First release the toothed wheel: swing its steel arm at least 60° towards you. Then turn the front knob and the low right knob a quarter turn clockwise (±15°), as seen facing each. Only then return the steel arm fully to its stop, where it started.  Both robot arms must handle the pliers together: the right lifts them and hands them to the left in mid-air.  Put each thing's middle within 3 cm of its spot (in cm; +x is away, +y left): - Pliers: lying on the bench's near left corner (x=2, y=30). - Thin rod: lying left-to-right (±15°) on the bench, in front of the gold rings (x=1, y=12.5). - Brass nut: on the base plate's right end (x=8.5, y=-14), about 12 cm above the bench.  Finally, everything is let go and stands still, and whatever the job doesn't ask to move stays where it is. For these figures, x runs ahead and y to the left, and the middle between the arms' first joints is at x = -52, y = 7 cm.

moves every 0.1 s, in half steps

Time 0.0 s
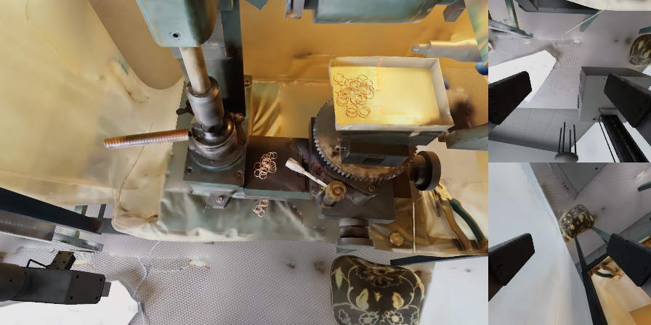C568 R622645213499600500430499572086e584518192 L420649245500600495600499494086e399617205

R496502500e500500500
R482504499500502506500e502500502
R464510498501506512500e504502504
R448516497503510518500e507504508
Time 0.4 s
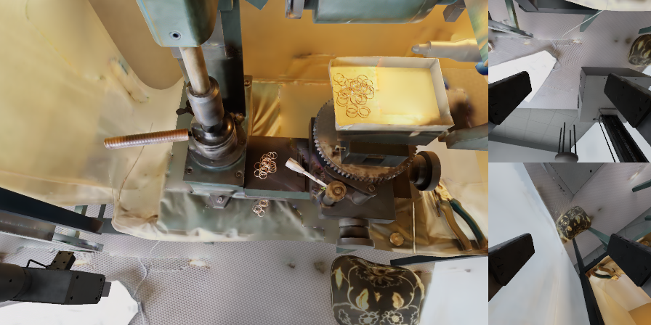C568 R617647213494600502433494574086e584518193 L420649245500600495600499494086e399617205

R434518500505512522500e509504509
R422520503506514526500e509506509
R414516508506516528500e511508511
R411512512508520528500e511506511
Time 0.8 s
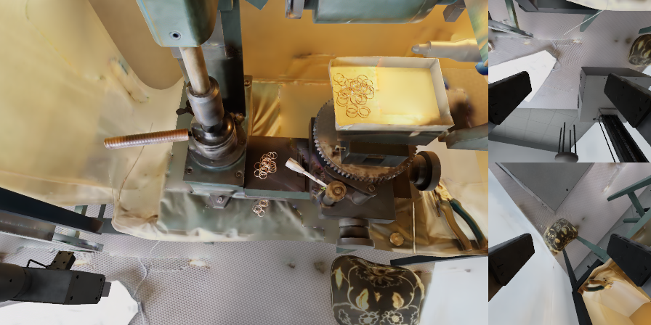C568 R600651214476597509444479580086e586519195 L420649245500600495600499494086e399617205

R409508518510522529500e511508513
R411504526510524529500e513510515
R416500533512528529500e515512515
R424494539514530527500e515512515
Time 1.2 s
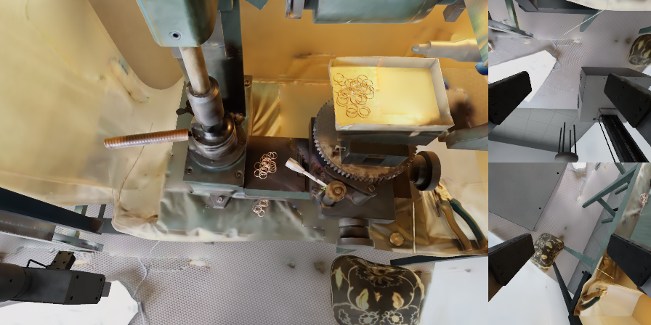C568 R583653219460589521463463585086e588521198 L420649245500600495600499494086e399617205

R439492544514530523500e515512515
R451490547513532521500e515512515
R465488548513532519500e513512513
R477488548513534515500e513512513
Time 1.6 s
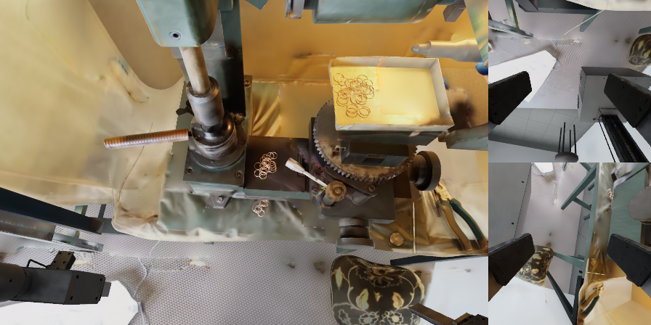C568 R573651229454579540490451587086e591524201 L420649245500600495600499494086e399617205

R491490545511532511500e513510511
R501492542509530509500e513510511
R510492535508528505500e513508509
R514494529508526503500e511508509
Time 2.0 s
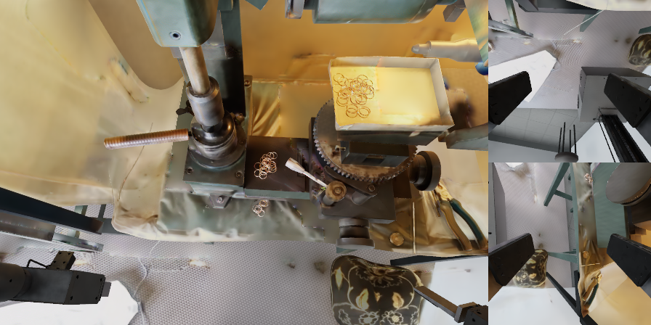C568 R573650237462573557515444582086e594527204 L420649245500600495600499494086e399617205

R516496525506522502500e508508507
R515496521506516500500e508504505
R513496515504512500500e506504504
R507496510502506502500e504502502
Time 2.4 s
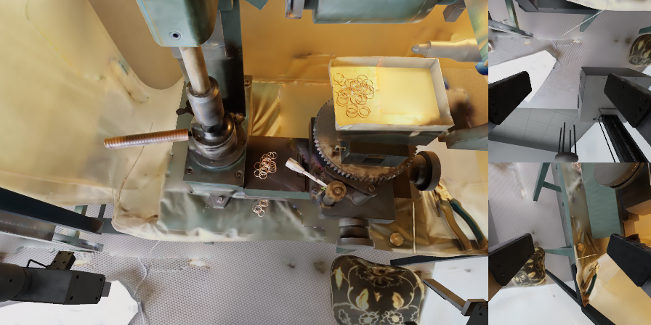C568 R576650241469572563524442578086e595528205 L420649245500600495600499494086e399617205

R500496506e502500500
R498496504
R498496504
R498496502
R498494502
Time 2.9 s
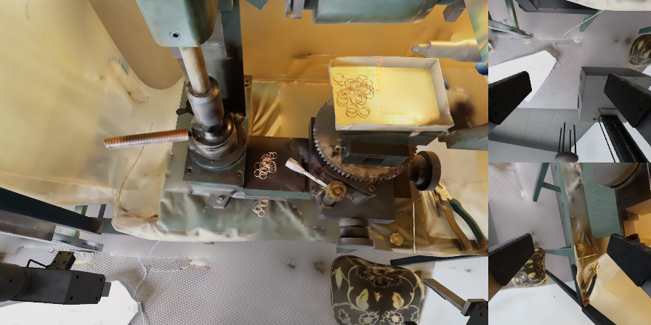C568 R576650241469571563524442578086e595529205 L420649245500600495600499494086e399617205

R498496502
hold
hold
R492498505506504500500 L510496505502498494460
R487496509512508501500 L521492511503496488460
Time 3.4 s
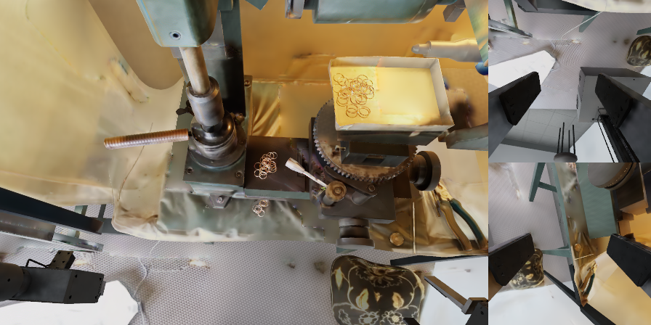C568 R575649242470569566527439575086e593531206 L421648246503600496600497496058e399618205

R471492518524514502500e477556522 L543484521506492476476
R456490527534520504500e468586528 L564476530510488463489e500500498
R454492527538526506500 L572472535511488457495e500504494
R450490527540526503500 L572472535511488455500
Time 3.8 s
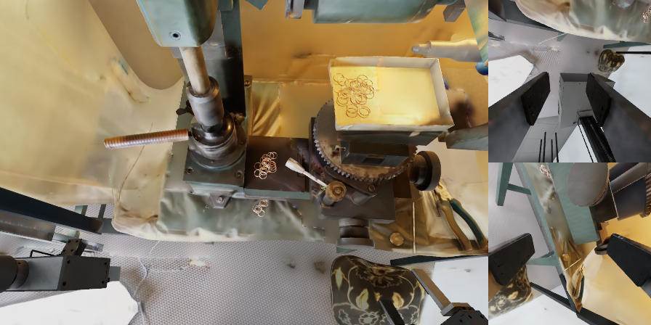C568 R568647247479551583537426555086e586545210 L432644252526597503597474502042e400618205

R447494521538524504500e464618508 L574472535511486455500
R446490526540524503500e480624503 L579472537513486455500
R453492523538524506500 L574472535511486457500
R456490525538524506500 L572470535511486457500
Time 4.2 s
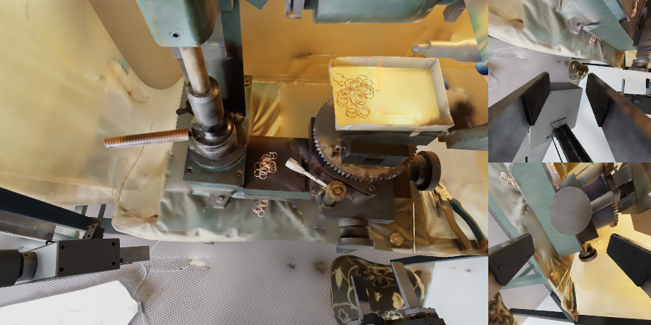C568 R555644255496518598547414518086e577571209 L451637261558579517579440508041e409623200

R459494519532520504500e489598479 L574470535511486455500
R467492518526516502500e503584482 L574472533511486455500
R481500509516510503500 L574470535511486455500
R488500503510506501500 L574470535511488455500
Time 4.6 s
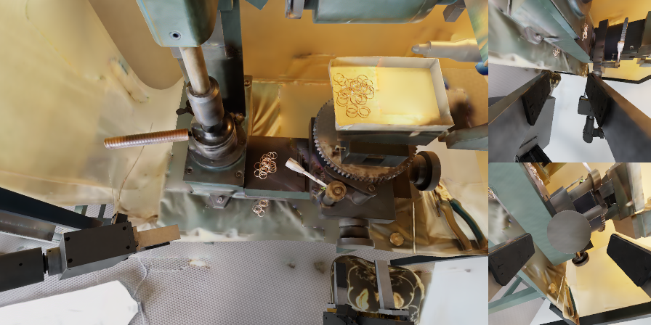C568 R549642258506502600550413498086e576587205 L467630269579553531553416508041e420629193

R494502500 L574472535511488457500
Re524520506 L574472535511486457500
Re533522510 L572470535511486455500
L572470535511486455500e531516454
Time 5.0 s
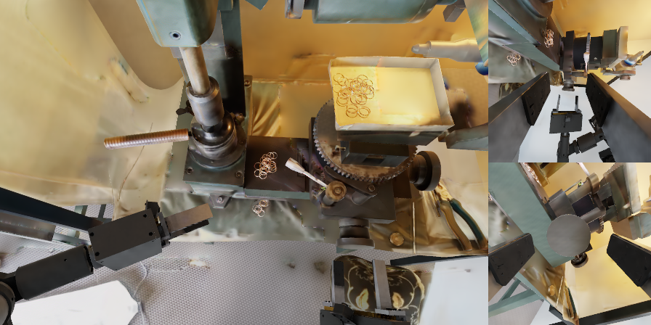C568 R548642258506500600549413497086e578590205 L482624276588526541526404504041e432632185

L571474540510488461500e514512467
L571482538506490468500
Re530522506 L571488544503492480500
Re536528506 L573490545501496490500e504490526
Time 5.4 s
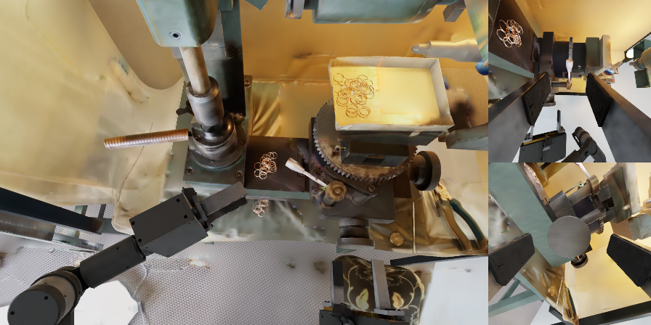C568 R547642258506500600549413497086e580592206 L497621284587502549502400501041e439632181

L563496542e482492533
L553500539
L536498526
Re530524502 L521498515e477496520
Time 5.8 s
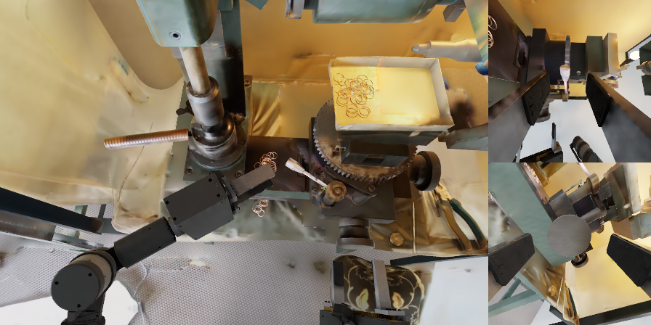C568 R548642258506500600549413497086e582594206 L509619292587500549500400500041e438630188

Re526522502 L510498505e473502512
hold
hold
hold
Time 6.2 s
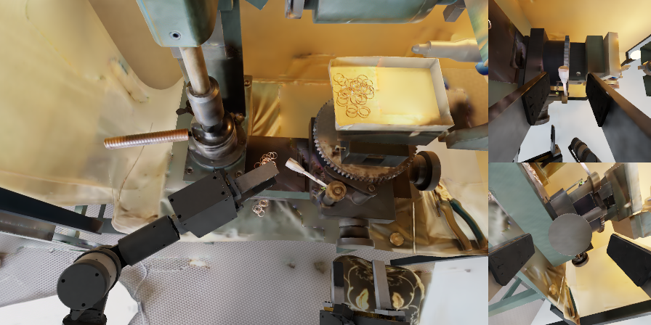C568 R548643258507501600550413497086e584596206 L510619293587500549500400500041e435630189

hold
hold
hold
hold
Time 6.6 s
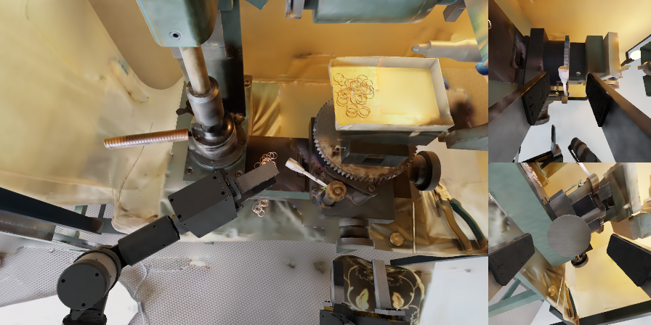C568 R548642258506500600549413497086e585596206 L510619293587500549500400500041e435630189

hold
L504502504500502500495
L511502509500502500495
L523502517
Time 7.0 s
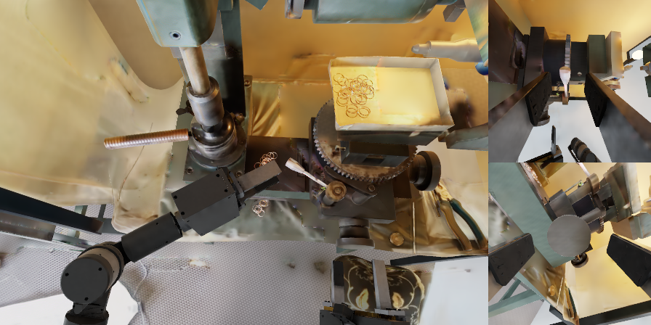C568 R548642258506500600549413497086e585596206 L512620294587501548501400500037e435629191

L533506522e476490530
L533506522e468488534
L531506520
L521502517
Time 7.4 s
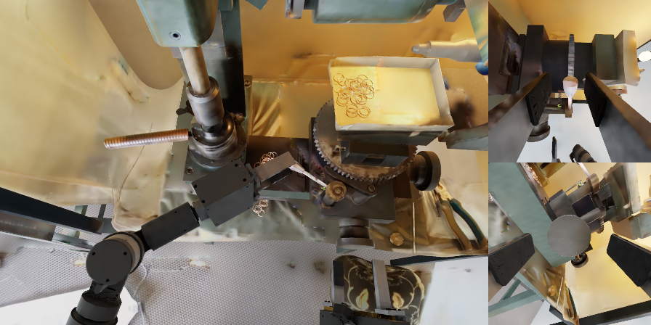C568 R548642258506500600549413497086e585596206 L518622299587501548501400500037e432627196

L513502509e481492519
L506500504502500500495e477496514
L502500500502500500495
L500500500500500500495
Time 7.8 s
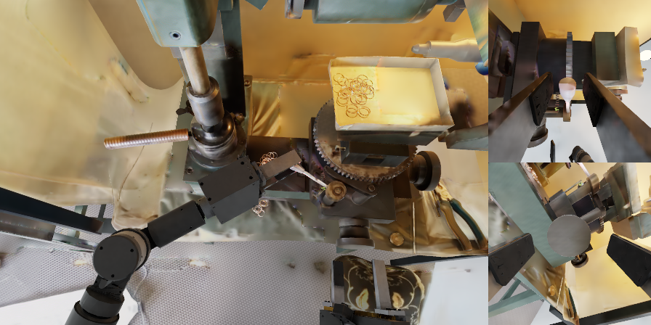C568 R548642258506500600549413497086e585596206 L520621299588500548500400499032e430626198

L500500500500500500495
L500500500500500500495
L500500500500500500495
L500500500500500500495
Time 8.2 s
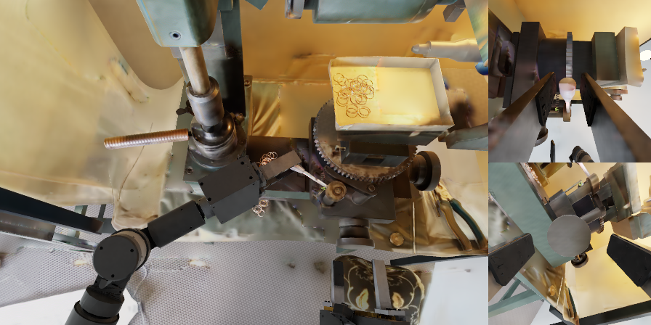C568 R548642258506500600549413497086e585596206 L520621299588500548500400499026e430626198

L500500500500500500495
L500500500500500500495
L500500500500500500495
L500500500500500500495
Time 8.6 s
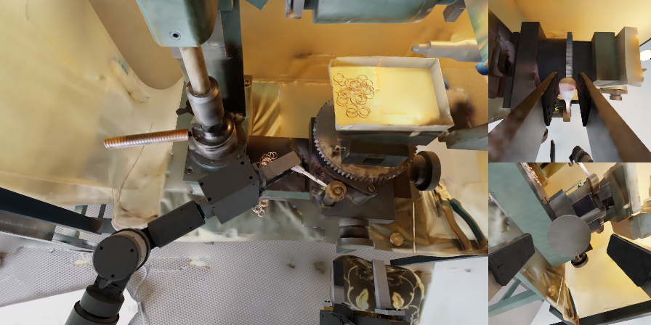C568 R548642258506500600549413497086e585596206 L520621299588500548500400499020e430626198

L500500500500500500495
L500500500500500500495
L500500500500500500495
L500500500500500500495
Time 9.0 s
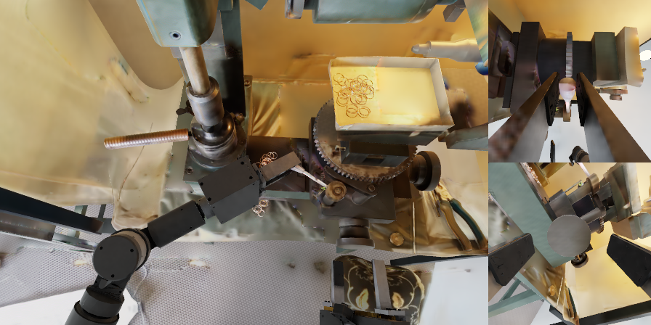C568 R548642258506500600549413497086e585596206 L520621299588500548500400499017e430626198

L500500500500500500495
L495500492500500500508
L491500485
L484500467
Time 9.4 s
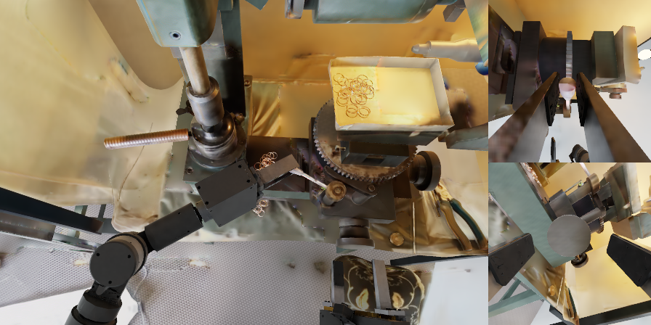C568 R548642258506500600549413497086e585596206 L519621297588500548500400499017e429627196

L481502451e456530465
L486502443e451530459
L492504436
L500506438
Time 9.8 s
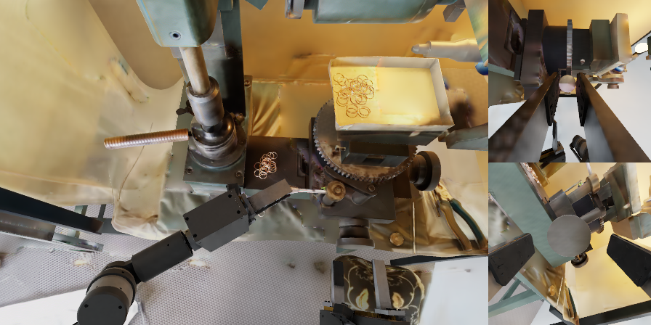C568 R548642258506500600549413497086e585596206 L516621285587500549500400499017e422634187

L510506439
L520502443
L525504448e502514464
L524502462e495508478
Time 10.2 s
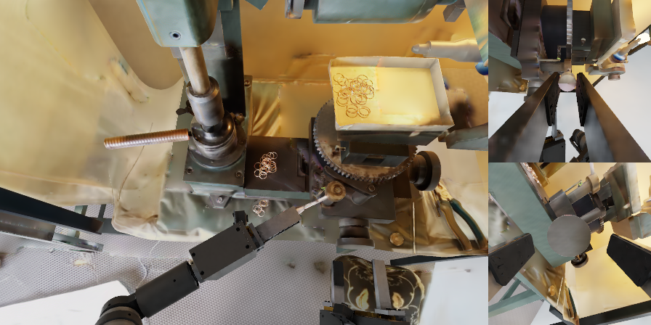C568 R548642258506500600549413497086e585596206 L520621274587500549500400499017e423637177

L515502479
L507502490
L504500496
hold
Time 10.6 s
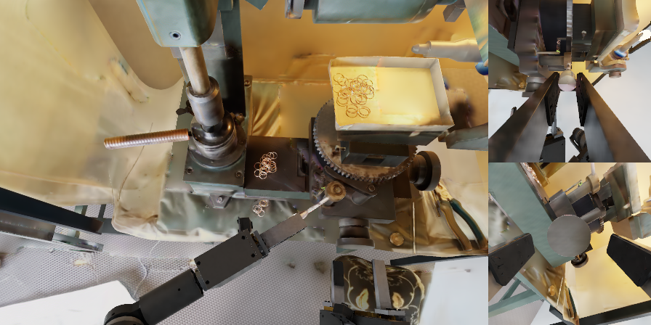C568 R548642258506500600549413497086e585596206 L521621272587500549500400499017e423638176

hold
R500500506
R501500510
R502500524
R502502536498498502500e523502509
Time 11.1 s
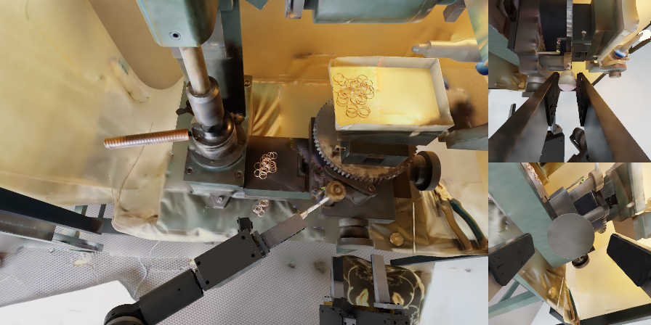C568 R548643261506501600550413498086e586596207 L521621272587500549500400499017e423638176

R502502538e527504508
R502502536
R502500524
R501500514
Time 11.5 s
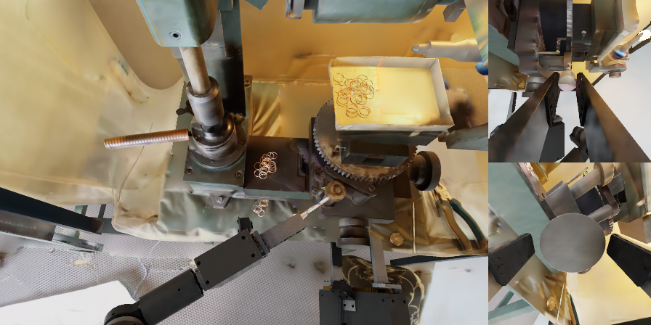C568 R548644267506502600550414499086e589595208 L521621272587500549500400499017e423638176

R501500508500500500495
R500500502500500500495e508508499
R500500500500500500494e508510497
R500500500500500500494
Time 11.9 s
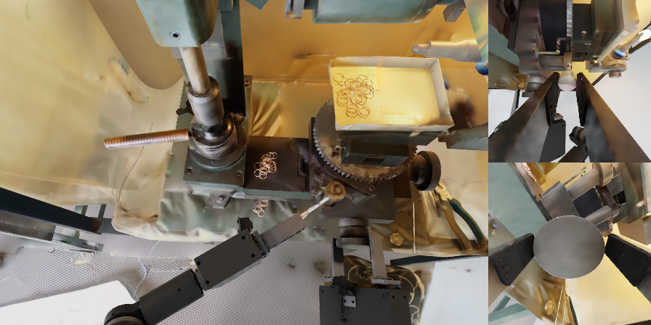C568 R548643269506501600550414498080e590596208 L521621272587500549500400499017e423638176

R500500500500500500494
R500500500500500500494
R500500500500500500494
R500500500500500500494
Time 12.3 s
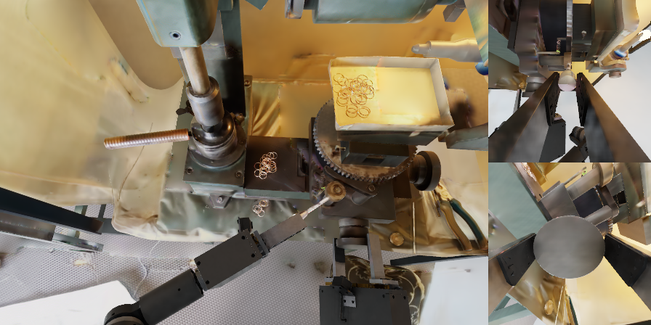C568 R548643269506501600550414498073e590596208 L521621272587500549500400499017e423638176

R500500500500500500494
R500500500500500500494
R500500500500500500494
R500500500500500500494
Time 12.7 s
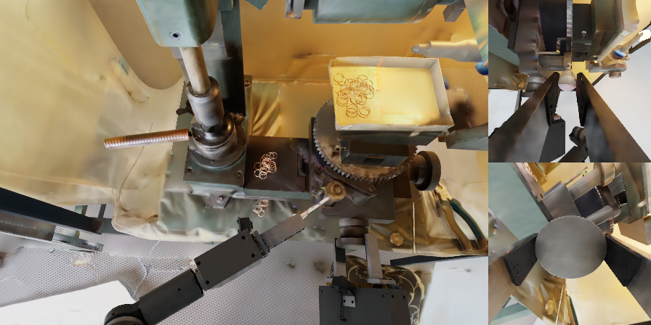C568 R548643269505501600550414498067e590596208 L521621272587500549500400499017e423638176

R500500500500500500494
R500500500500500500495
R500500500500500500495
R500500500501500514507
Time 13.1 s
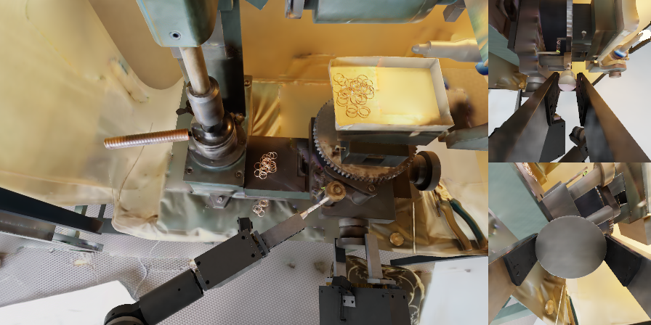C568 R548643269505501600552415498067e591596208 L521621272587500549500400499017e423638176

R500500500502500526500
R500500500503500552500
R500500500505500576500
R500500500505500584500
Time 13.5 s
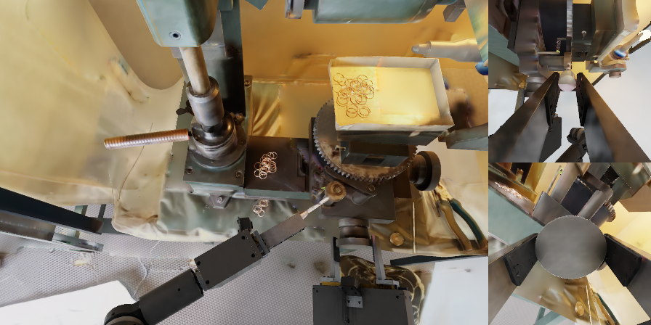C568 R548643269505501600580440496067e593599208 L521621272587500549500400499017e423638176

R500502500506500588500
R502502500506500588500
R500500500506500590500
R500502500503500584500
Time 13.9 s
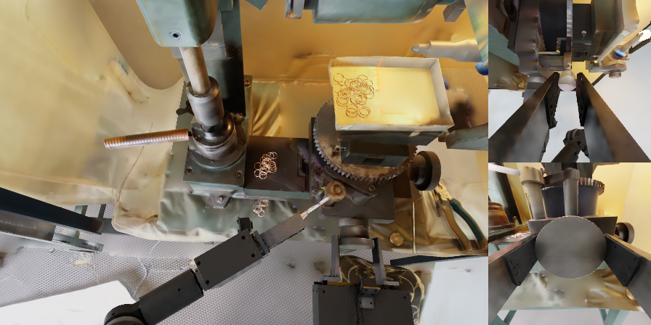C568 R549642269506500600599513494067e599605206 L521621272587500549500400499017e423638176

R500502500503500582500
R500502500504500558500
R500504498502500534500
R498502500501500516500
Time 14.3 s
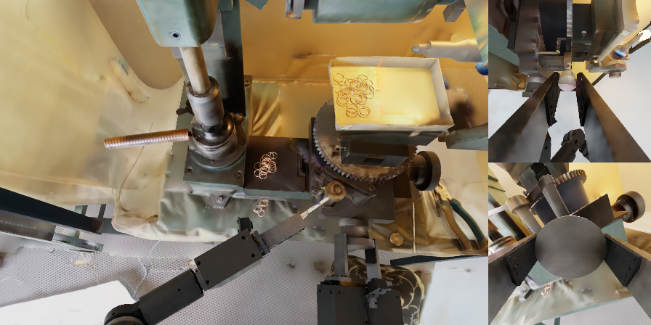C568 R549643269506500600587550494067e601608204 L521621272587500549500400499017e423638176

hold
hold
hold
R498500500500500500516
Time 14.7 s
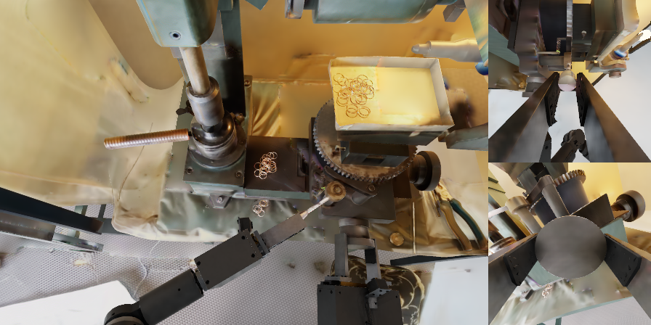C568 R549643269506500600586550494067e601609204 L521621272587500549500400499017e423638176

R498500500500500500516
R500500500500500500505
hold
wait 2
R499500490
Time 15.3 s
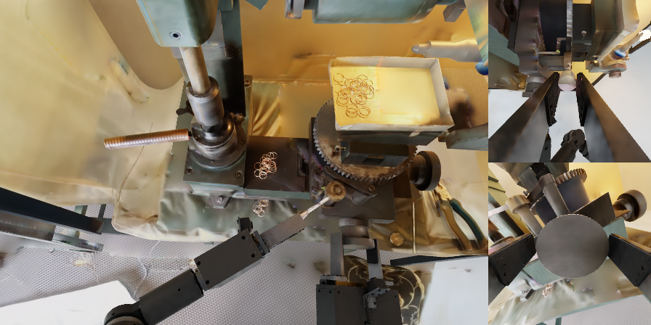C568 R549643269506500600587550494083e601609204 L521621272587500549500400499017e423638176

R499500480
R500500468
R499500456
R503500458498500500460
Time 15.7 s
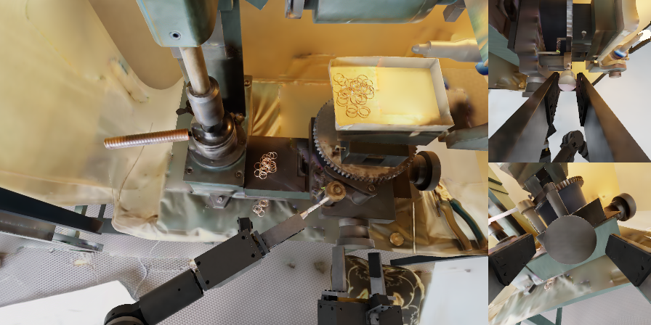C568 R549642261506501600586550494072e601611202 L521621272587500549500400499017e423638176

R508500463498500500460
R506500476500500500480
R505500486500500500493
R504500494
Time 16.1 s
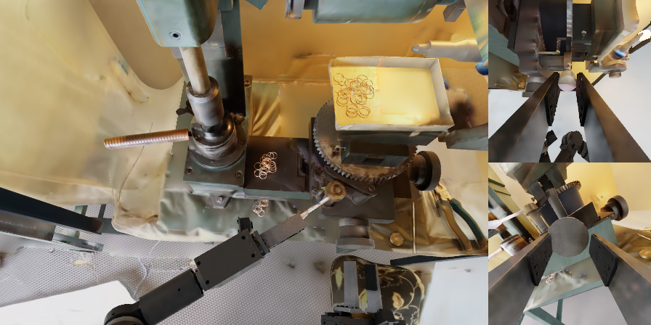C568 R550642257506501600586550494043e601612201 L521621272587500549500400499017e423638176

hold
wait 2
R500506498e500500500
R502524498497496492500e496498500
R506546500497494484500e496494502
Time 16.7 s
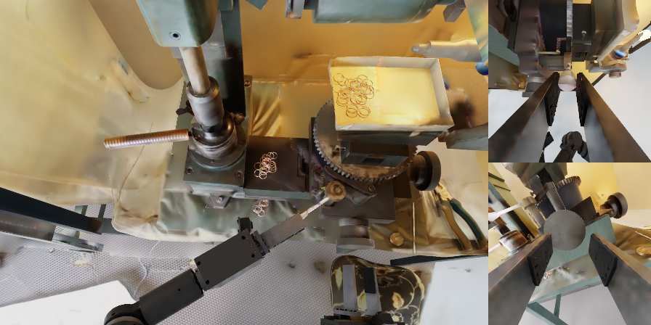C568 R550647256504502600588547495042e601612201 L521621272587500549500400499017e423638176

R516562503497492478500e490492503
R530574506494492474500e490490505
R549576517496496470500e490490503
R566570528500498468500e488490503
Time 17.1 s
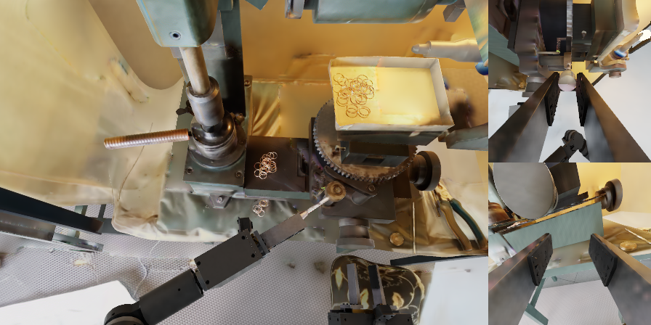C568 R559663258501505600596528498042e599610202 L521621272587500549500400499017e423638176

R583556539504502470500e490490503
R594534552508504471500e490488503
R596512560512504475500e492488503
R592492566515506479500e496490502
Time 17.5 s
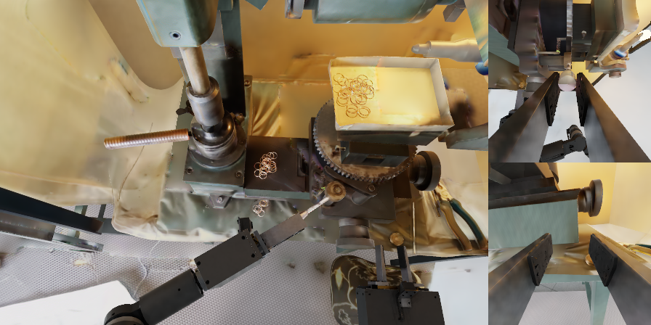C568 R576669267503499600599510497042e597608202 L521621272587500549500400499017e423638176

R584474567517506483500e498490502
R570464560515504489500e498492502
R555462551513504491500e498492502
R539468540512502495500e500496500
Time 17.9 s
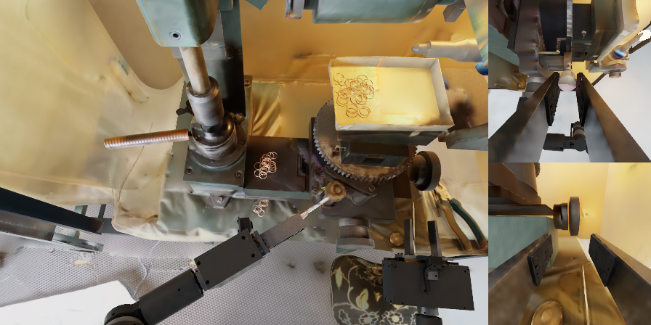C568 R593662281506486599600500494042e597606203 L521621272587500549500400499017e423638176

R522480523508502497500e500500500
R507492508e500500500
hold
hold
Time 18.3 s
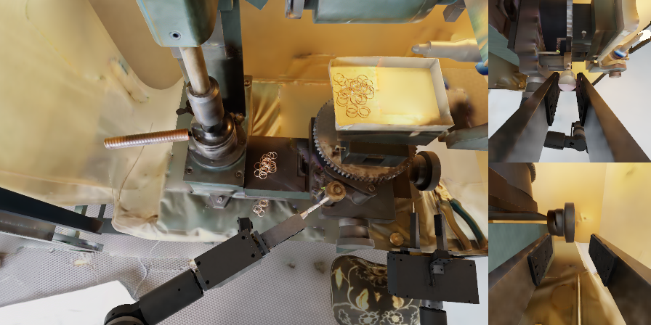C568 R595660283507483598600500493042e597606203 L521621272587500549500400499017e423638176

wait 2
R501498508500500500495
R501498518500500500495
R502494534500500500495
R503490548500500502495
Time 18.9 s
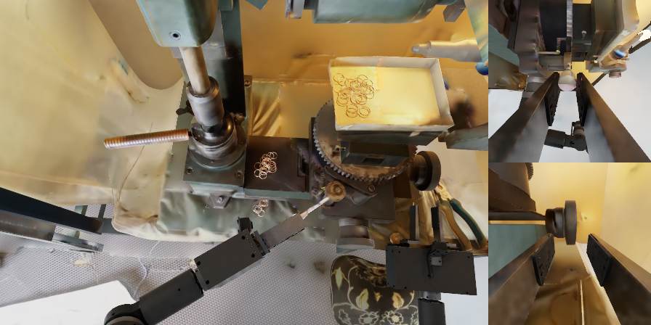C568 R594659289507484598600501493036e597606203 L521621272587500549500400499017e423638176

R503490550500498502495
R501494544500498500495
R502496528
R501498514
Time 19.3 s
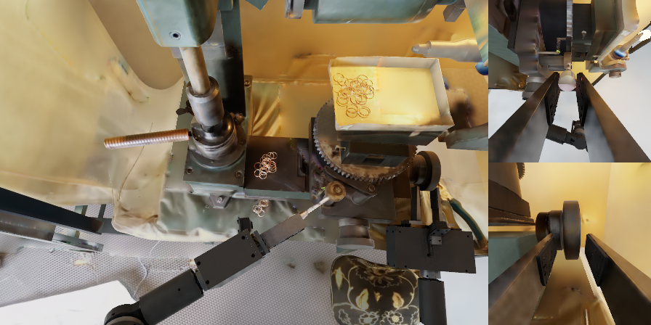C568 R595657297506483598600501494032e598606203 L521621272587500549500400499017e423638176

R501498508500500500495
R500498502500500500495
R500500500500500500495
R500500500500500500495
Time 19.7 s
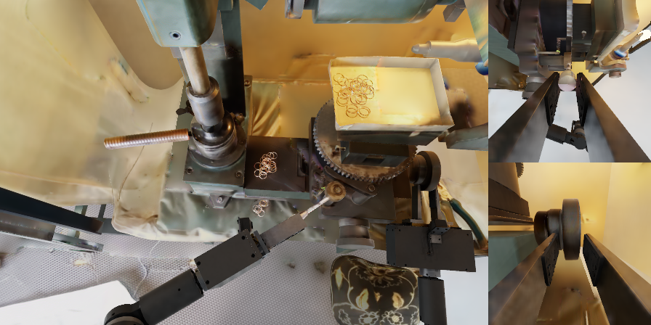C568 R595657298506483598600501494027e598606203 L521621272587500549500400499017e423638176

R500500500500500500495
R500500500500500500495
R500500500500500500495
R500500500500500500495
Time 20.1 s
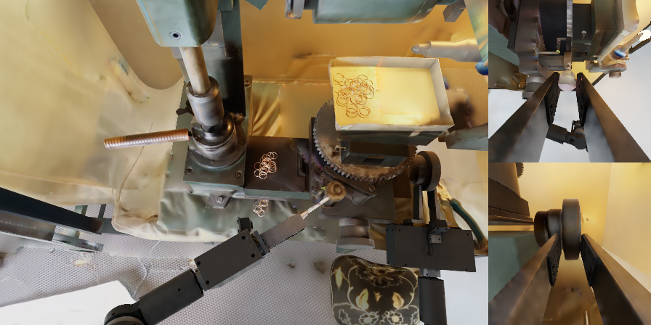C568 R595657298506483598600501494021e598606203 L521621272587500549500400499017e423638176

R500500500500500500495
R500500500500500500495
R500500500500500500495
R500500500500500500495
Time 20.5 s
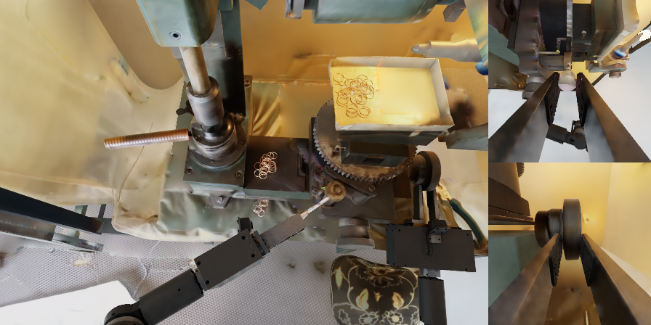C568 R595657298506483598600501494019e598606203 L521621272587500549500400499017e423638176

R500500500500500500508
hold
hold
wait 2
R500498498496500500500
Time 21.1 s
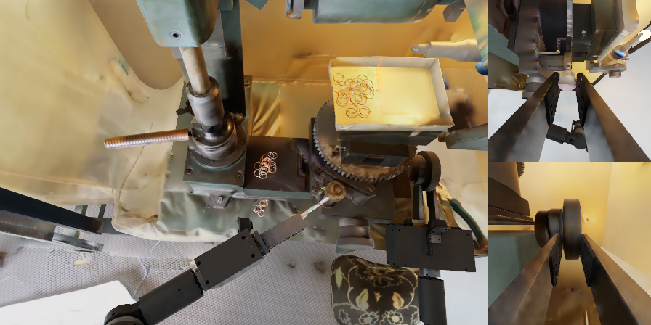C568 R595657298506484598600500494019e598604204 L521621272587500549500400499017e423638176

R500496498492500501500
R500490500486500501500
R498488498480500501500
R498486498480500501500
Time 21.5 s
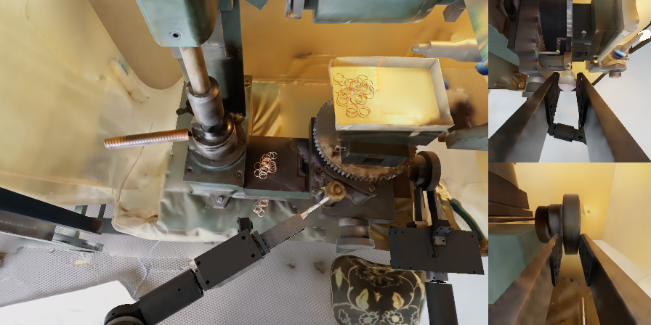C568 R595657297506495600600500494019e597595209 L521621272587500549500400499017e423638176

R500486500480500501500
R500484500478500501500
R498484500480500501500
R500484502480500501500e517432517
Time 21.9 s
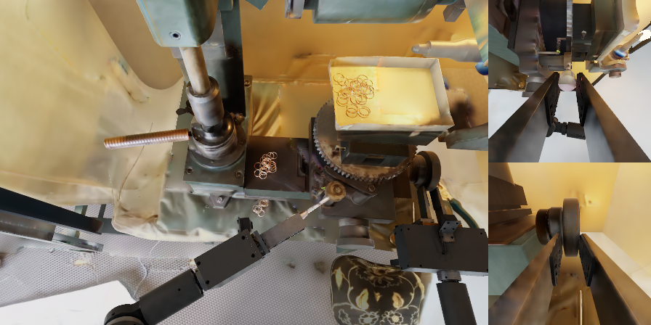C568 R595655296506511599600500494019e596579214 L521621272587500549500400499017e423638176

R500488502480500501500e523434515
R502486504480500501500
R500486504480500499500
R500488504480500499500
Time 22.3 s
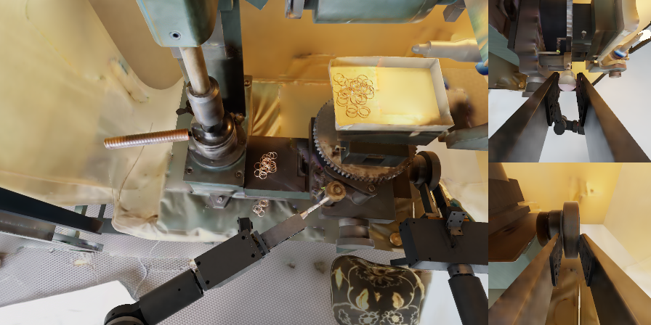C568 R595652296506528596600500494019e599563216 L521621272587500549500400499017e423638176

R500488504478500501500
R500486504478500501500
R500486506480500501500
R500488506480500501500
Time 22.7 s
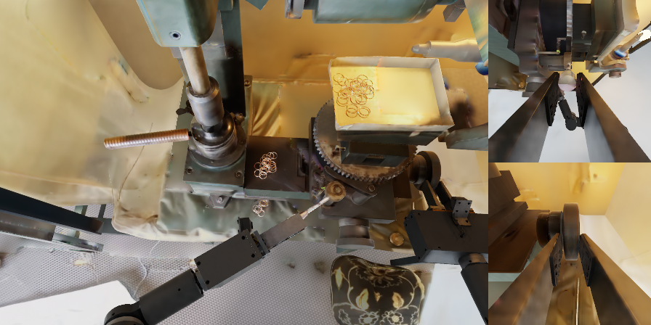C568 R595650297505544590600500494019e601551215 L521621272587500549500400499017e423638176

R500486506480500501500
R500490506478500501500
R501488508478500501500
R503490508480500501500
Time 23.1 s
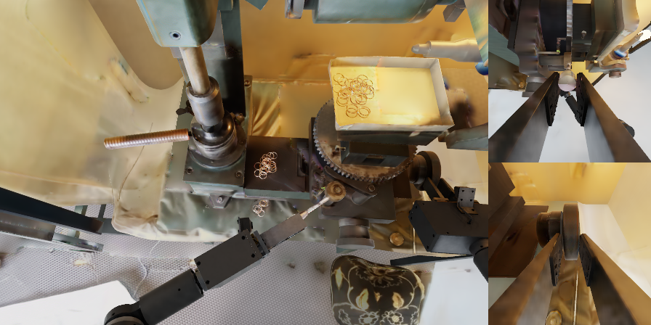C568 R595648298505558581600500494019e603541213 L521621272587500549500400499017e423638176

R501488508480500501500
R501488508480500501500
R501490510480500501500
R501492510480500501500
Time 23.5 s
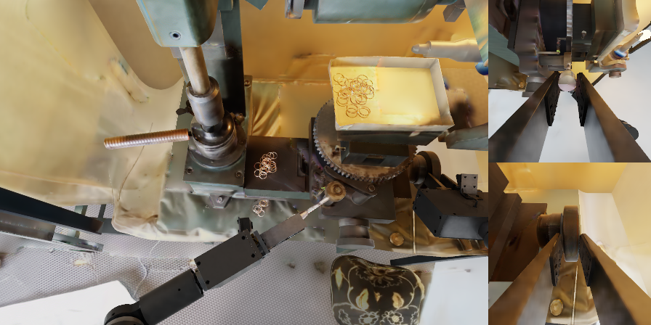C568 R595647299504569572600500494019e604535211 L521621272587500549500400499017e423638176

R501492508478500501500
R501492510478498501500
R501494508480498501500
R500496504484500501500
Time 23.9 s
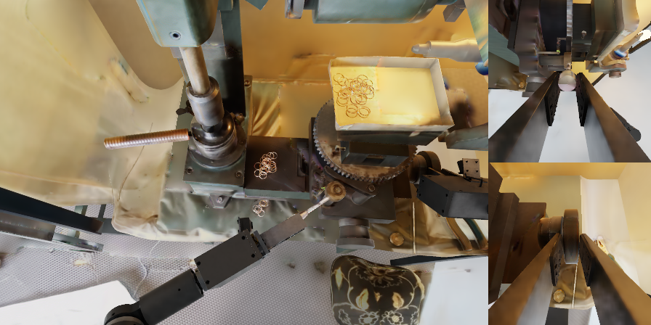C568 R595645301503580561600501494019e603533210 L521621272587500549500400499017e423638176

R498498502490500501500
R498498504492500499500
R500498504492500501500
R500498504492500501500
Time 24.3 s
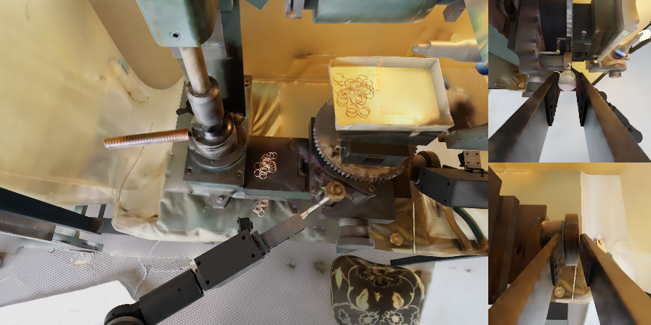C568 R595643303503584555600500494018e601534210 L521621272587500549500400499017e423638176

hold
R498500502494498500500
R500500504492498501500
R500500504494500500500
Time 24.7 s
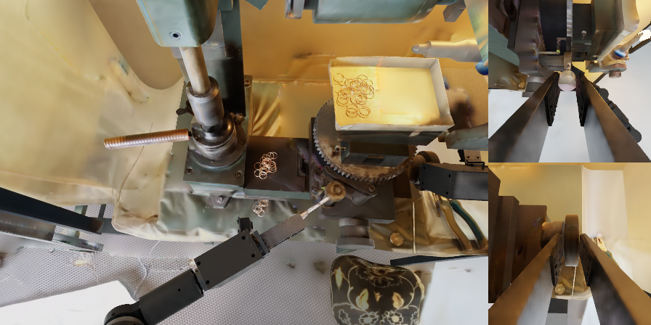C568 R595643303502586551600500494018e601535210 L521621272587500549500400499017e423638176

hold
hold
hold
hold
hold
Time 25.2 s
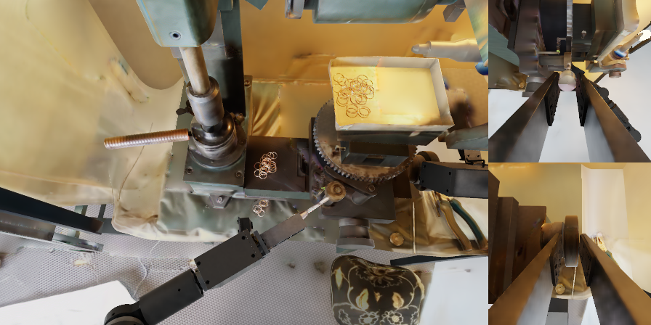C568 R595643304502586550600501494018e600536210 L521621272587500549500400499017e423638176

R500500500498500500514
R500500500498500500512
hold
hold
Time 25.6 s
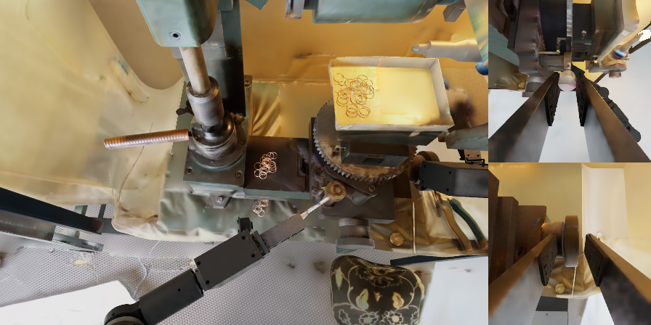C568 R595643304502587550600501494031e600536210 L521621272587500549500400499017e423638176

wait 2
R502500498506500500500
R502500494510500497500
R499502486522500497500
R499500484534500498500
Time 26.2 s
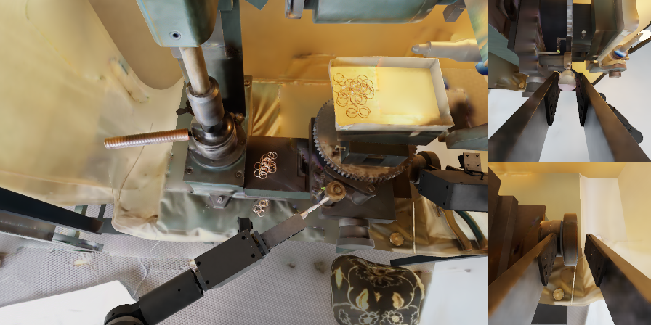C568 R595644302504580560600500494031e601534210 L521621272587500549500400499017e423638176

R498506476544500499500
R498510472552500497500
R496520470554500497500
R496522476556500496500
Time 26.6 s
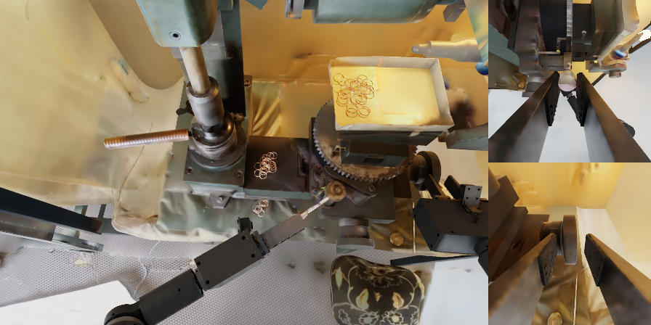C568 R595645298506554584600500493031e605540212 L521621272587500549500400499017e423638176

R499530480554500497500
R497536484556498496500
R497536490554498497500
R498538494552500497500
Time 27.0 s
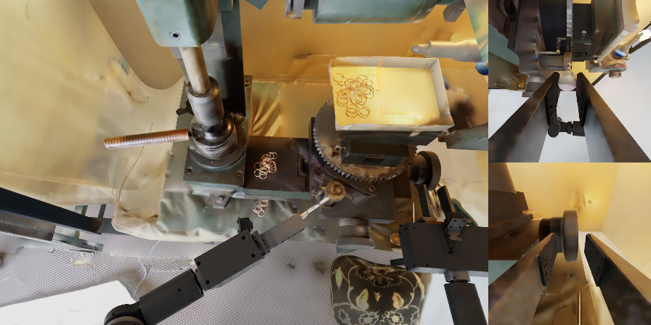C568 R595651296506510599600500494031e600576215 L521621272587500549500400499017e423638176

R500530498544500497500
R500530498536500498500
R500524498522500499500
R502514498514500497500
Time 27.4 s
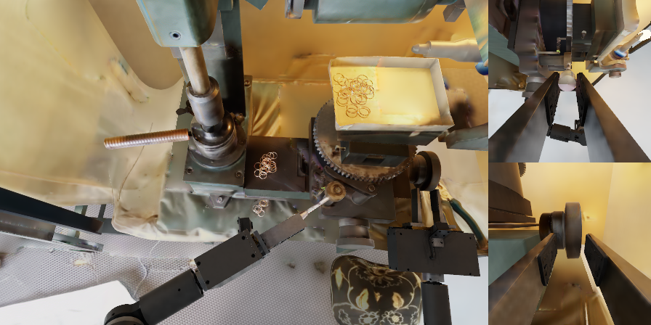C568 R594656296506486599600501494031e599601207 L521621272587500549500400499017e423638176

R502504504508500499500
R501500508
R500502506
R500500504
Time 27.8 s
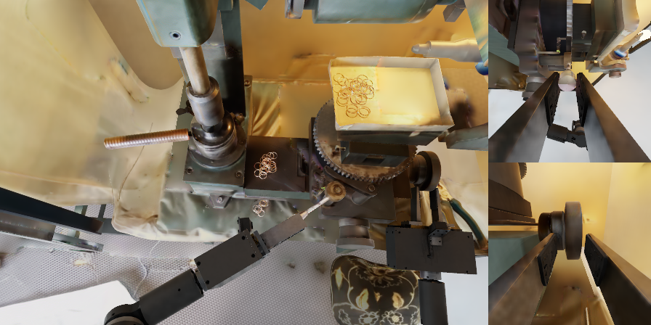C568 R594656297506483598600501494031e600604205 L521621272587500549500400499017e423638176

R500500502500500498495
R500500502500500498495
R502500500498500500491
R502500500500502500491
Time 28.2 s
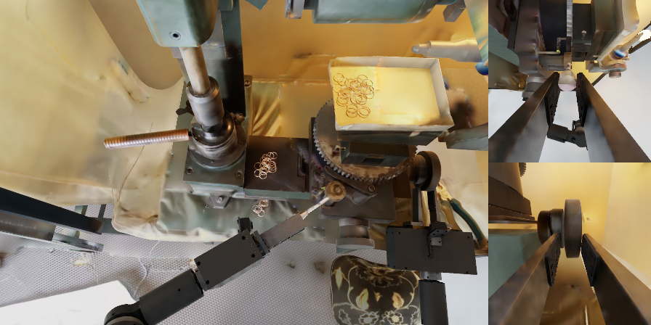C568 R594657297506484599600500494024e600604205 L521621272587500549500400499017e423638176

R500500500500500500491
R500500500500500500491
R500500502500500500492
R500502500500500500495
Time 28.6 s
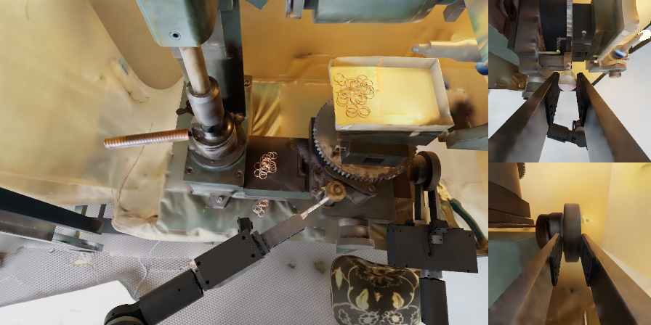C568 R595656297506483598600500493019e600604205 L521621272587500549500400499017e423638176

R500500500500500500495
R500500500500500500505
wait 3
R500500498494500500500
R500498498490500501500
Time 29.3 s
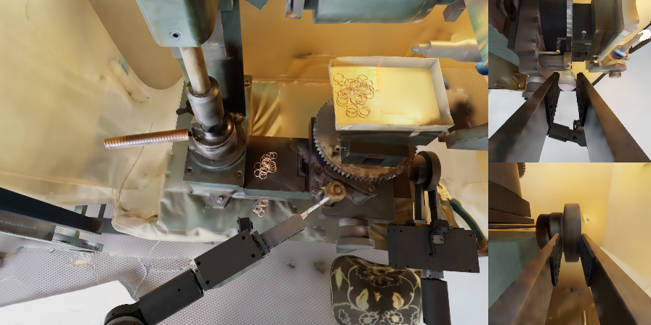C568 R595655297506486599600499494019e600601207 L521621272587500549500400499017e423638176

R500492500486500501500
R500492500480500501500
R498488500480500503500
R500488502480500501500
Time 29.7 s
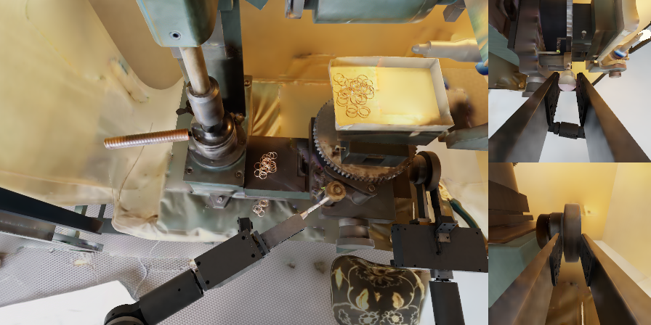C568 R595654297506500600600499494019e599587212 L521621272587500549500400499017e423638176

R500490502478500501500
R500488502478500501500
R500488502478500501500
R500488502480502503500
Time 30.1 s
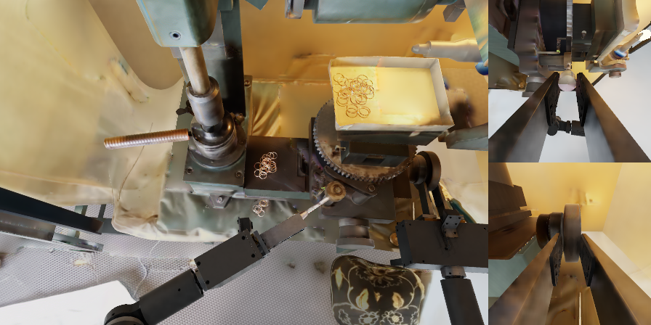C568 R595652297506517598600499494018e599572215 L521621272587500549500400499017e423638176

R500488502480502503500e517438509
R502490504478500501500e520438505
R502490504478500501500
R500490504480500501500
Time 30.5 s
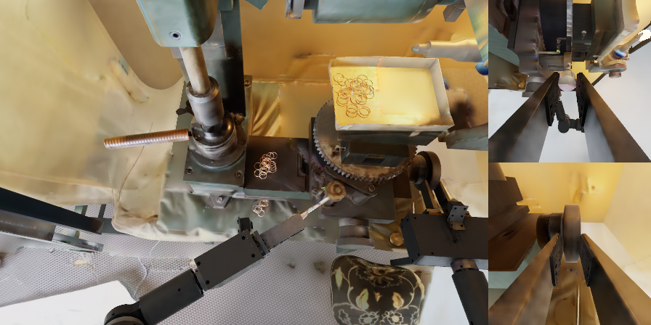C568 R595651298506533594600499494018e602559216 L521621272587500549500400499017e423638176

R500490504478500501500
R500490504478500501500
R500488506480500501500
R500490506480500501500
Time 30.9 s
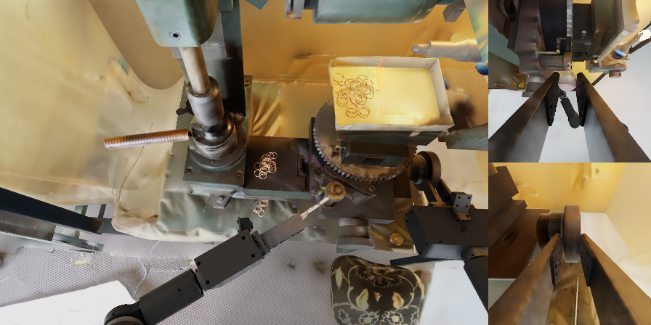C568 R595649298506548587600499494018e604548215 L521621272587500549500400499017e423638176

R502490504478500501500
R502490504478500501500
R502492506478500501500
R500492506480500503500
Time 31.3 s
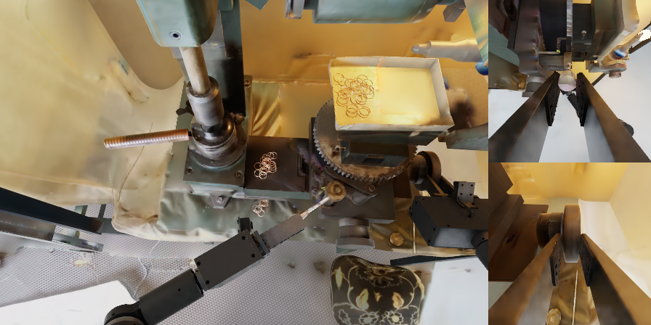C568 R595648299505562578600499495018e606539212 L521621272587500549500400499017e423638176

R500492506480502503500
R500492506478502501500
R500492506478502503500
R501490508480502503500
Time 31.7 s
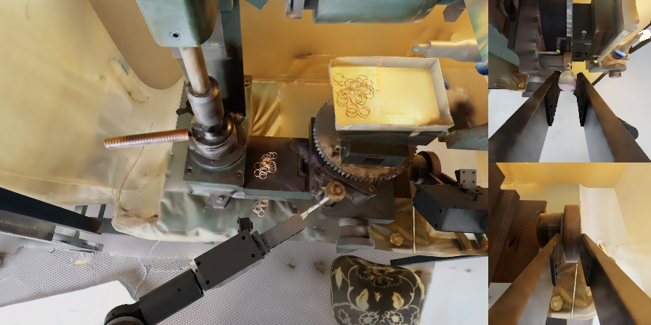C568 R595647300504574567600500494018e605535210 L521621272587500549500400499017e423638176

R500492506478500501500
R500494506478500501500
R500496506484500501500
R500500504488500501500
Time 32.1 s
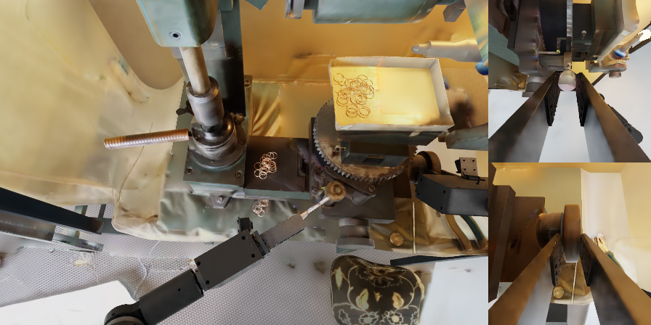C568 R595646301503583556600500494018e600534210 L521621272587500549500400499017e423638176

R500502502492500501500
hold
hold
hold
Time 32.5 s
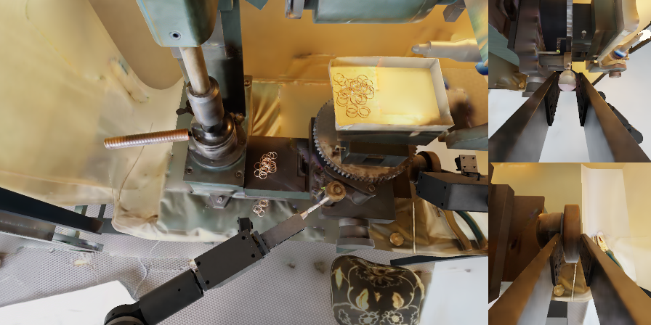C568 R595646301503584554600500494018e599535210 L521621272587500549500400499017e423638176

hold
R500498500500500500514
R500498500500500500513
hold
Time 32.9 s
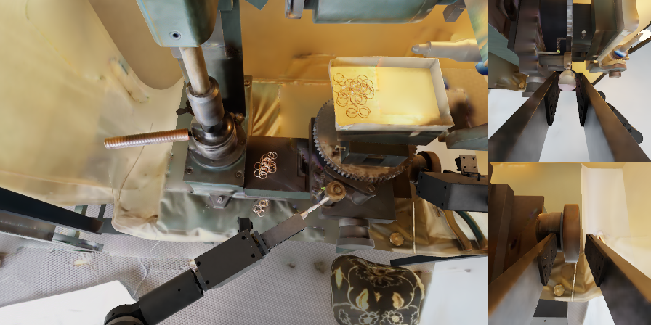C568 R595646301503584554600500494032e599534210 L521621272587500549500400499017e423638176

hold
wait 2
R499484488
R499466478
R499474458496502500500 L495500508
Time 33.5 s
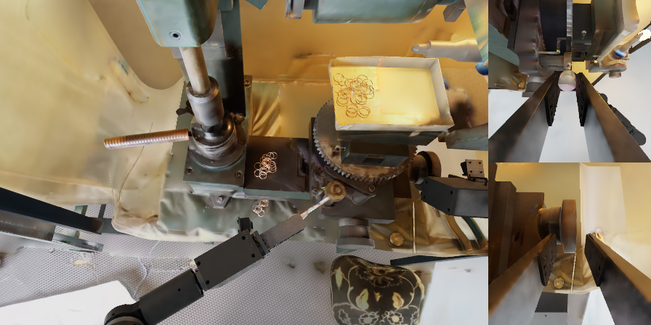C568 R596643297504585552600500493032e599531208 L521621272587499549500400499017e422638177

R500490438492504501500 L487500515e469492524
R501532424488506503500 L480498535e461484543
R503566422484508503500 L475500552
R507588445476510504500 L480498561
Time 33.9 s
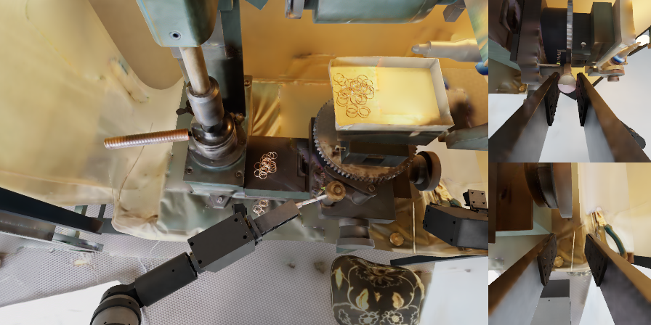C568 R596651282504590543599501488032e599529206 L518621279588499548499400500017e417634185

R508602471472512504500 L486498565
R507586484476510502500 L498494568
R504558494484506501500 L508494568
R502530496490504501500 L518492563
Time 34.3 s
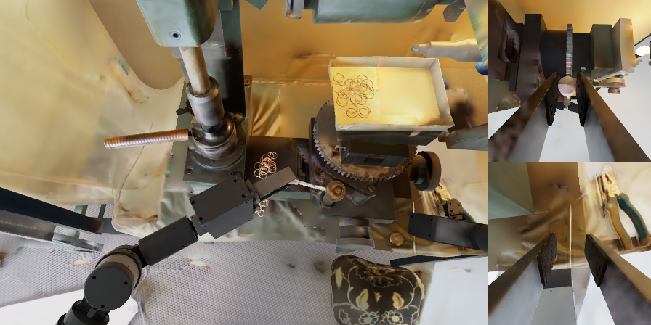C568 R597666279505596529598500482032e596541211 L518621292588499548500400499017e418629196

R500508496 L526492558
L521496541
L518492523
L509498509
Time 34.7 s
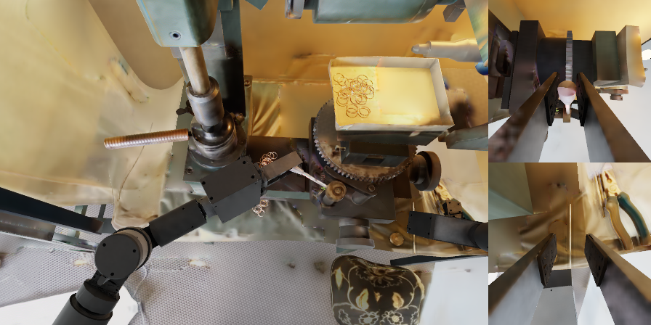C568 R597667279506596528598500481032e596542212 L521621300588500548500400499017e424624202

L500500500500500500500
L500500500500500500500
L501510508
L502500502
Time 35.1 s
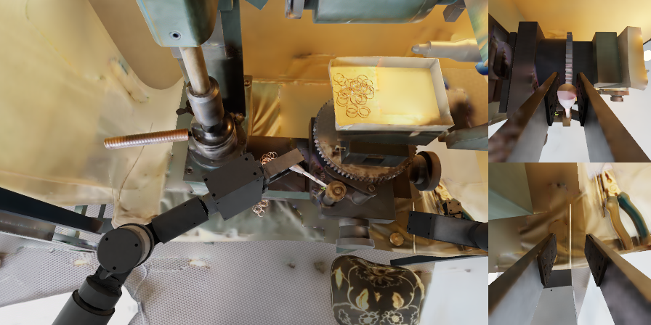C568 R597667279506596528598500481032e596542212 L522621301588500548500400499017e424623203

hold
hold
L502500502
L502500504
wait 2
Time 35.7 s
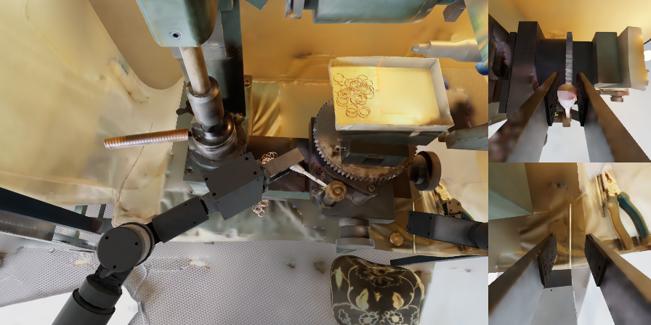C568 R597667279506596528598500481032e596542212 L522621301588500548500400499017e425623203

hold
hold
R500500500500500500495 L500500500500500500519
R500500500500500500495 L500500500500500500519
R500500500500500500490 L500500500500500500506
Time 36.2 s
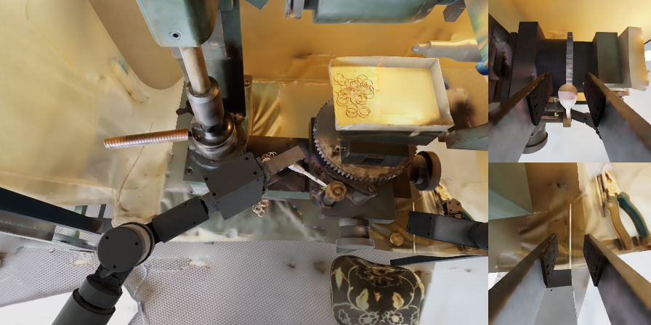C568 R597667279506596528598500481026e596542212 L522621301588500548500400499036e425623203

R500500500500500500490
R500500500500500500491
R500500500500500500493
hold
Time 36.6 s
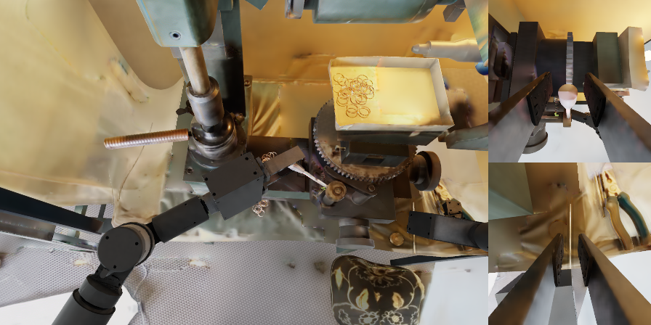C568 R597667279506596528598500481016e596543212 L522621301588500548500400499036e424623203

hold
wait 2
R500508504 L492500495
R502516506 L481500489
R503534510 L459502479
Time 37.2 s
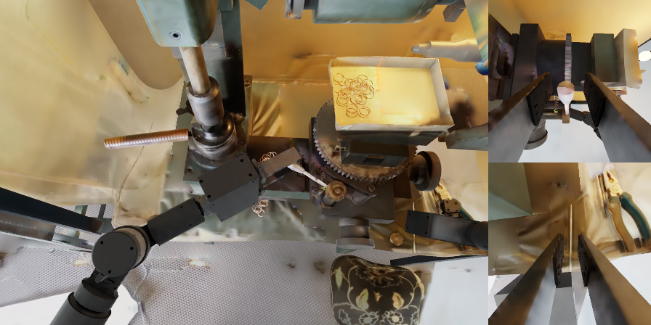C568 R597669280506596528598500481015e596545212 L519621300588499548500400499036e422624201

R503546516 L440502468
R503544514 L438502466
R503540510 L444502468
R502528506 L463504478
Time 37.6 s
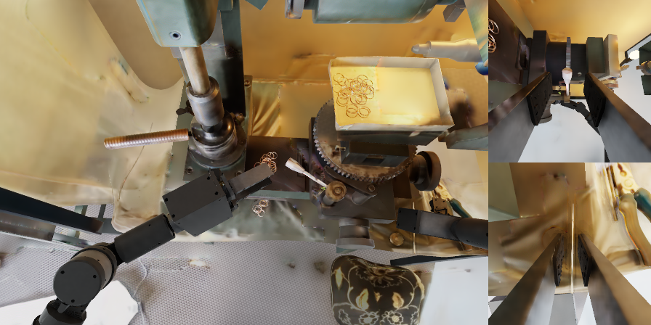C568 R597677283506596528598500481015e596554214 L508621293588499548500400499036e412629195

R502516504 L477502487
R500508502 L490500495
R500502502
hold
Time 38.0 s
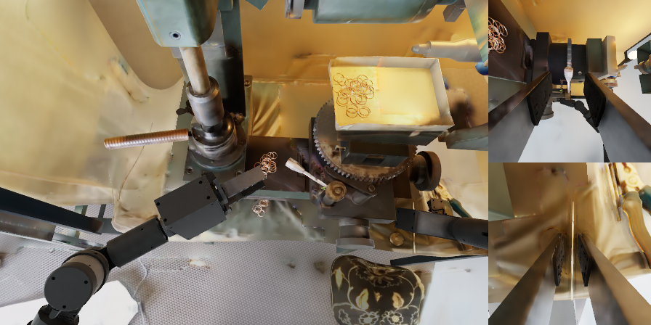C568 R597679284506596528598500481015e597557215 L505621292588500548500400499036e410629193

hold
hold
hold
R500502500
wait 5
R500502500
R500504500
hold
hold
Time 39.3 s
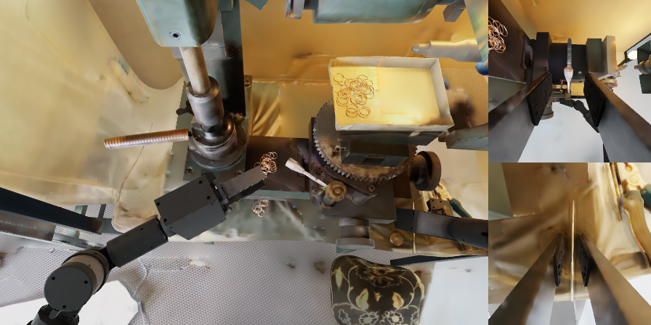C568 R597680284505596528598500481015e597557215 L505621292588500548500400499036e410629193

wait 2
R500500500502500500495
R500500500502500500495
R500500500500500500494
R500502500500500500495
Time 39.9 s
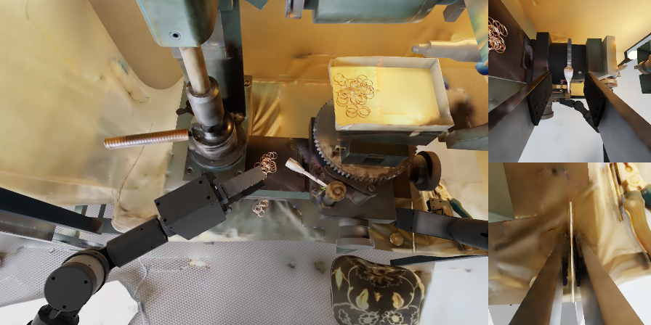C568 R597680284505596529598501481005e597557215 L505621292588500548500400499036e410629193

R500500500500500500496
hold
hold
hold
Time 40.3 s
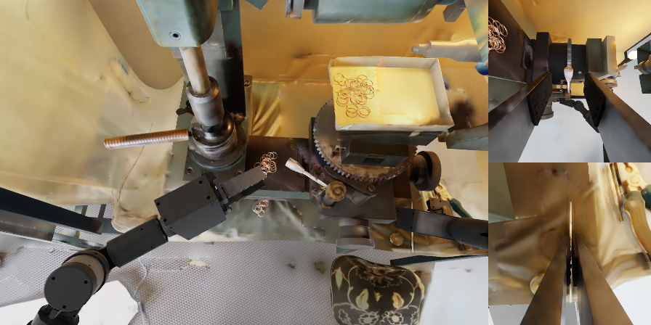C568 R597680284505596529598501481000e597556215 L505621292588500548500400499036e410629193

hold
R495484490500500500505
R493468482
R487466479
R482472475
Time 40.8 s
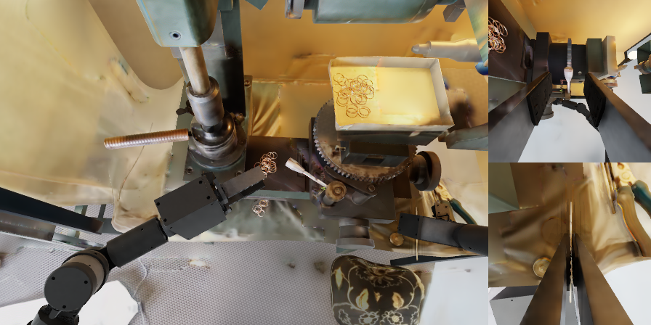C568 R596676279506596528598500480001e596550214 L505621292588500548500400499036e410629193

R489484487
R496496500
hold
hold
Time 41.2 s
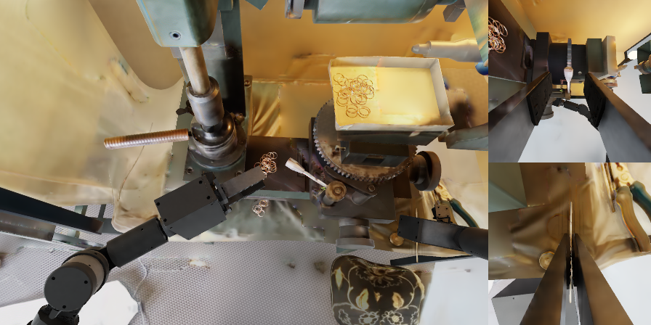C568 R595674279506596528598500480001e595548213 L505621292588500548500400499036e410629193

hold
hold
R491498489502492498500 L493500484504504504520
R485496479504486496500 L488500471506508506520
R467492460507476492500 L476502439513514511505
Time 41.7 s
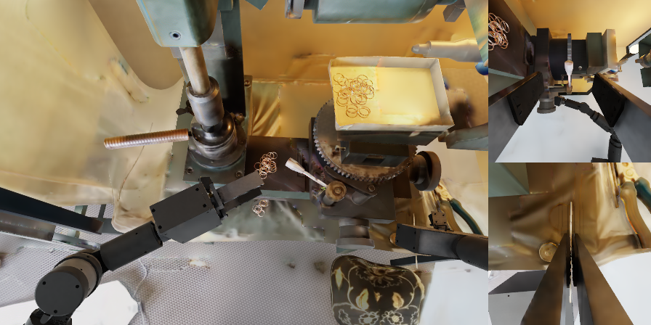C568 R593674275506595530599497488001e593545212 L503621286590501544503400495056e406630192

R454492441509464487500 L466502414519520519500
R446486437513458485500 L464502412522524523500
R441488430513456485500 L462506414524528525500
R441488432513456485500 L470510438528532524500
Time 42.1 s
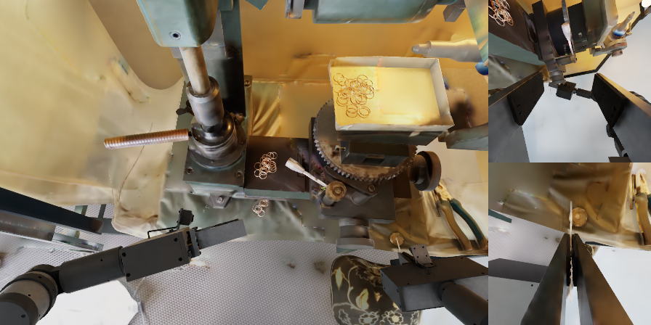C568 R582672260505591540597486519001e586538207 L496622268596510527517405475056e394628189

R440488434513456485500 L477512455530534526500e476472530
R439492450513456485500 L484512469532534530500
R435494462513456485500 L485512481532536530500
R431496480513454483500 L485512483532536530500
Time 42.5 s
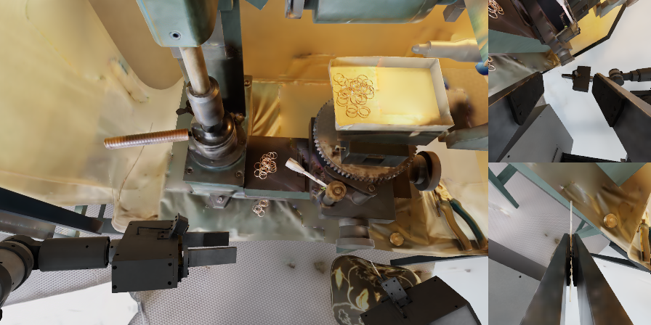C568 R568670250500586550583472549001e575536202 L492625262596528505526419448056e391619198

R428498495513454483500 L487510485534536530500
R428500501511460487500 L485514485534538532500
R426500503511460487500 L485514485534536532500
R428500503513458485500 L485512485532536530500
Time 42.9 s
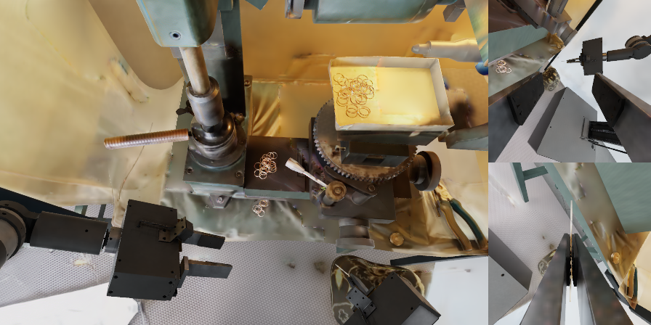C568 R552669250492582557557457570001e574540203 L489629258586550489524442422056e391609209

R428500503513458485500 L485512485532536530500
R426500505511458487500 L485512485534536532500
R426502507511460487500 L485512485534538532500
R425504525509464487500e509534515 L485512485534538532500
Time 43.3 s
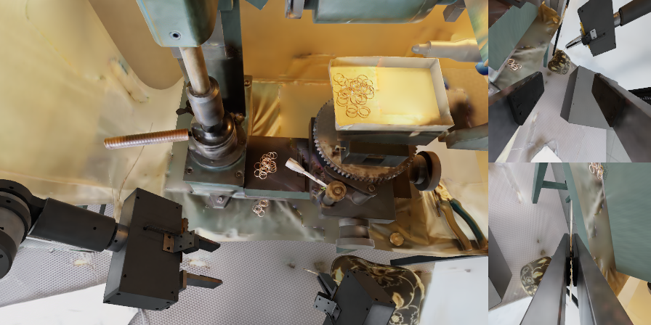C568 R535669253481578560528446579001e575546206 L485632255567572483511468406056e394599217

R426506539507470490500 L485512487534536530500
R428508561508478493500 L485512487532536530500e525476520
R425510573506480494500e505558516 L485512487532536530500e527480518
R429514575504484494500 L489510489528530524500
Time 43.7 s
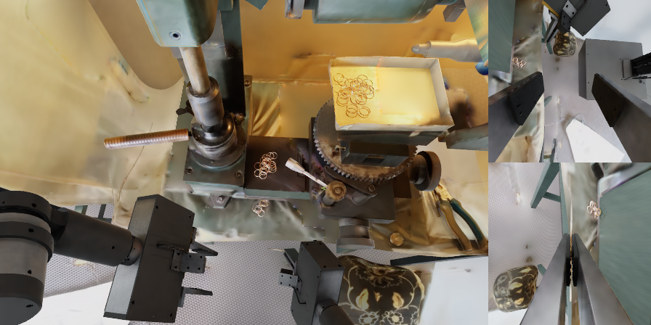C568 R519670267475576560509440579001e575556208 L482635252546588488489492401056e399593222

R434516570502486496500 L492508493521522519500
R449520555502490498500 L494506494513514513500
R468524538500494500500 L498502496508510507500
R486524525 L500500498504506502500
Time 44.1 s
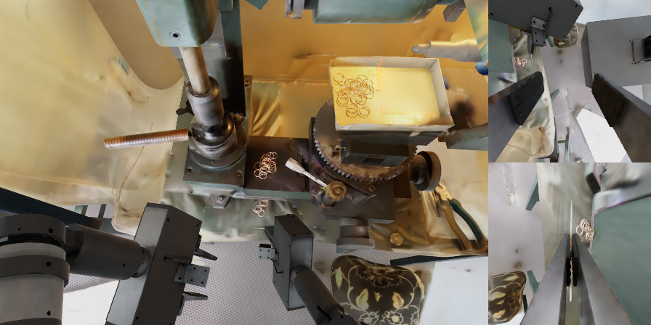C568 R510674278472575560501438579001e575569209 L481636251537593492479500402056e400591223

R497526512
R501518508
R500512504e514524505 Le508510497
R500506500e514518507 Le508510497
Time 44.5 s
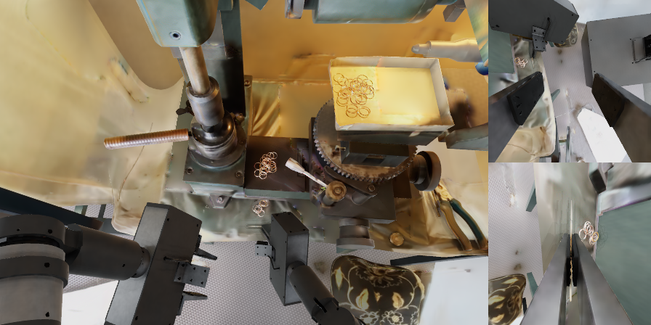C568 R508677279471575559501439579001e576575209 L480636251537593492479500402056e401592223

hold
hold
hold
hold
R500500500500500500514
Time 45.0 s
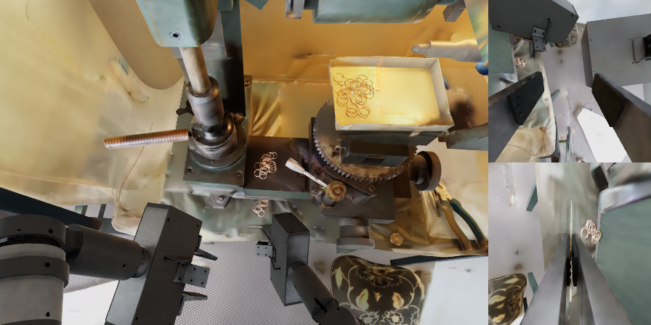C568 R509678279471576559502439579001e577576209 L481636251537593492479500402056e401592223

R500500500500500500510
hold
hold
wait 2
R504488494
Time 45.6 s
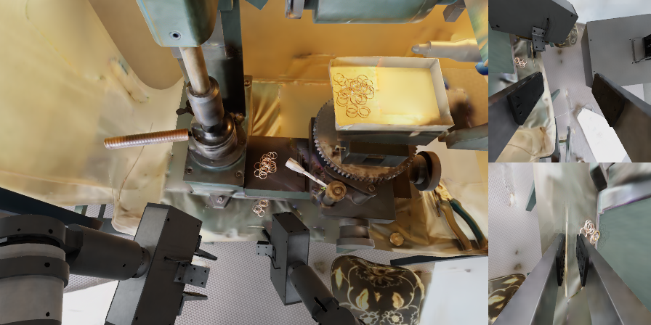C568 R509678279471576559502439579012e578575210 L481636251537593492479500402056e401592223

R507476488
R518468467498506502500
R529462448496512506500
R543472427495522510537e558474524
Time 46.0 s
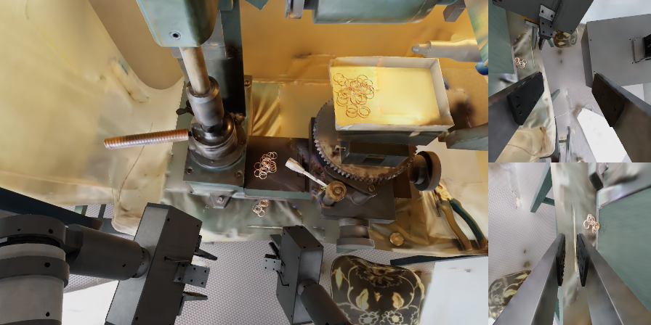C568 R514671270473576559511441580022e583567213 L481636251537593492479500402056e401592223

R554486410493532514537e564498524
R549492421493530516515
R540496429493522512500
R527496456495516508500
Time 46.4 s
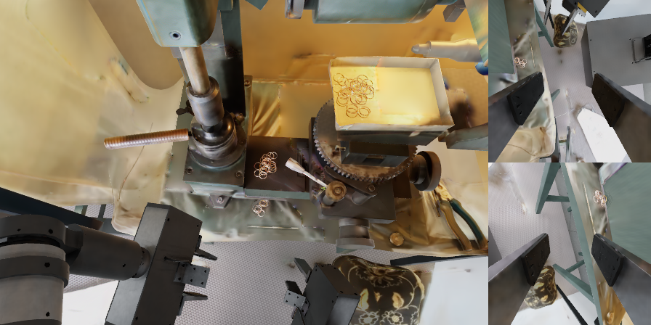C568 R523670253477577559532448579049e592567216 L481636251537593492479500402056e401592223

R516498473496510504500
R507498488e514514503
R502500496e510514501
hold
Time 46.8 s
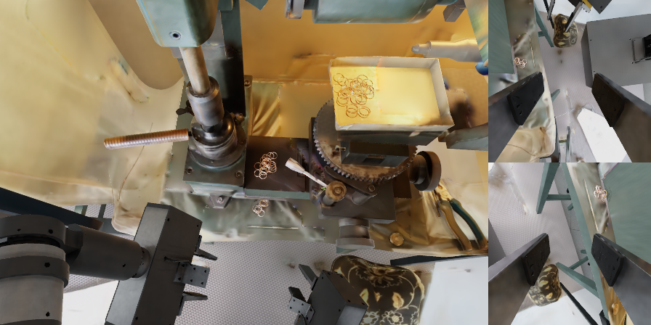C568 R525669251478577560535449579049e594568216 L481636251537593492479500402056e401592223

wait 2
Re500500500
R500498502500500502500e500498500
R500498504502502504500e500496500
R500498506502504506500e500494500
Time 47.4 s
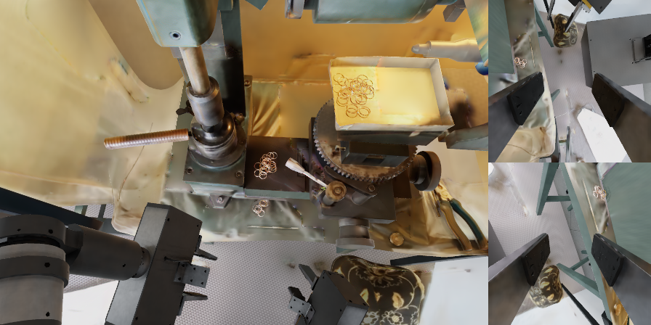C568 R525670251477577560538450578049e594568216 L481636251537593492479500402056e401592223

R500496506501504510500e502490500
R503494508501506512500e502486500
R503494510501506512500e500484500
R505494510499506512500e500482500
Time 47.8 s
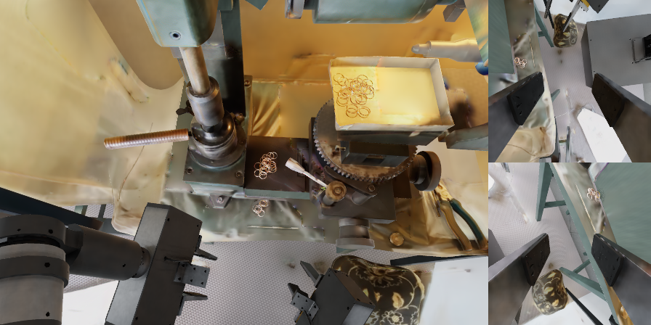C568 R525669253474574561546454576049e594565216 L481636251537593492479500402056e401592223

R507496510499508512500e502482500
R509496509499508514500e502482500
R512498507497508516500e502478500
R517498509495510514500e502476498
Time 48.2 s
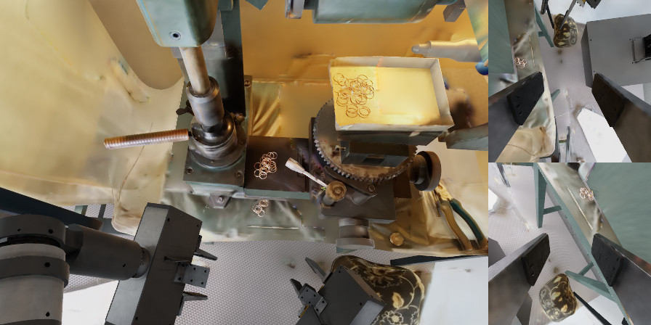C568 R527668254470573562555460573049e595562216 L481636251537593492479500402056e401592223

R518500507495510514500e502478498
R522500507493510516500e502476498
R526502506493510514500e504474498
R530504506491512513500e502476496
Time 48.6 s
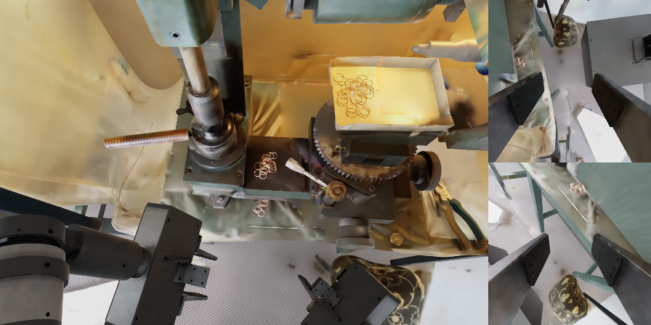C568 R532668256467572561567473569049e595556216 L481636251537593492479500402056e401592223

R536506504489512511500e504474496
R542506503489514511500e504474496
R546506503489516511500e504476496
R550506503489516509500e504476496
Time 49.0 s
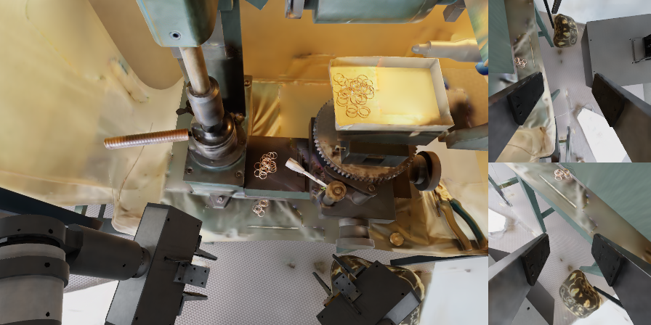C568 R540670257467574558575483563049e596551215 L481636251537593492479500402056e401592223

R556508502488516507500e504474494
R558506504488518505500e504476494
R562506504486518505500e504474494
R564504504488520505500e504476494
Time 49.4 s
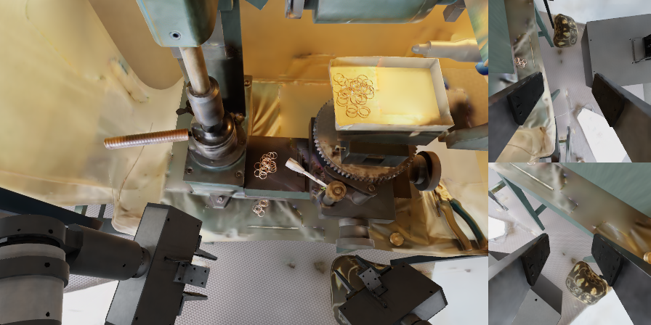C568 R552671257471578555584494553049e596546214 L481636251537593492479500402056e401592223

R566502504490520501500e506478494
R566502502488520501500e506478494
R566502504490520503500e504480494
R566500504492520501500e504482494
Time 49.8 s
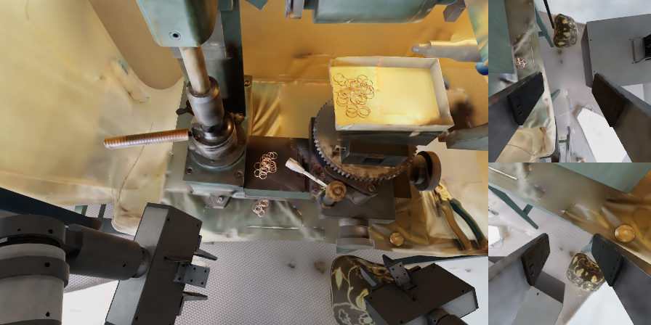C568 R566672258478582553592499539049e597542212 L481636251537593492479500402056e401592223

R564498502492518499500e504482494
R560496502494518500500e504484494
R556496502496518498500e504486494
R548496501496516498500e502488496
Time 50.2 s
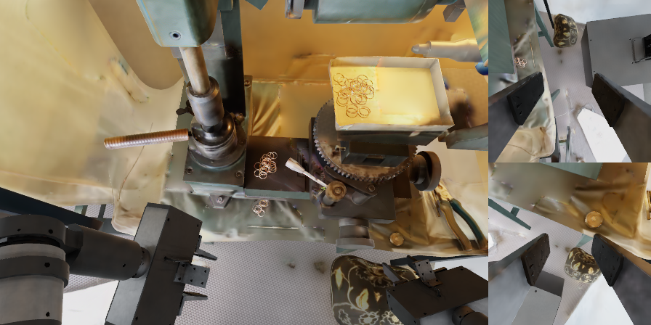C568 R580671258486585551597500525049e598539211 L481636251537593492479500402056e401592223

R540496501496514500500e502488496
R534496502496510498500e502490496
R526496500498506498500e502492498
R516498499e502496498
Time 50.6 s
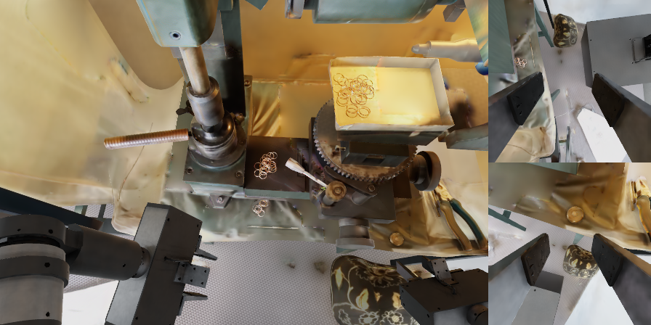C568 R586671258491586550598500519049e598537210 L481636251537593492479500402056e401592223

R506500500e500498500
hold
hold
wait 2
R501504512498502500500
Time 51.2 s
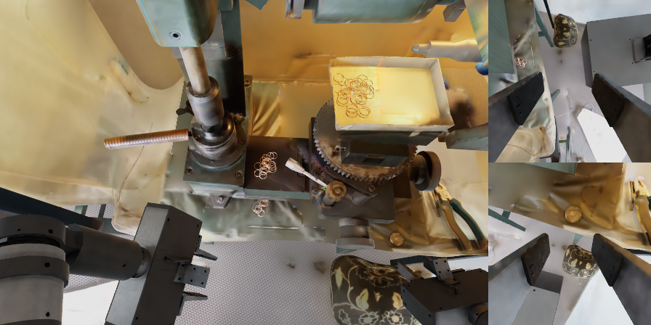C568 R587671259491586550598500518049e599538211 L481636251537593492479500402056e401592223

R500508526
R497520548
R495528570500504500500
R496532558
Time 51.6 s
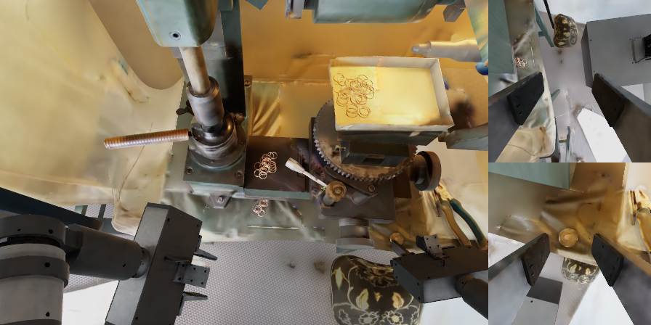C568 R587673270492586551599499516049e602542213 L481636251537593492479500402056e401592223

R494532538
R498522524
R499516512
R498506506500500500495
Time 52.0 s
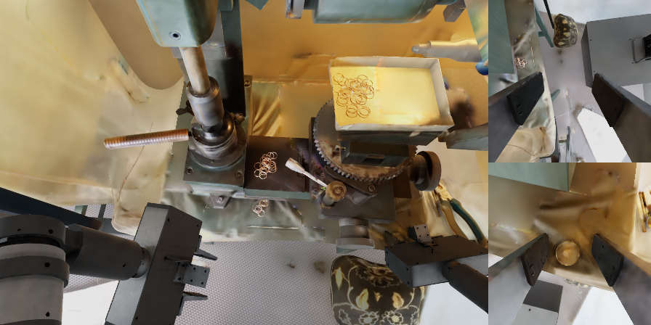C568 R586679276492586550599500516047e604549215 L481636251537593492479500402056e401592223

R500502500500500500495
R500500500500500500492
R500500500500500500492
R500500500500500500492
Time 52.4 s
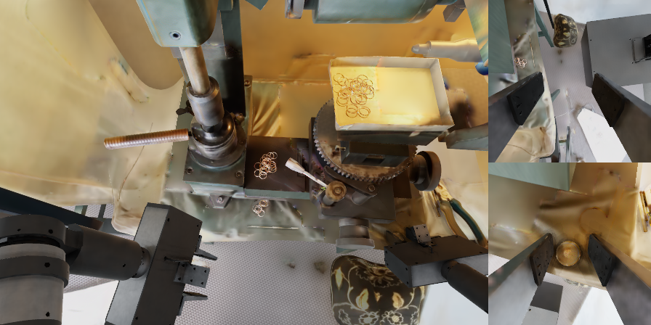C568 R586679276492586550599500516040e604549215 L481636251537593492479500402056e401592223

R500500500500500500492
R500500500500500500492
R500500500500500500492
R500500500500500500492
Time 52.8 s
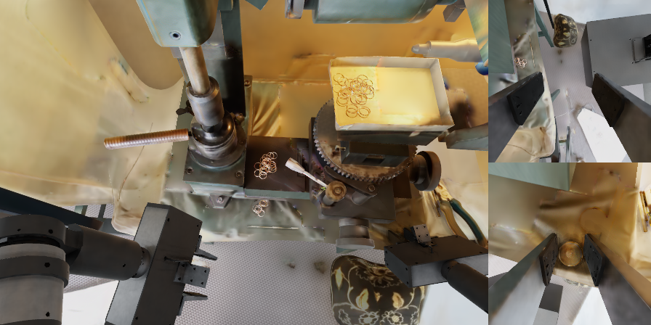C568 R586679276492586550599500516029e604549215 L481636251537593492479500402056e401592223

R500500500500500500492
R500500500500500500495
R500500500500500500495
R507488490500500500506
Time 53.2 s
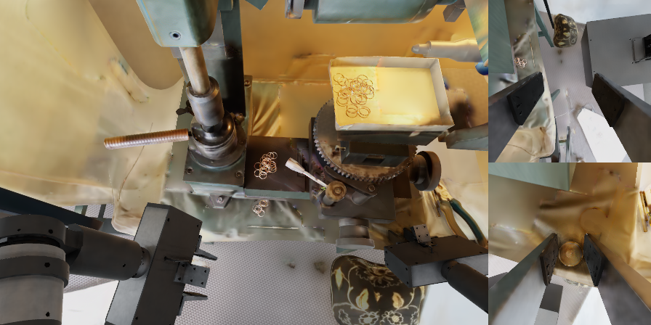C568 R586679275492586550599500516028e604548215 L481636251537593492479500402056e401592223

R515474481
R515468479
R517470479
R509482487
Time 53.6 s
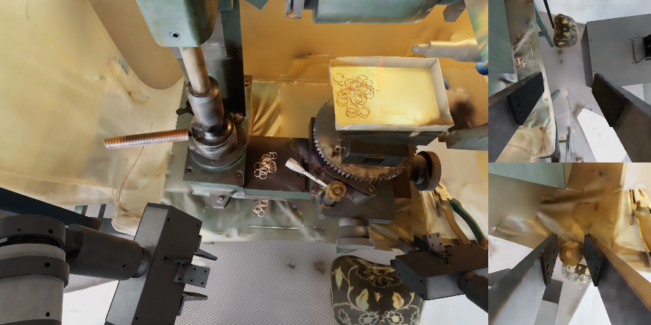C568 R589673270492586550599500516028e605542213 L481636251537593492479500402056e401592223

R502494498
hold
hold
R496488506
R495474512500498500500
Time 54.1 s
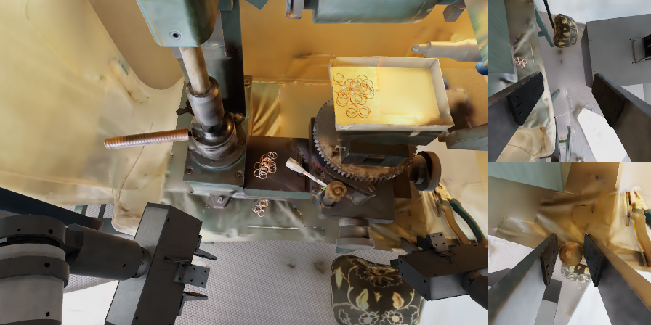C568 R589672271492586550599500516028e605541213 L481636251537593492479500402056e401592223

R490444525502494498500
R484420533502492498500
R482406539502490498500
R483402541502490498500
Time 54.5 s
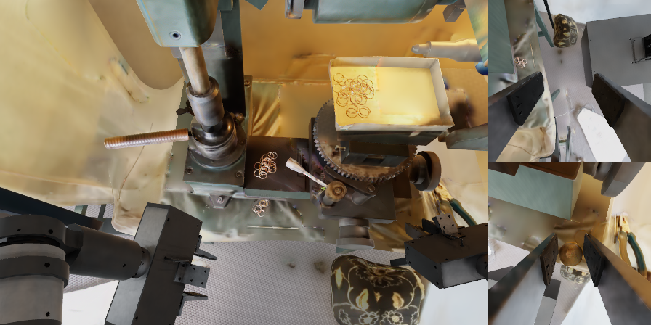C568 R585655278490586550597498523028e612531210 L481636251537593492479500402056e401592223

R480420555504490498500
R478444564502490498500
R478478566502492498500
R484508563502496498500
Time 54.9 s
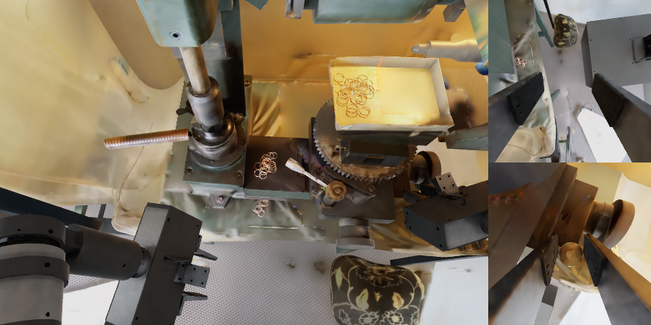C568 R581644292488585552596496529028e616531210 L481636251537593492479500402056e401592223

R489518541
R493522514
R497514508
R498508506
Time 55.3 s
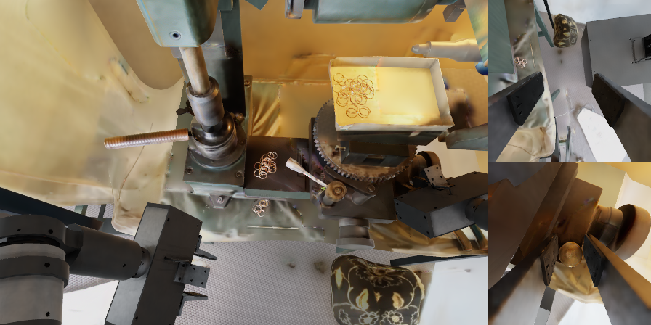C568 R580647296488585551595495530028e615537212 L481636251537593492479500402056e401592223

R498504502
hold
hold
hold
R500500500500500500514
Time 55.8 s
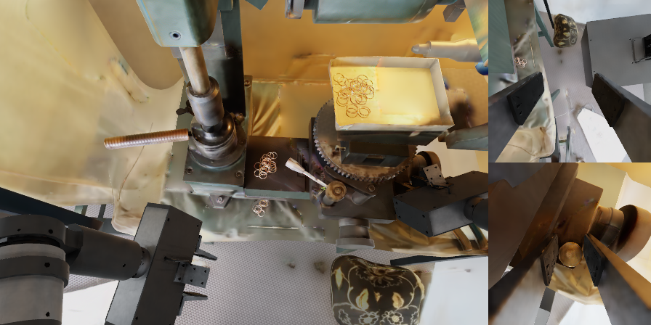C568 R580648297488585552595495530033e615538213 L481636251537593492479500402056e401592223

R500500500500500500509
hold
hold
hold
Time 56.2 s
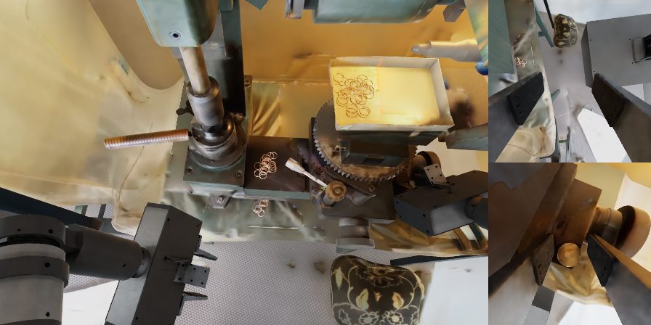C568 R580648297489585552595495530038e615537212 L481636251537593492479500402056e401592223

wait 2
R501494492
R503488484
R510480469500502500500
R515474457500506500500
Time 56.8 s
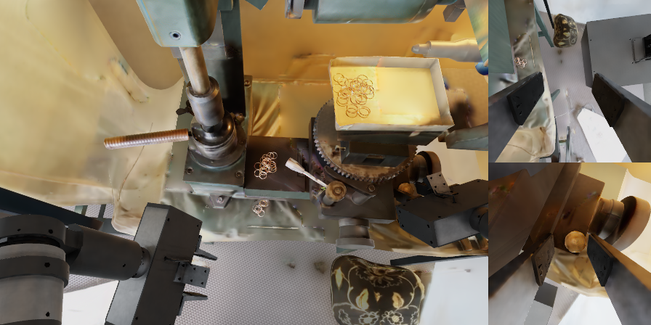C568 R580645291488585551596496529038e614533210 L481636251537593492479500402056e401592223

R527490458500520502500
R537506460502532504500
R543518459502540502500
R548522461502544502500
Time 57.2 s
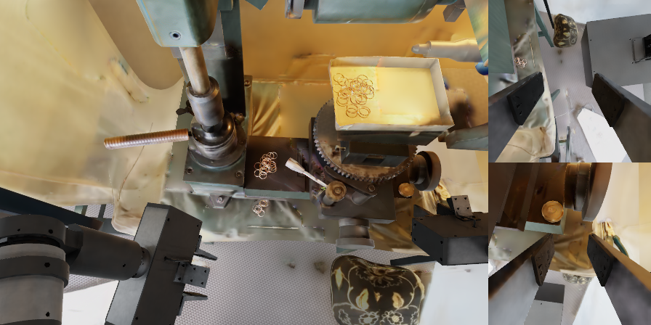C568 R589648282500585553600498502038e604526206 L481636251537593492479500402056e401592223

R552530467502536502500
R556536470502530500500
R571546477502520498500
R577554483502510496500
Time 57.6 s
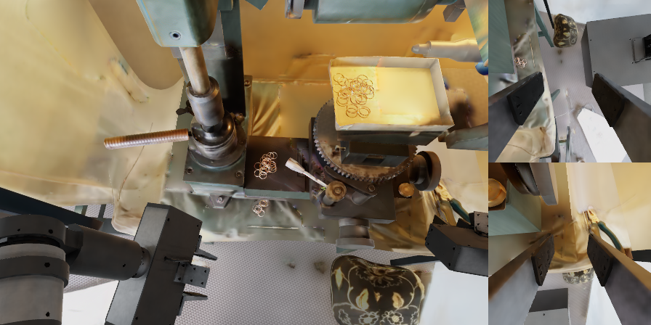C568 R600653278510583555599499484038e595528205 L481636251537593492479500402056e401592223

R581558487500506494500
R580558491500502494500
R566550494502500494500
R554540495
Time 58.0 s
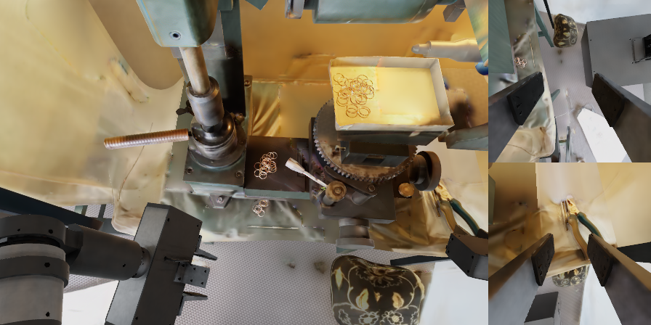C568 R618667275516583554598494480038e600538211 L481636251537593492479500402056e401592223

R536526496
R520514497
R510506499
hold
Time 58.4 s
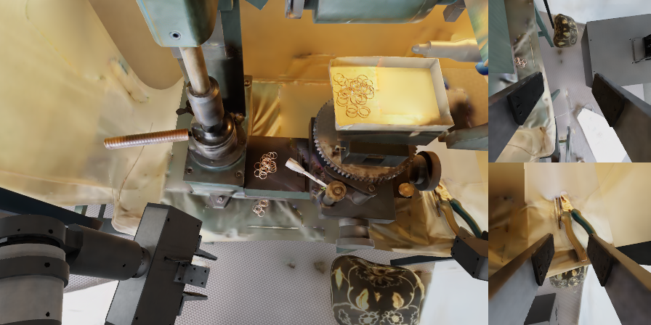C568 R622670275516582554598494480038e602542212 L481636251537593492479500402056e401592223

hold
hold
R503510508502498496500e484516503
R505520516504496494500e476532506
R508538530507492490500
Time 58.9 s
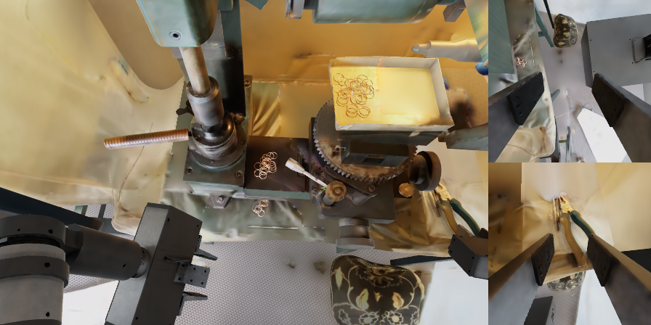C568 R624673277518581557598490483038e599546213 L481636251537593492479500402056e401592223

R511550541509490487500
R506550536507492492500
R506544528504496494500
R503536520
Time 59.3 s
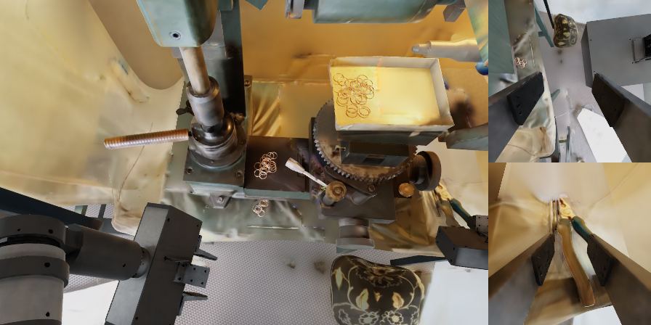C568 R625682285519577561598486487038e596560215 L481636251537593492479500402056e401592223

R503528516e522528507
R503522512e524522504
R505520510
R502514506
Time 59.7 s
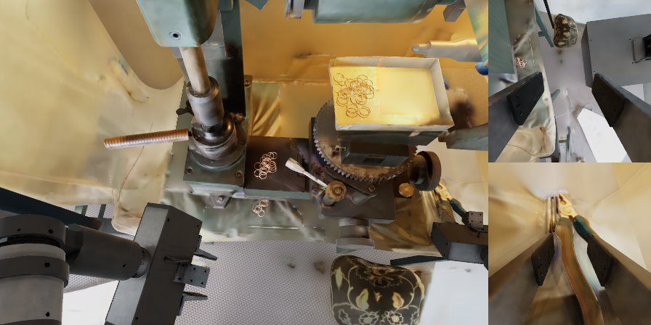C568 R626686288520576561598485487038e599565215 L481636251537593492479500402056e401592223

R500508504
R500502502500500500463
R500500500500500500463
R500500500500500502482
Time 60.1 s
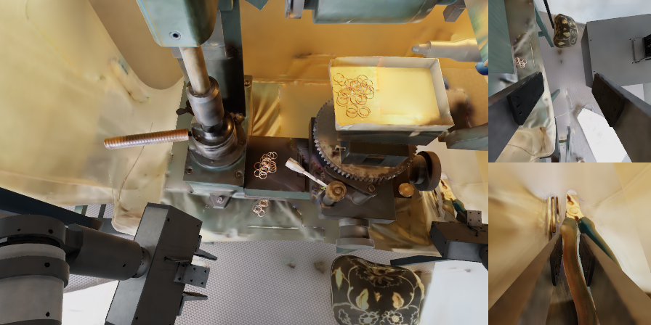C568 R626687289520576562598485488018e599566215 L481636251537593492479500402056e401592223

R500500500500500502483
R502500500500500500483
R500500500500500500483
R498492498
R498486496
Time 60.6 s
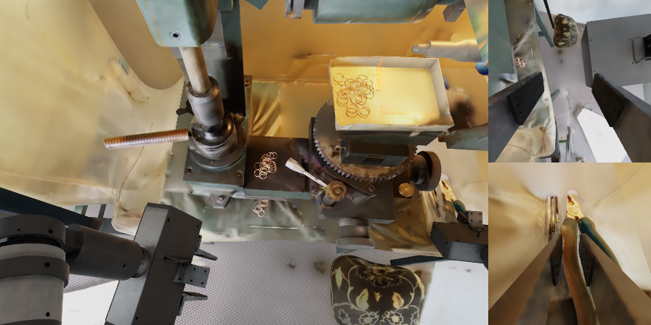C568 R626687288520577561598485487018e600564215 L481636251537593492479500402056e401592223

R496468494
R493454488
R493450488
R493454490
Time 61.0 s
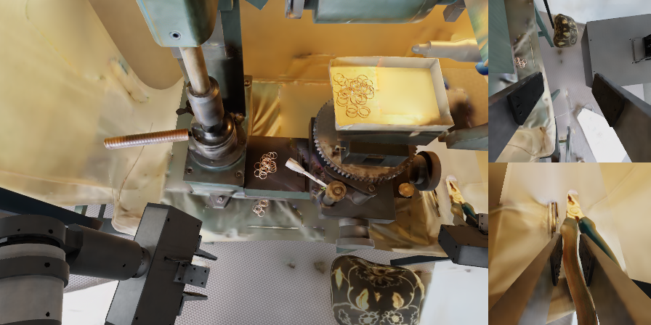C568 R626679285520577560598485486018e598557215 L481636251537593492479500402056e401592223

R494466496
R496478498
R498490500
hold
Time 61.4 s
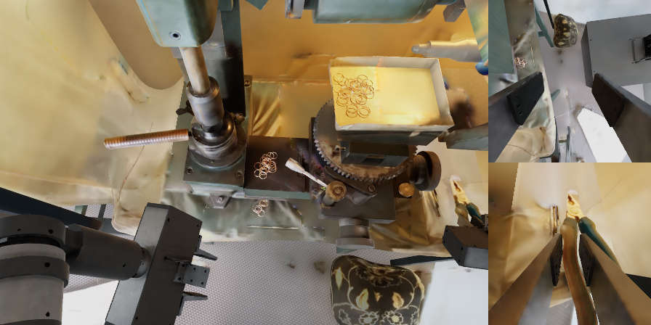C568 R625675284520577560598485486018e597552214 L481636251537593492479500402056e401592223

hold
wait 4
R493492488
R484484477
R465466454
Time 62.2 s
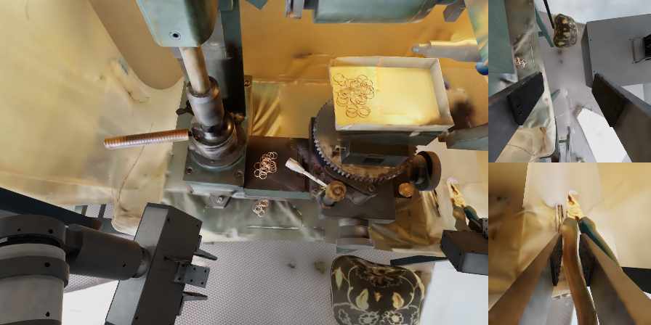C568 R621672280519577560598485487018e593549212 L481636251537593492479500402056e401592223

R452454433
R441452426502496500490
R437458422502492500490e452450463
R433472420502486502490e466462470
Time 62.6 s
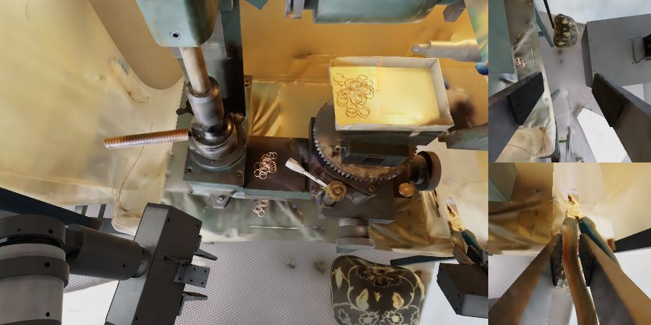C568 R609663263517577562599485492018e580539205 L481636251537593492479500402056e401592223

R432482416504484502490
R427486419504480502490
R426490417502480502490e498486494
R421490431504474504490e508494503
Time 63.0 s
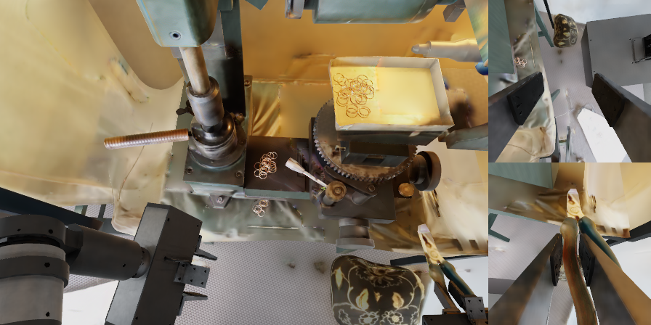C568 R593660246505575566599486508018e575536201 L481636251537593492479500402056e401592223

R418492441504468506490
R415492451504460504490
R411494464506454504490e511516515
R410492468506452506490e517518519
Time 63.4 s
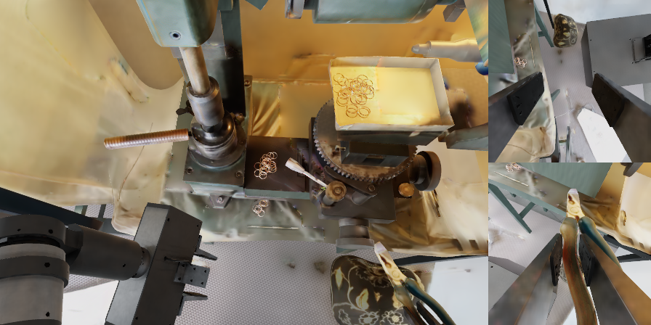C568 R574658237482572567592488538018e576538202 L481636251537593492479500402056e401592223

R412494466506454506490 Le506508498
R406492476506454506490 Le506508498
R403492482506452504490e521498511
R402488502506452504490e537488516 L514506501
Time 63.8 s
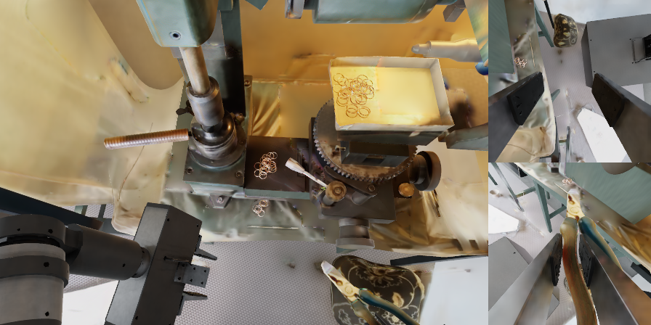C568 R554657232457568559573489567018e577540204 L481636251537593492479500402056e403593223

R401486516506454506490 L528510500
R399484523506452506490 L558518498500506500500
R401484526506454504490e537488514 L584524497500510500500
R417486523506462502490e547496521 L586524494500510500500
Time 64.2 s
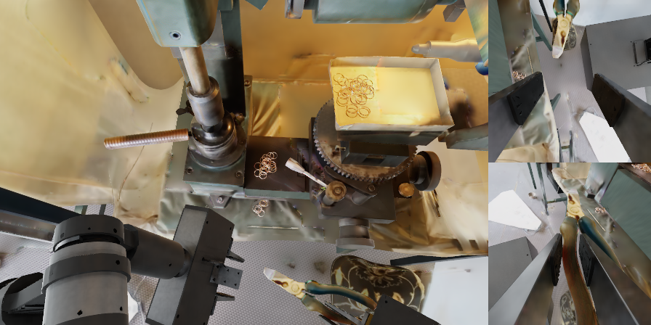C568 R532654237436564543546487588018e582537206 L494640250536593490474500403056e413594225

R437490518504470504490 L576522497500508500500e580514499
R457494513502480502490 L554514499e564516494
R476498504502490500490 L532508496
R488498501e533506514 L514504499
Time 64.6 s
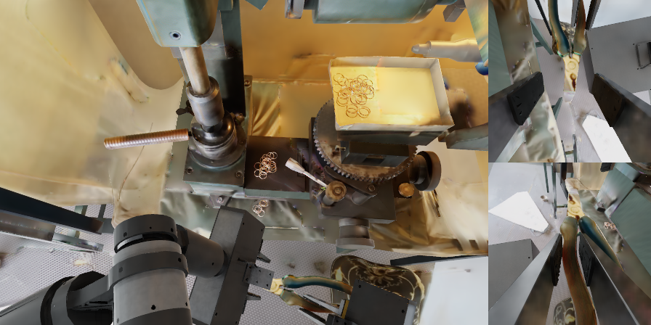C568 R524652240430562536534485593018e586537207 L504643250536593490472500404056e423595224

Re535504516 L504500498
R504502502
hold
hold
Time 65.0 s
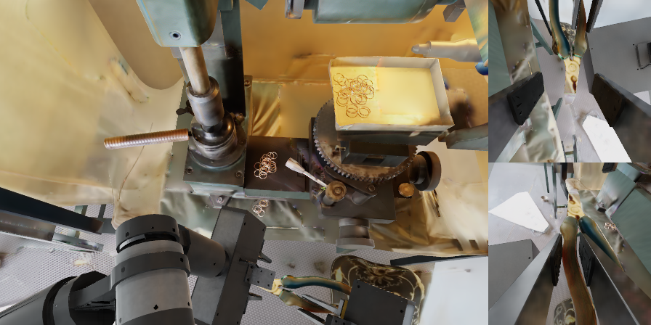C568 R524653239430562535535486593018e589538209 L504643250536593490472500404056e424595224

hold
hold
hold
hold
L504510498500502502490
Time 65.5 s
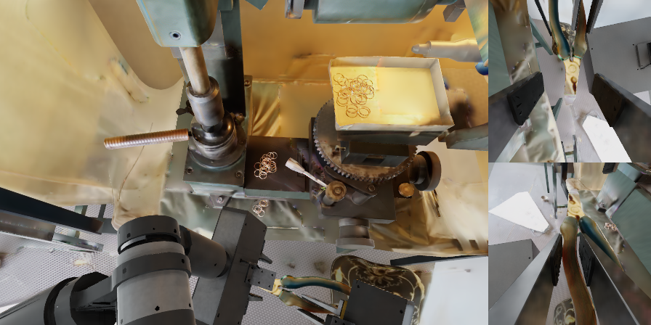C568 R524653239430562535535486593018e589538209 L505643250536593490471500404053e424596224

L508518495500504502490
L515532491500506500500
L521544487500506500500
L517542487
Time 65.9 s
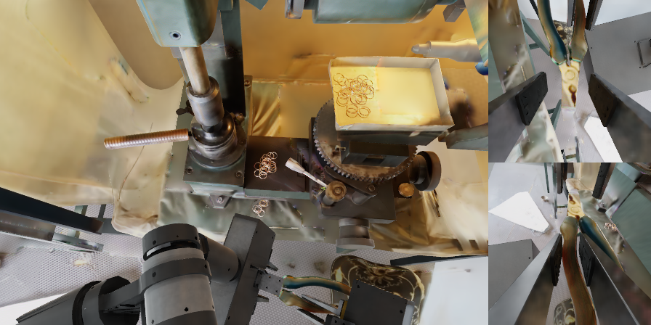C568 R524653239430562535535486593018e589538209 L507649248535593488468500405048e426598223

L513536491e521528483
L510526495e519522485
L508516497
L502508500500500500460
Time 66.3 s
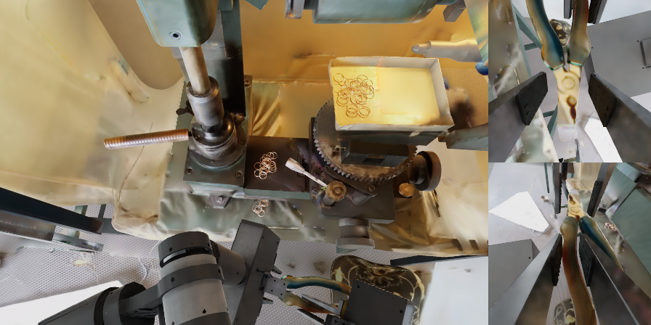C568 R524653239430562535535486593018e589538209 L510655247535593488468500405047e429602221

L500502500500502500460
L500500500500502500470
L500500500500500500470
L500500500500500500470
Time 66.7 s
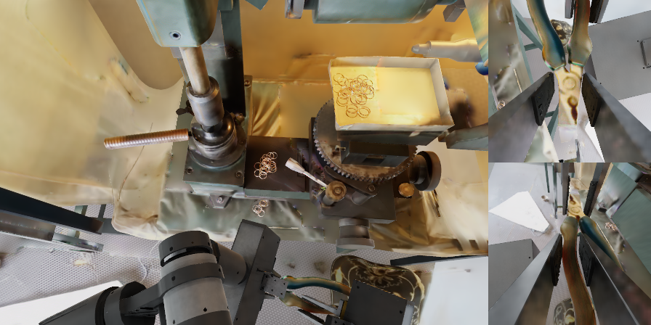C568 R524653239430563535534486593018e589538209 L510655247535593488467500405031e429602221

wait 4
R500500500500500500515
R500500500500500500515
R500500500500500500507
hold
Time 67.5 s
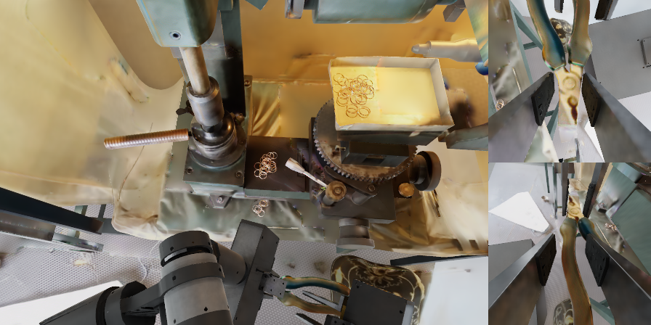C568 R524653239430562535534486593033e589538209 L509656247534593488467500405031e429602221

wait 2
R502490500
R506478500
R514460499e540466497
R518448497e552456493
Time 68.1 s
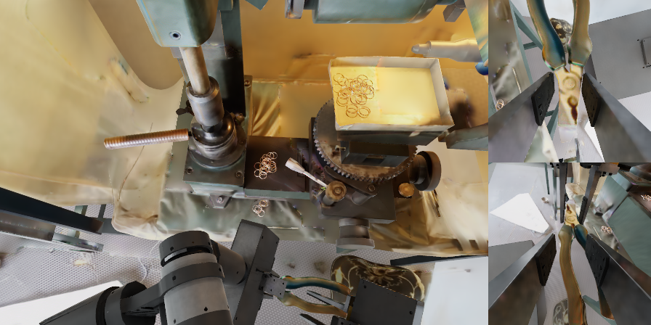C568 R525648239430562535534486593033e593534208 L509656247534593488467500405031e429602221

R514458499 L484504505
R508472499 L471506512500498500490
R504486502 L440514526
L412518536500496500490
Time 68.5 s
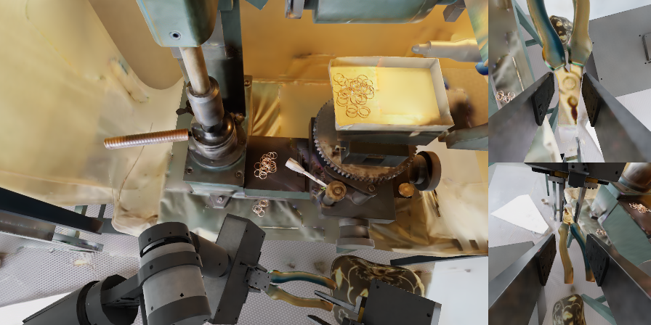C568 R527641240430562536535485593033e598528206 L503657250535593488467501406031e424603221

Re514504505 L400522538498494500490e439518488
Re516504505 L396522541498494500490e441516486
L394524541500494500490
L396524541500496500490
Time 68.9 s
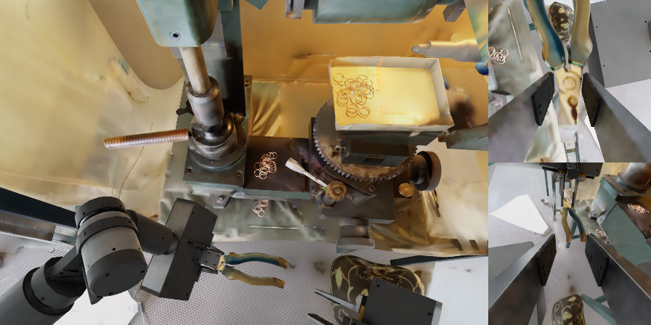C568 R527640240430561536535485593033e599528207 L481662258535593489471500404031e411606218

L399524547500494500490
L407526550500494500490
L430534567500494500490
L449540583500494500490
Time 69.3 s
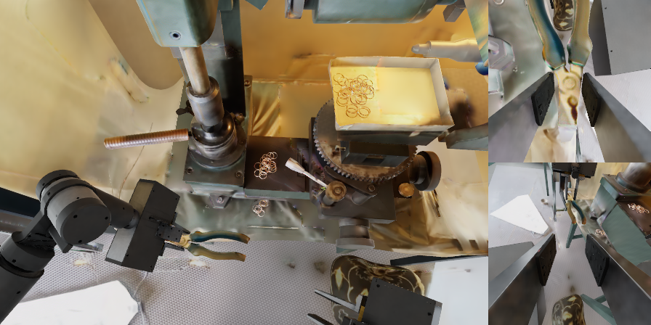C568 R527640240430561536535485593033e600528207 L460670273535593490475499403031e405601219

L468540570
Re512504503 L480540557498496500490
Re512504505 L494532536
L499522518
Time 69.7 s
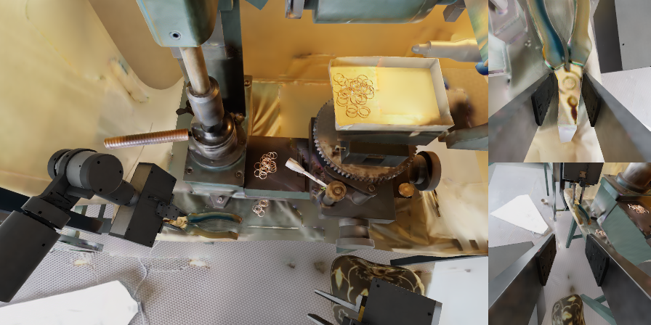C568 R527640240430561536535485593033e601528207 L456678283535593490476499403031e416590226

L501518508
L500510504
L500504502
hold
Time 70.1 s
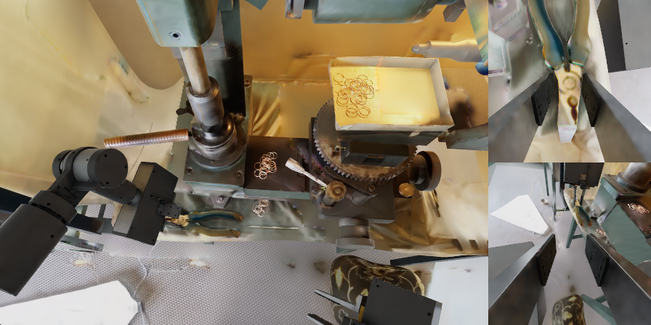C568 R527640240430561536535485593033e601528207 L456680284536593491476500403031e421586228

hold
hold
L500500500500500500518
L500500500500500500518
L500500500500500500511
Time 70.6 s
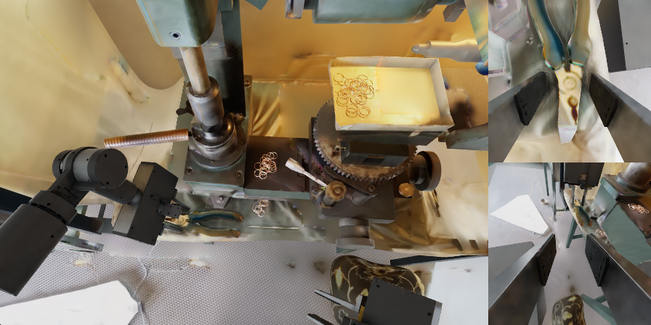C568 R527640240430561536535485593033e601528207 L456680284536593491476500403049e421586228

hold
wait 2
L496490498
L492480499
L485460489
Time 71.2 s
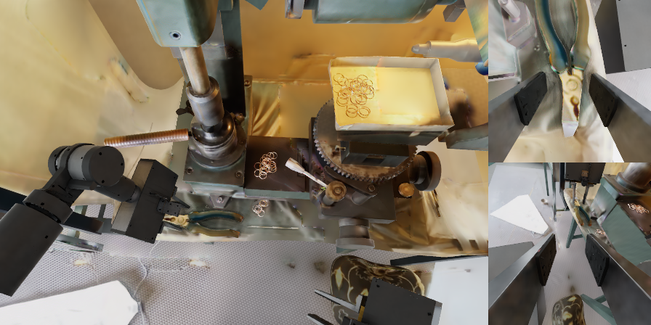C568 R527640240430561536535485593033e601528207 L457675285537593492476501403049e417588226

L479444479e412560470
L473444450
L480444433
L491456446
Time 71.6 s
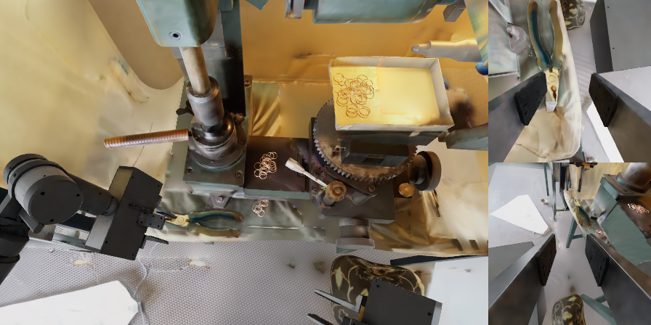C568 R527640240430562536535485593033e601528207 L453663274536593492476501403049e400599219

L489474461
L495488482
L498498496
hold
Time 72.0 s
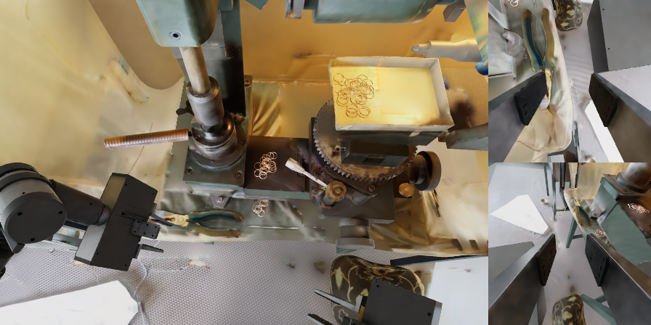C568 R527640240430562536535485593033e601528207 L452660271536593492476501403049e396601217

hold
hold
hold
hold
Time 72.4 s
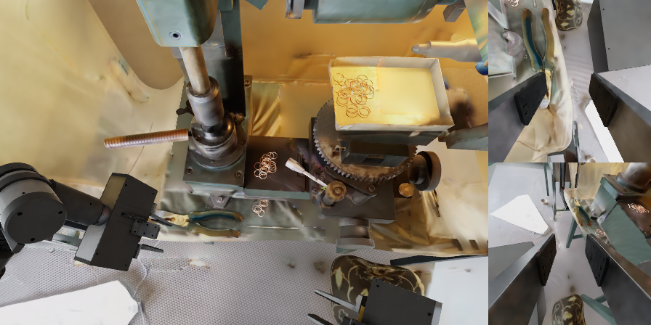C568 R527640240430562536535485593033e601528207 L452660271536593492476501403049e396601217

hold
hold
hold
hold
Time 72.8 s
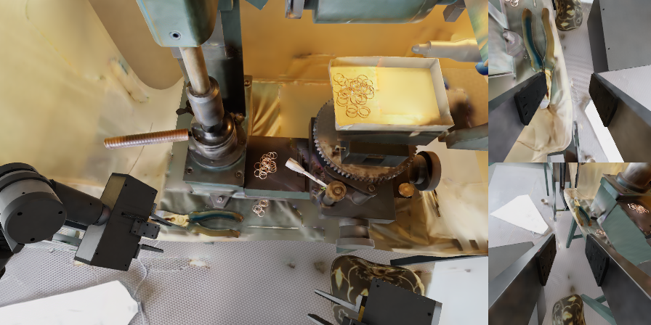C568 R527640240430562536535485593033e601528207 L452660271536593492476501403049e396601217

hold
hold
hold
hold
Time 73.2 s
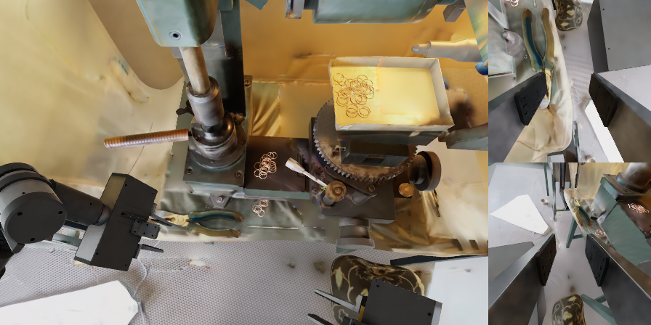C568 R527640240430562536535485593033e601528207 L452660271536593492476501403049e396601217

done
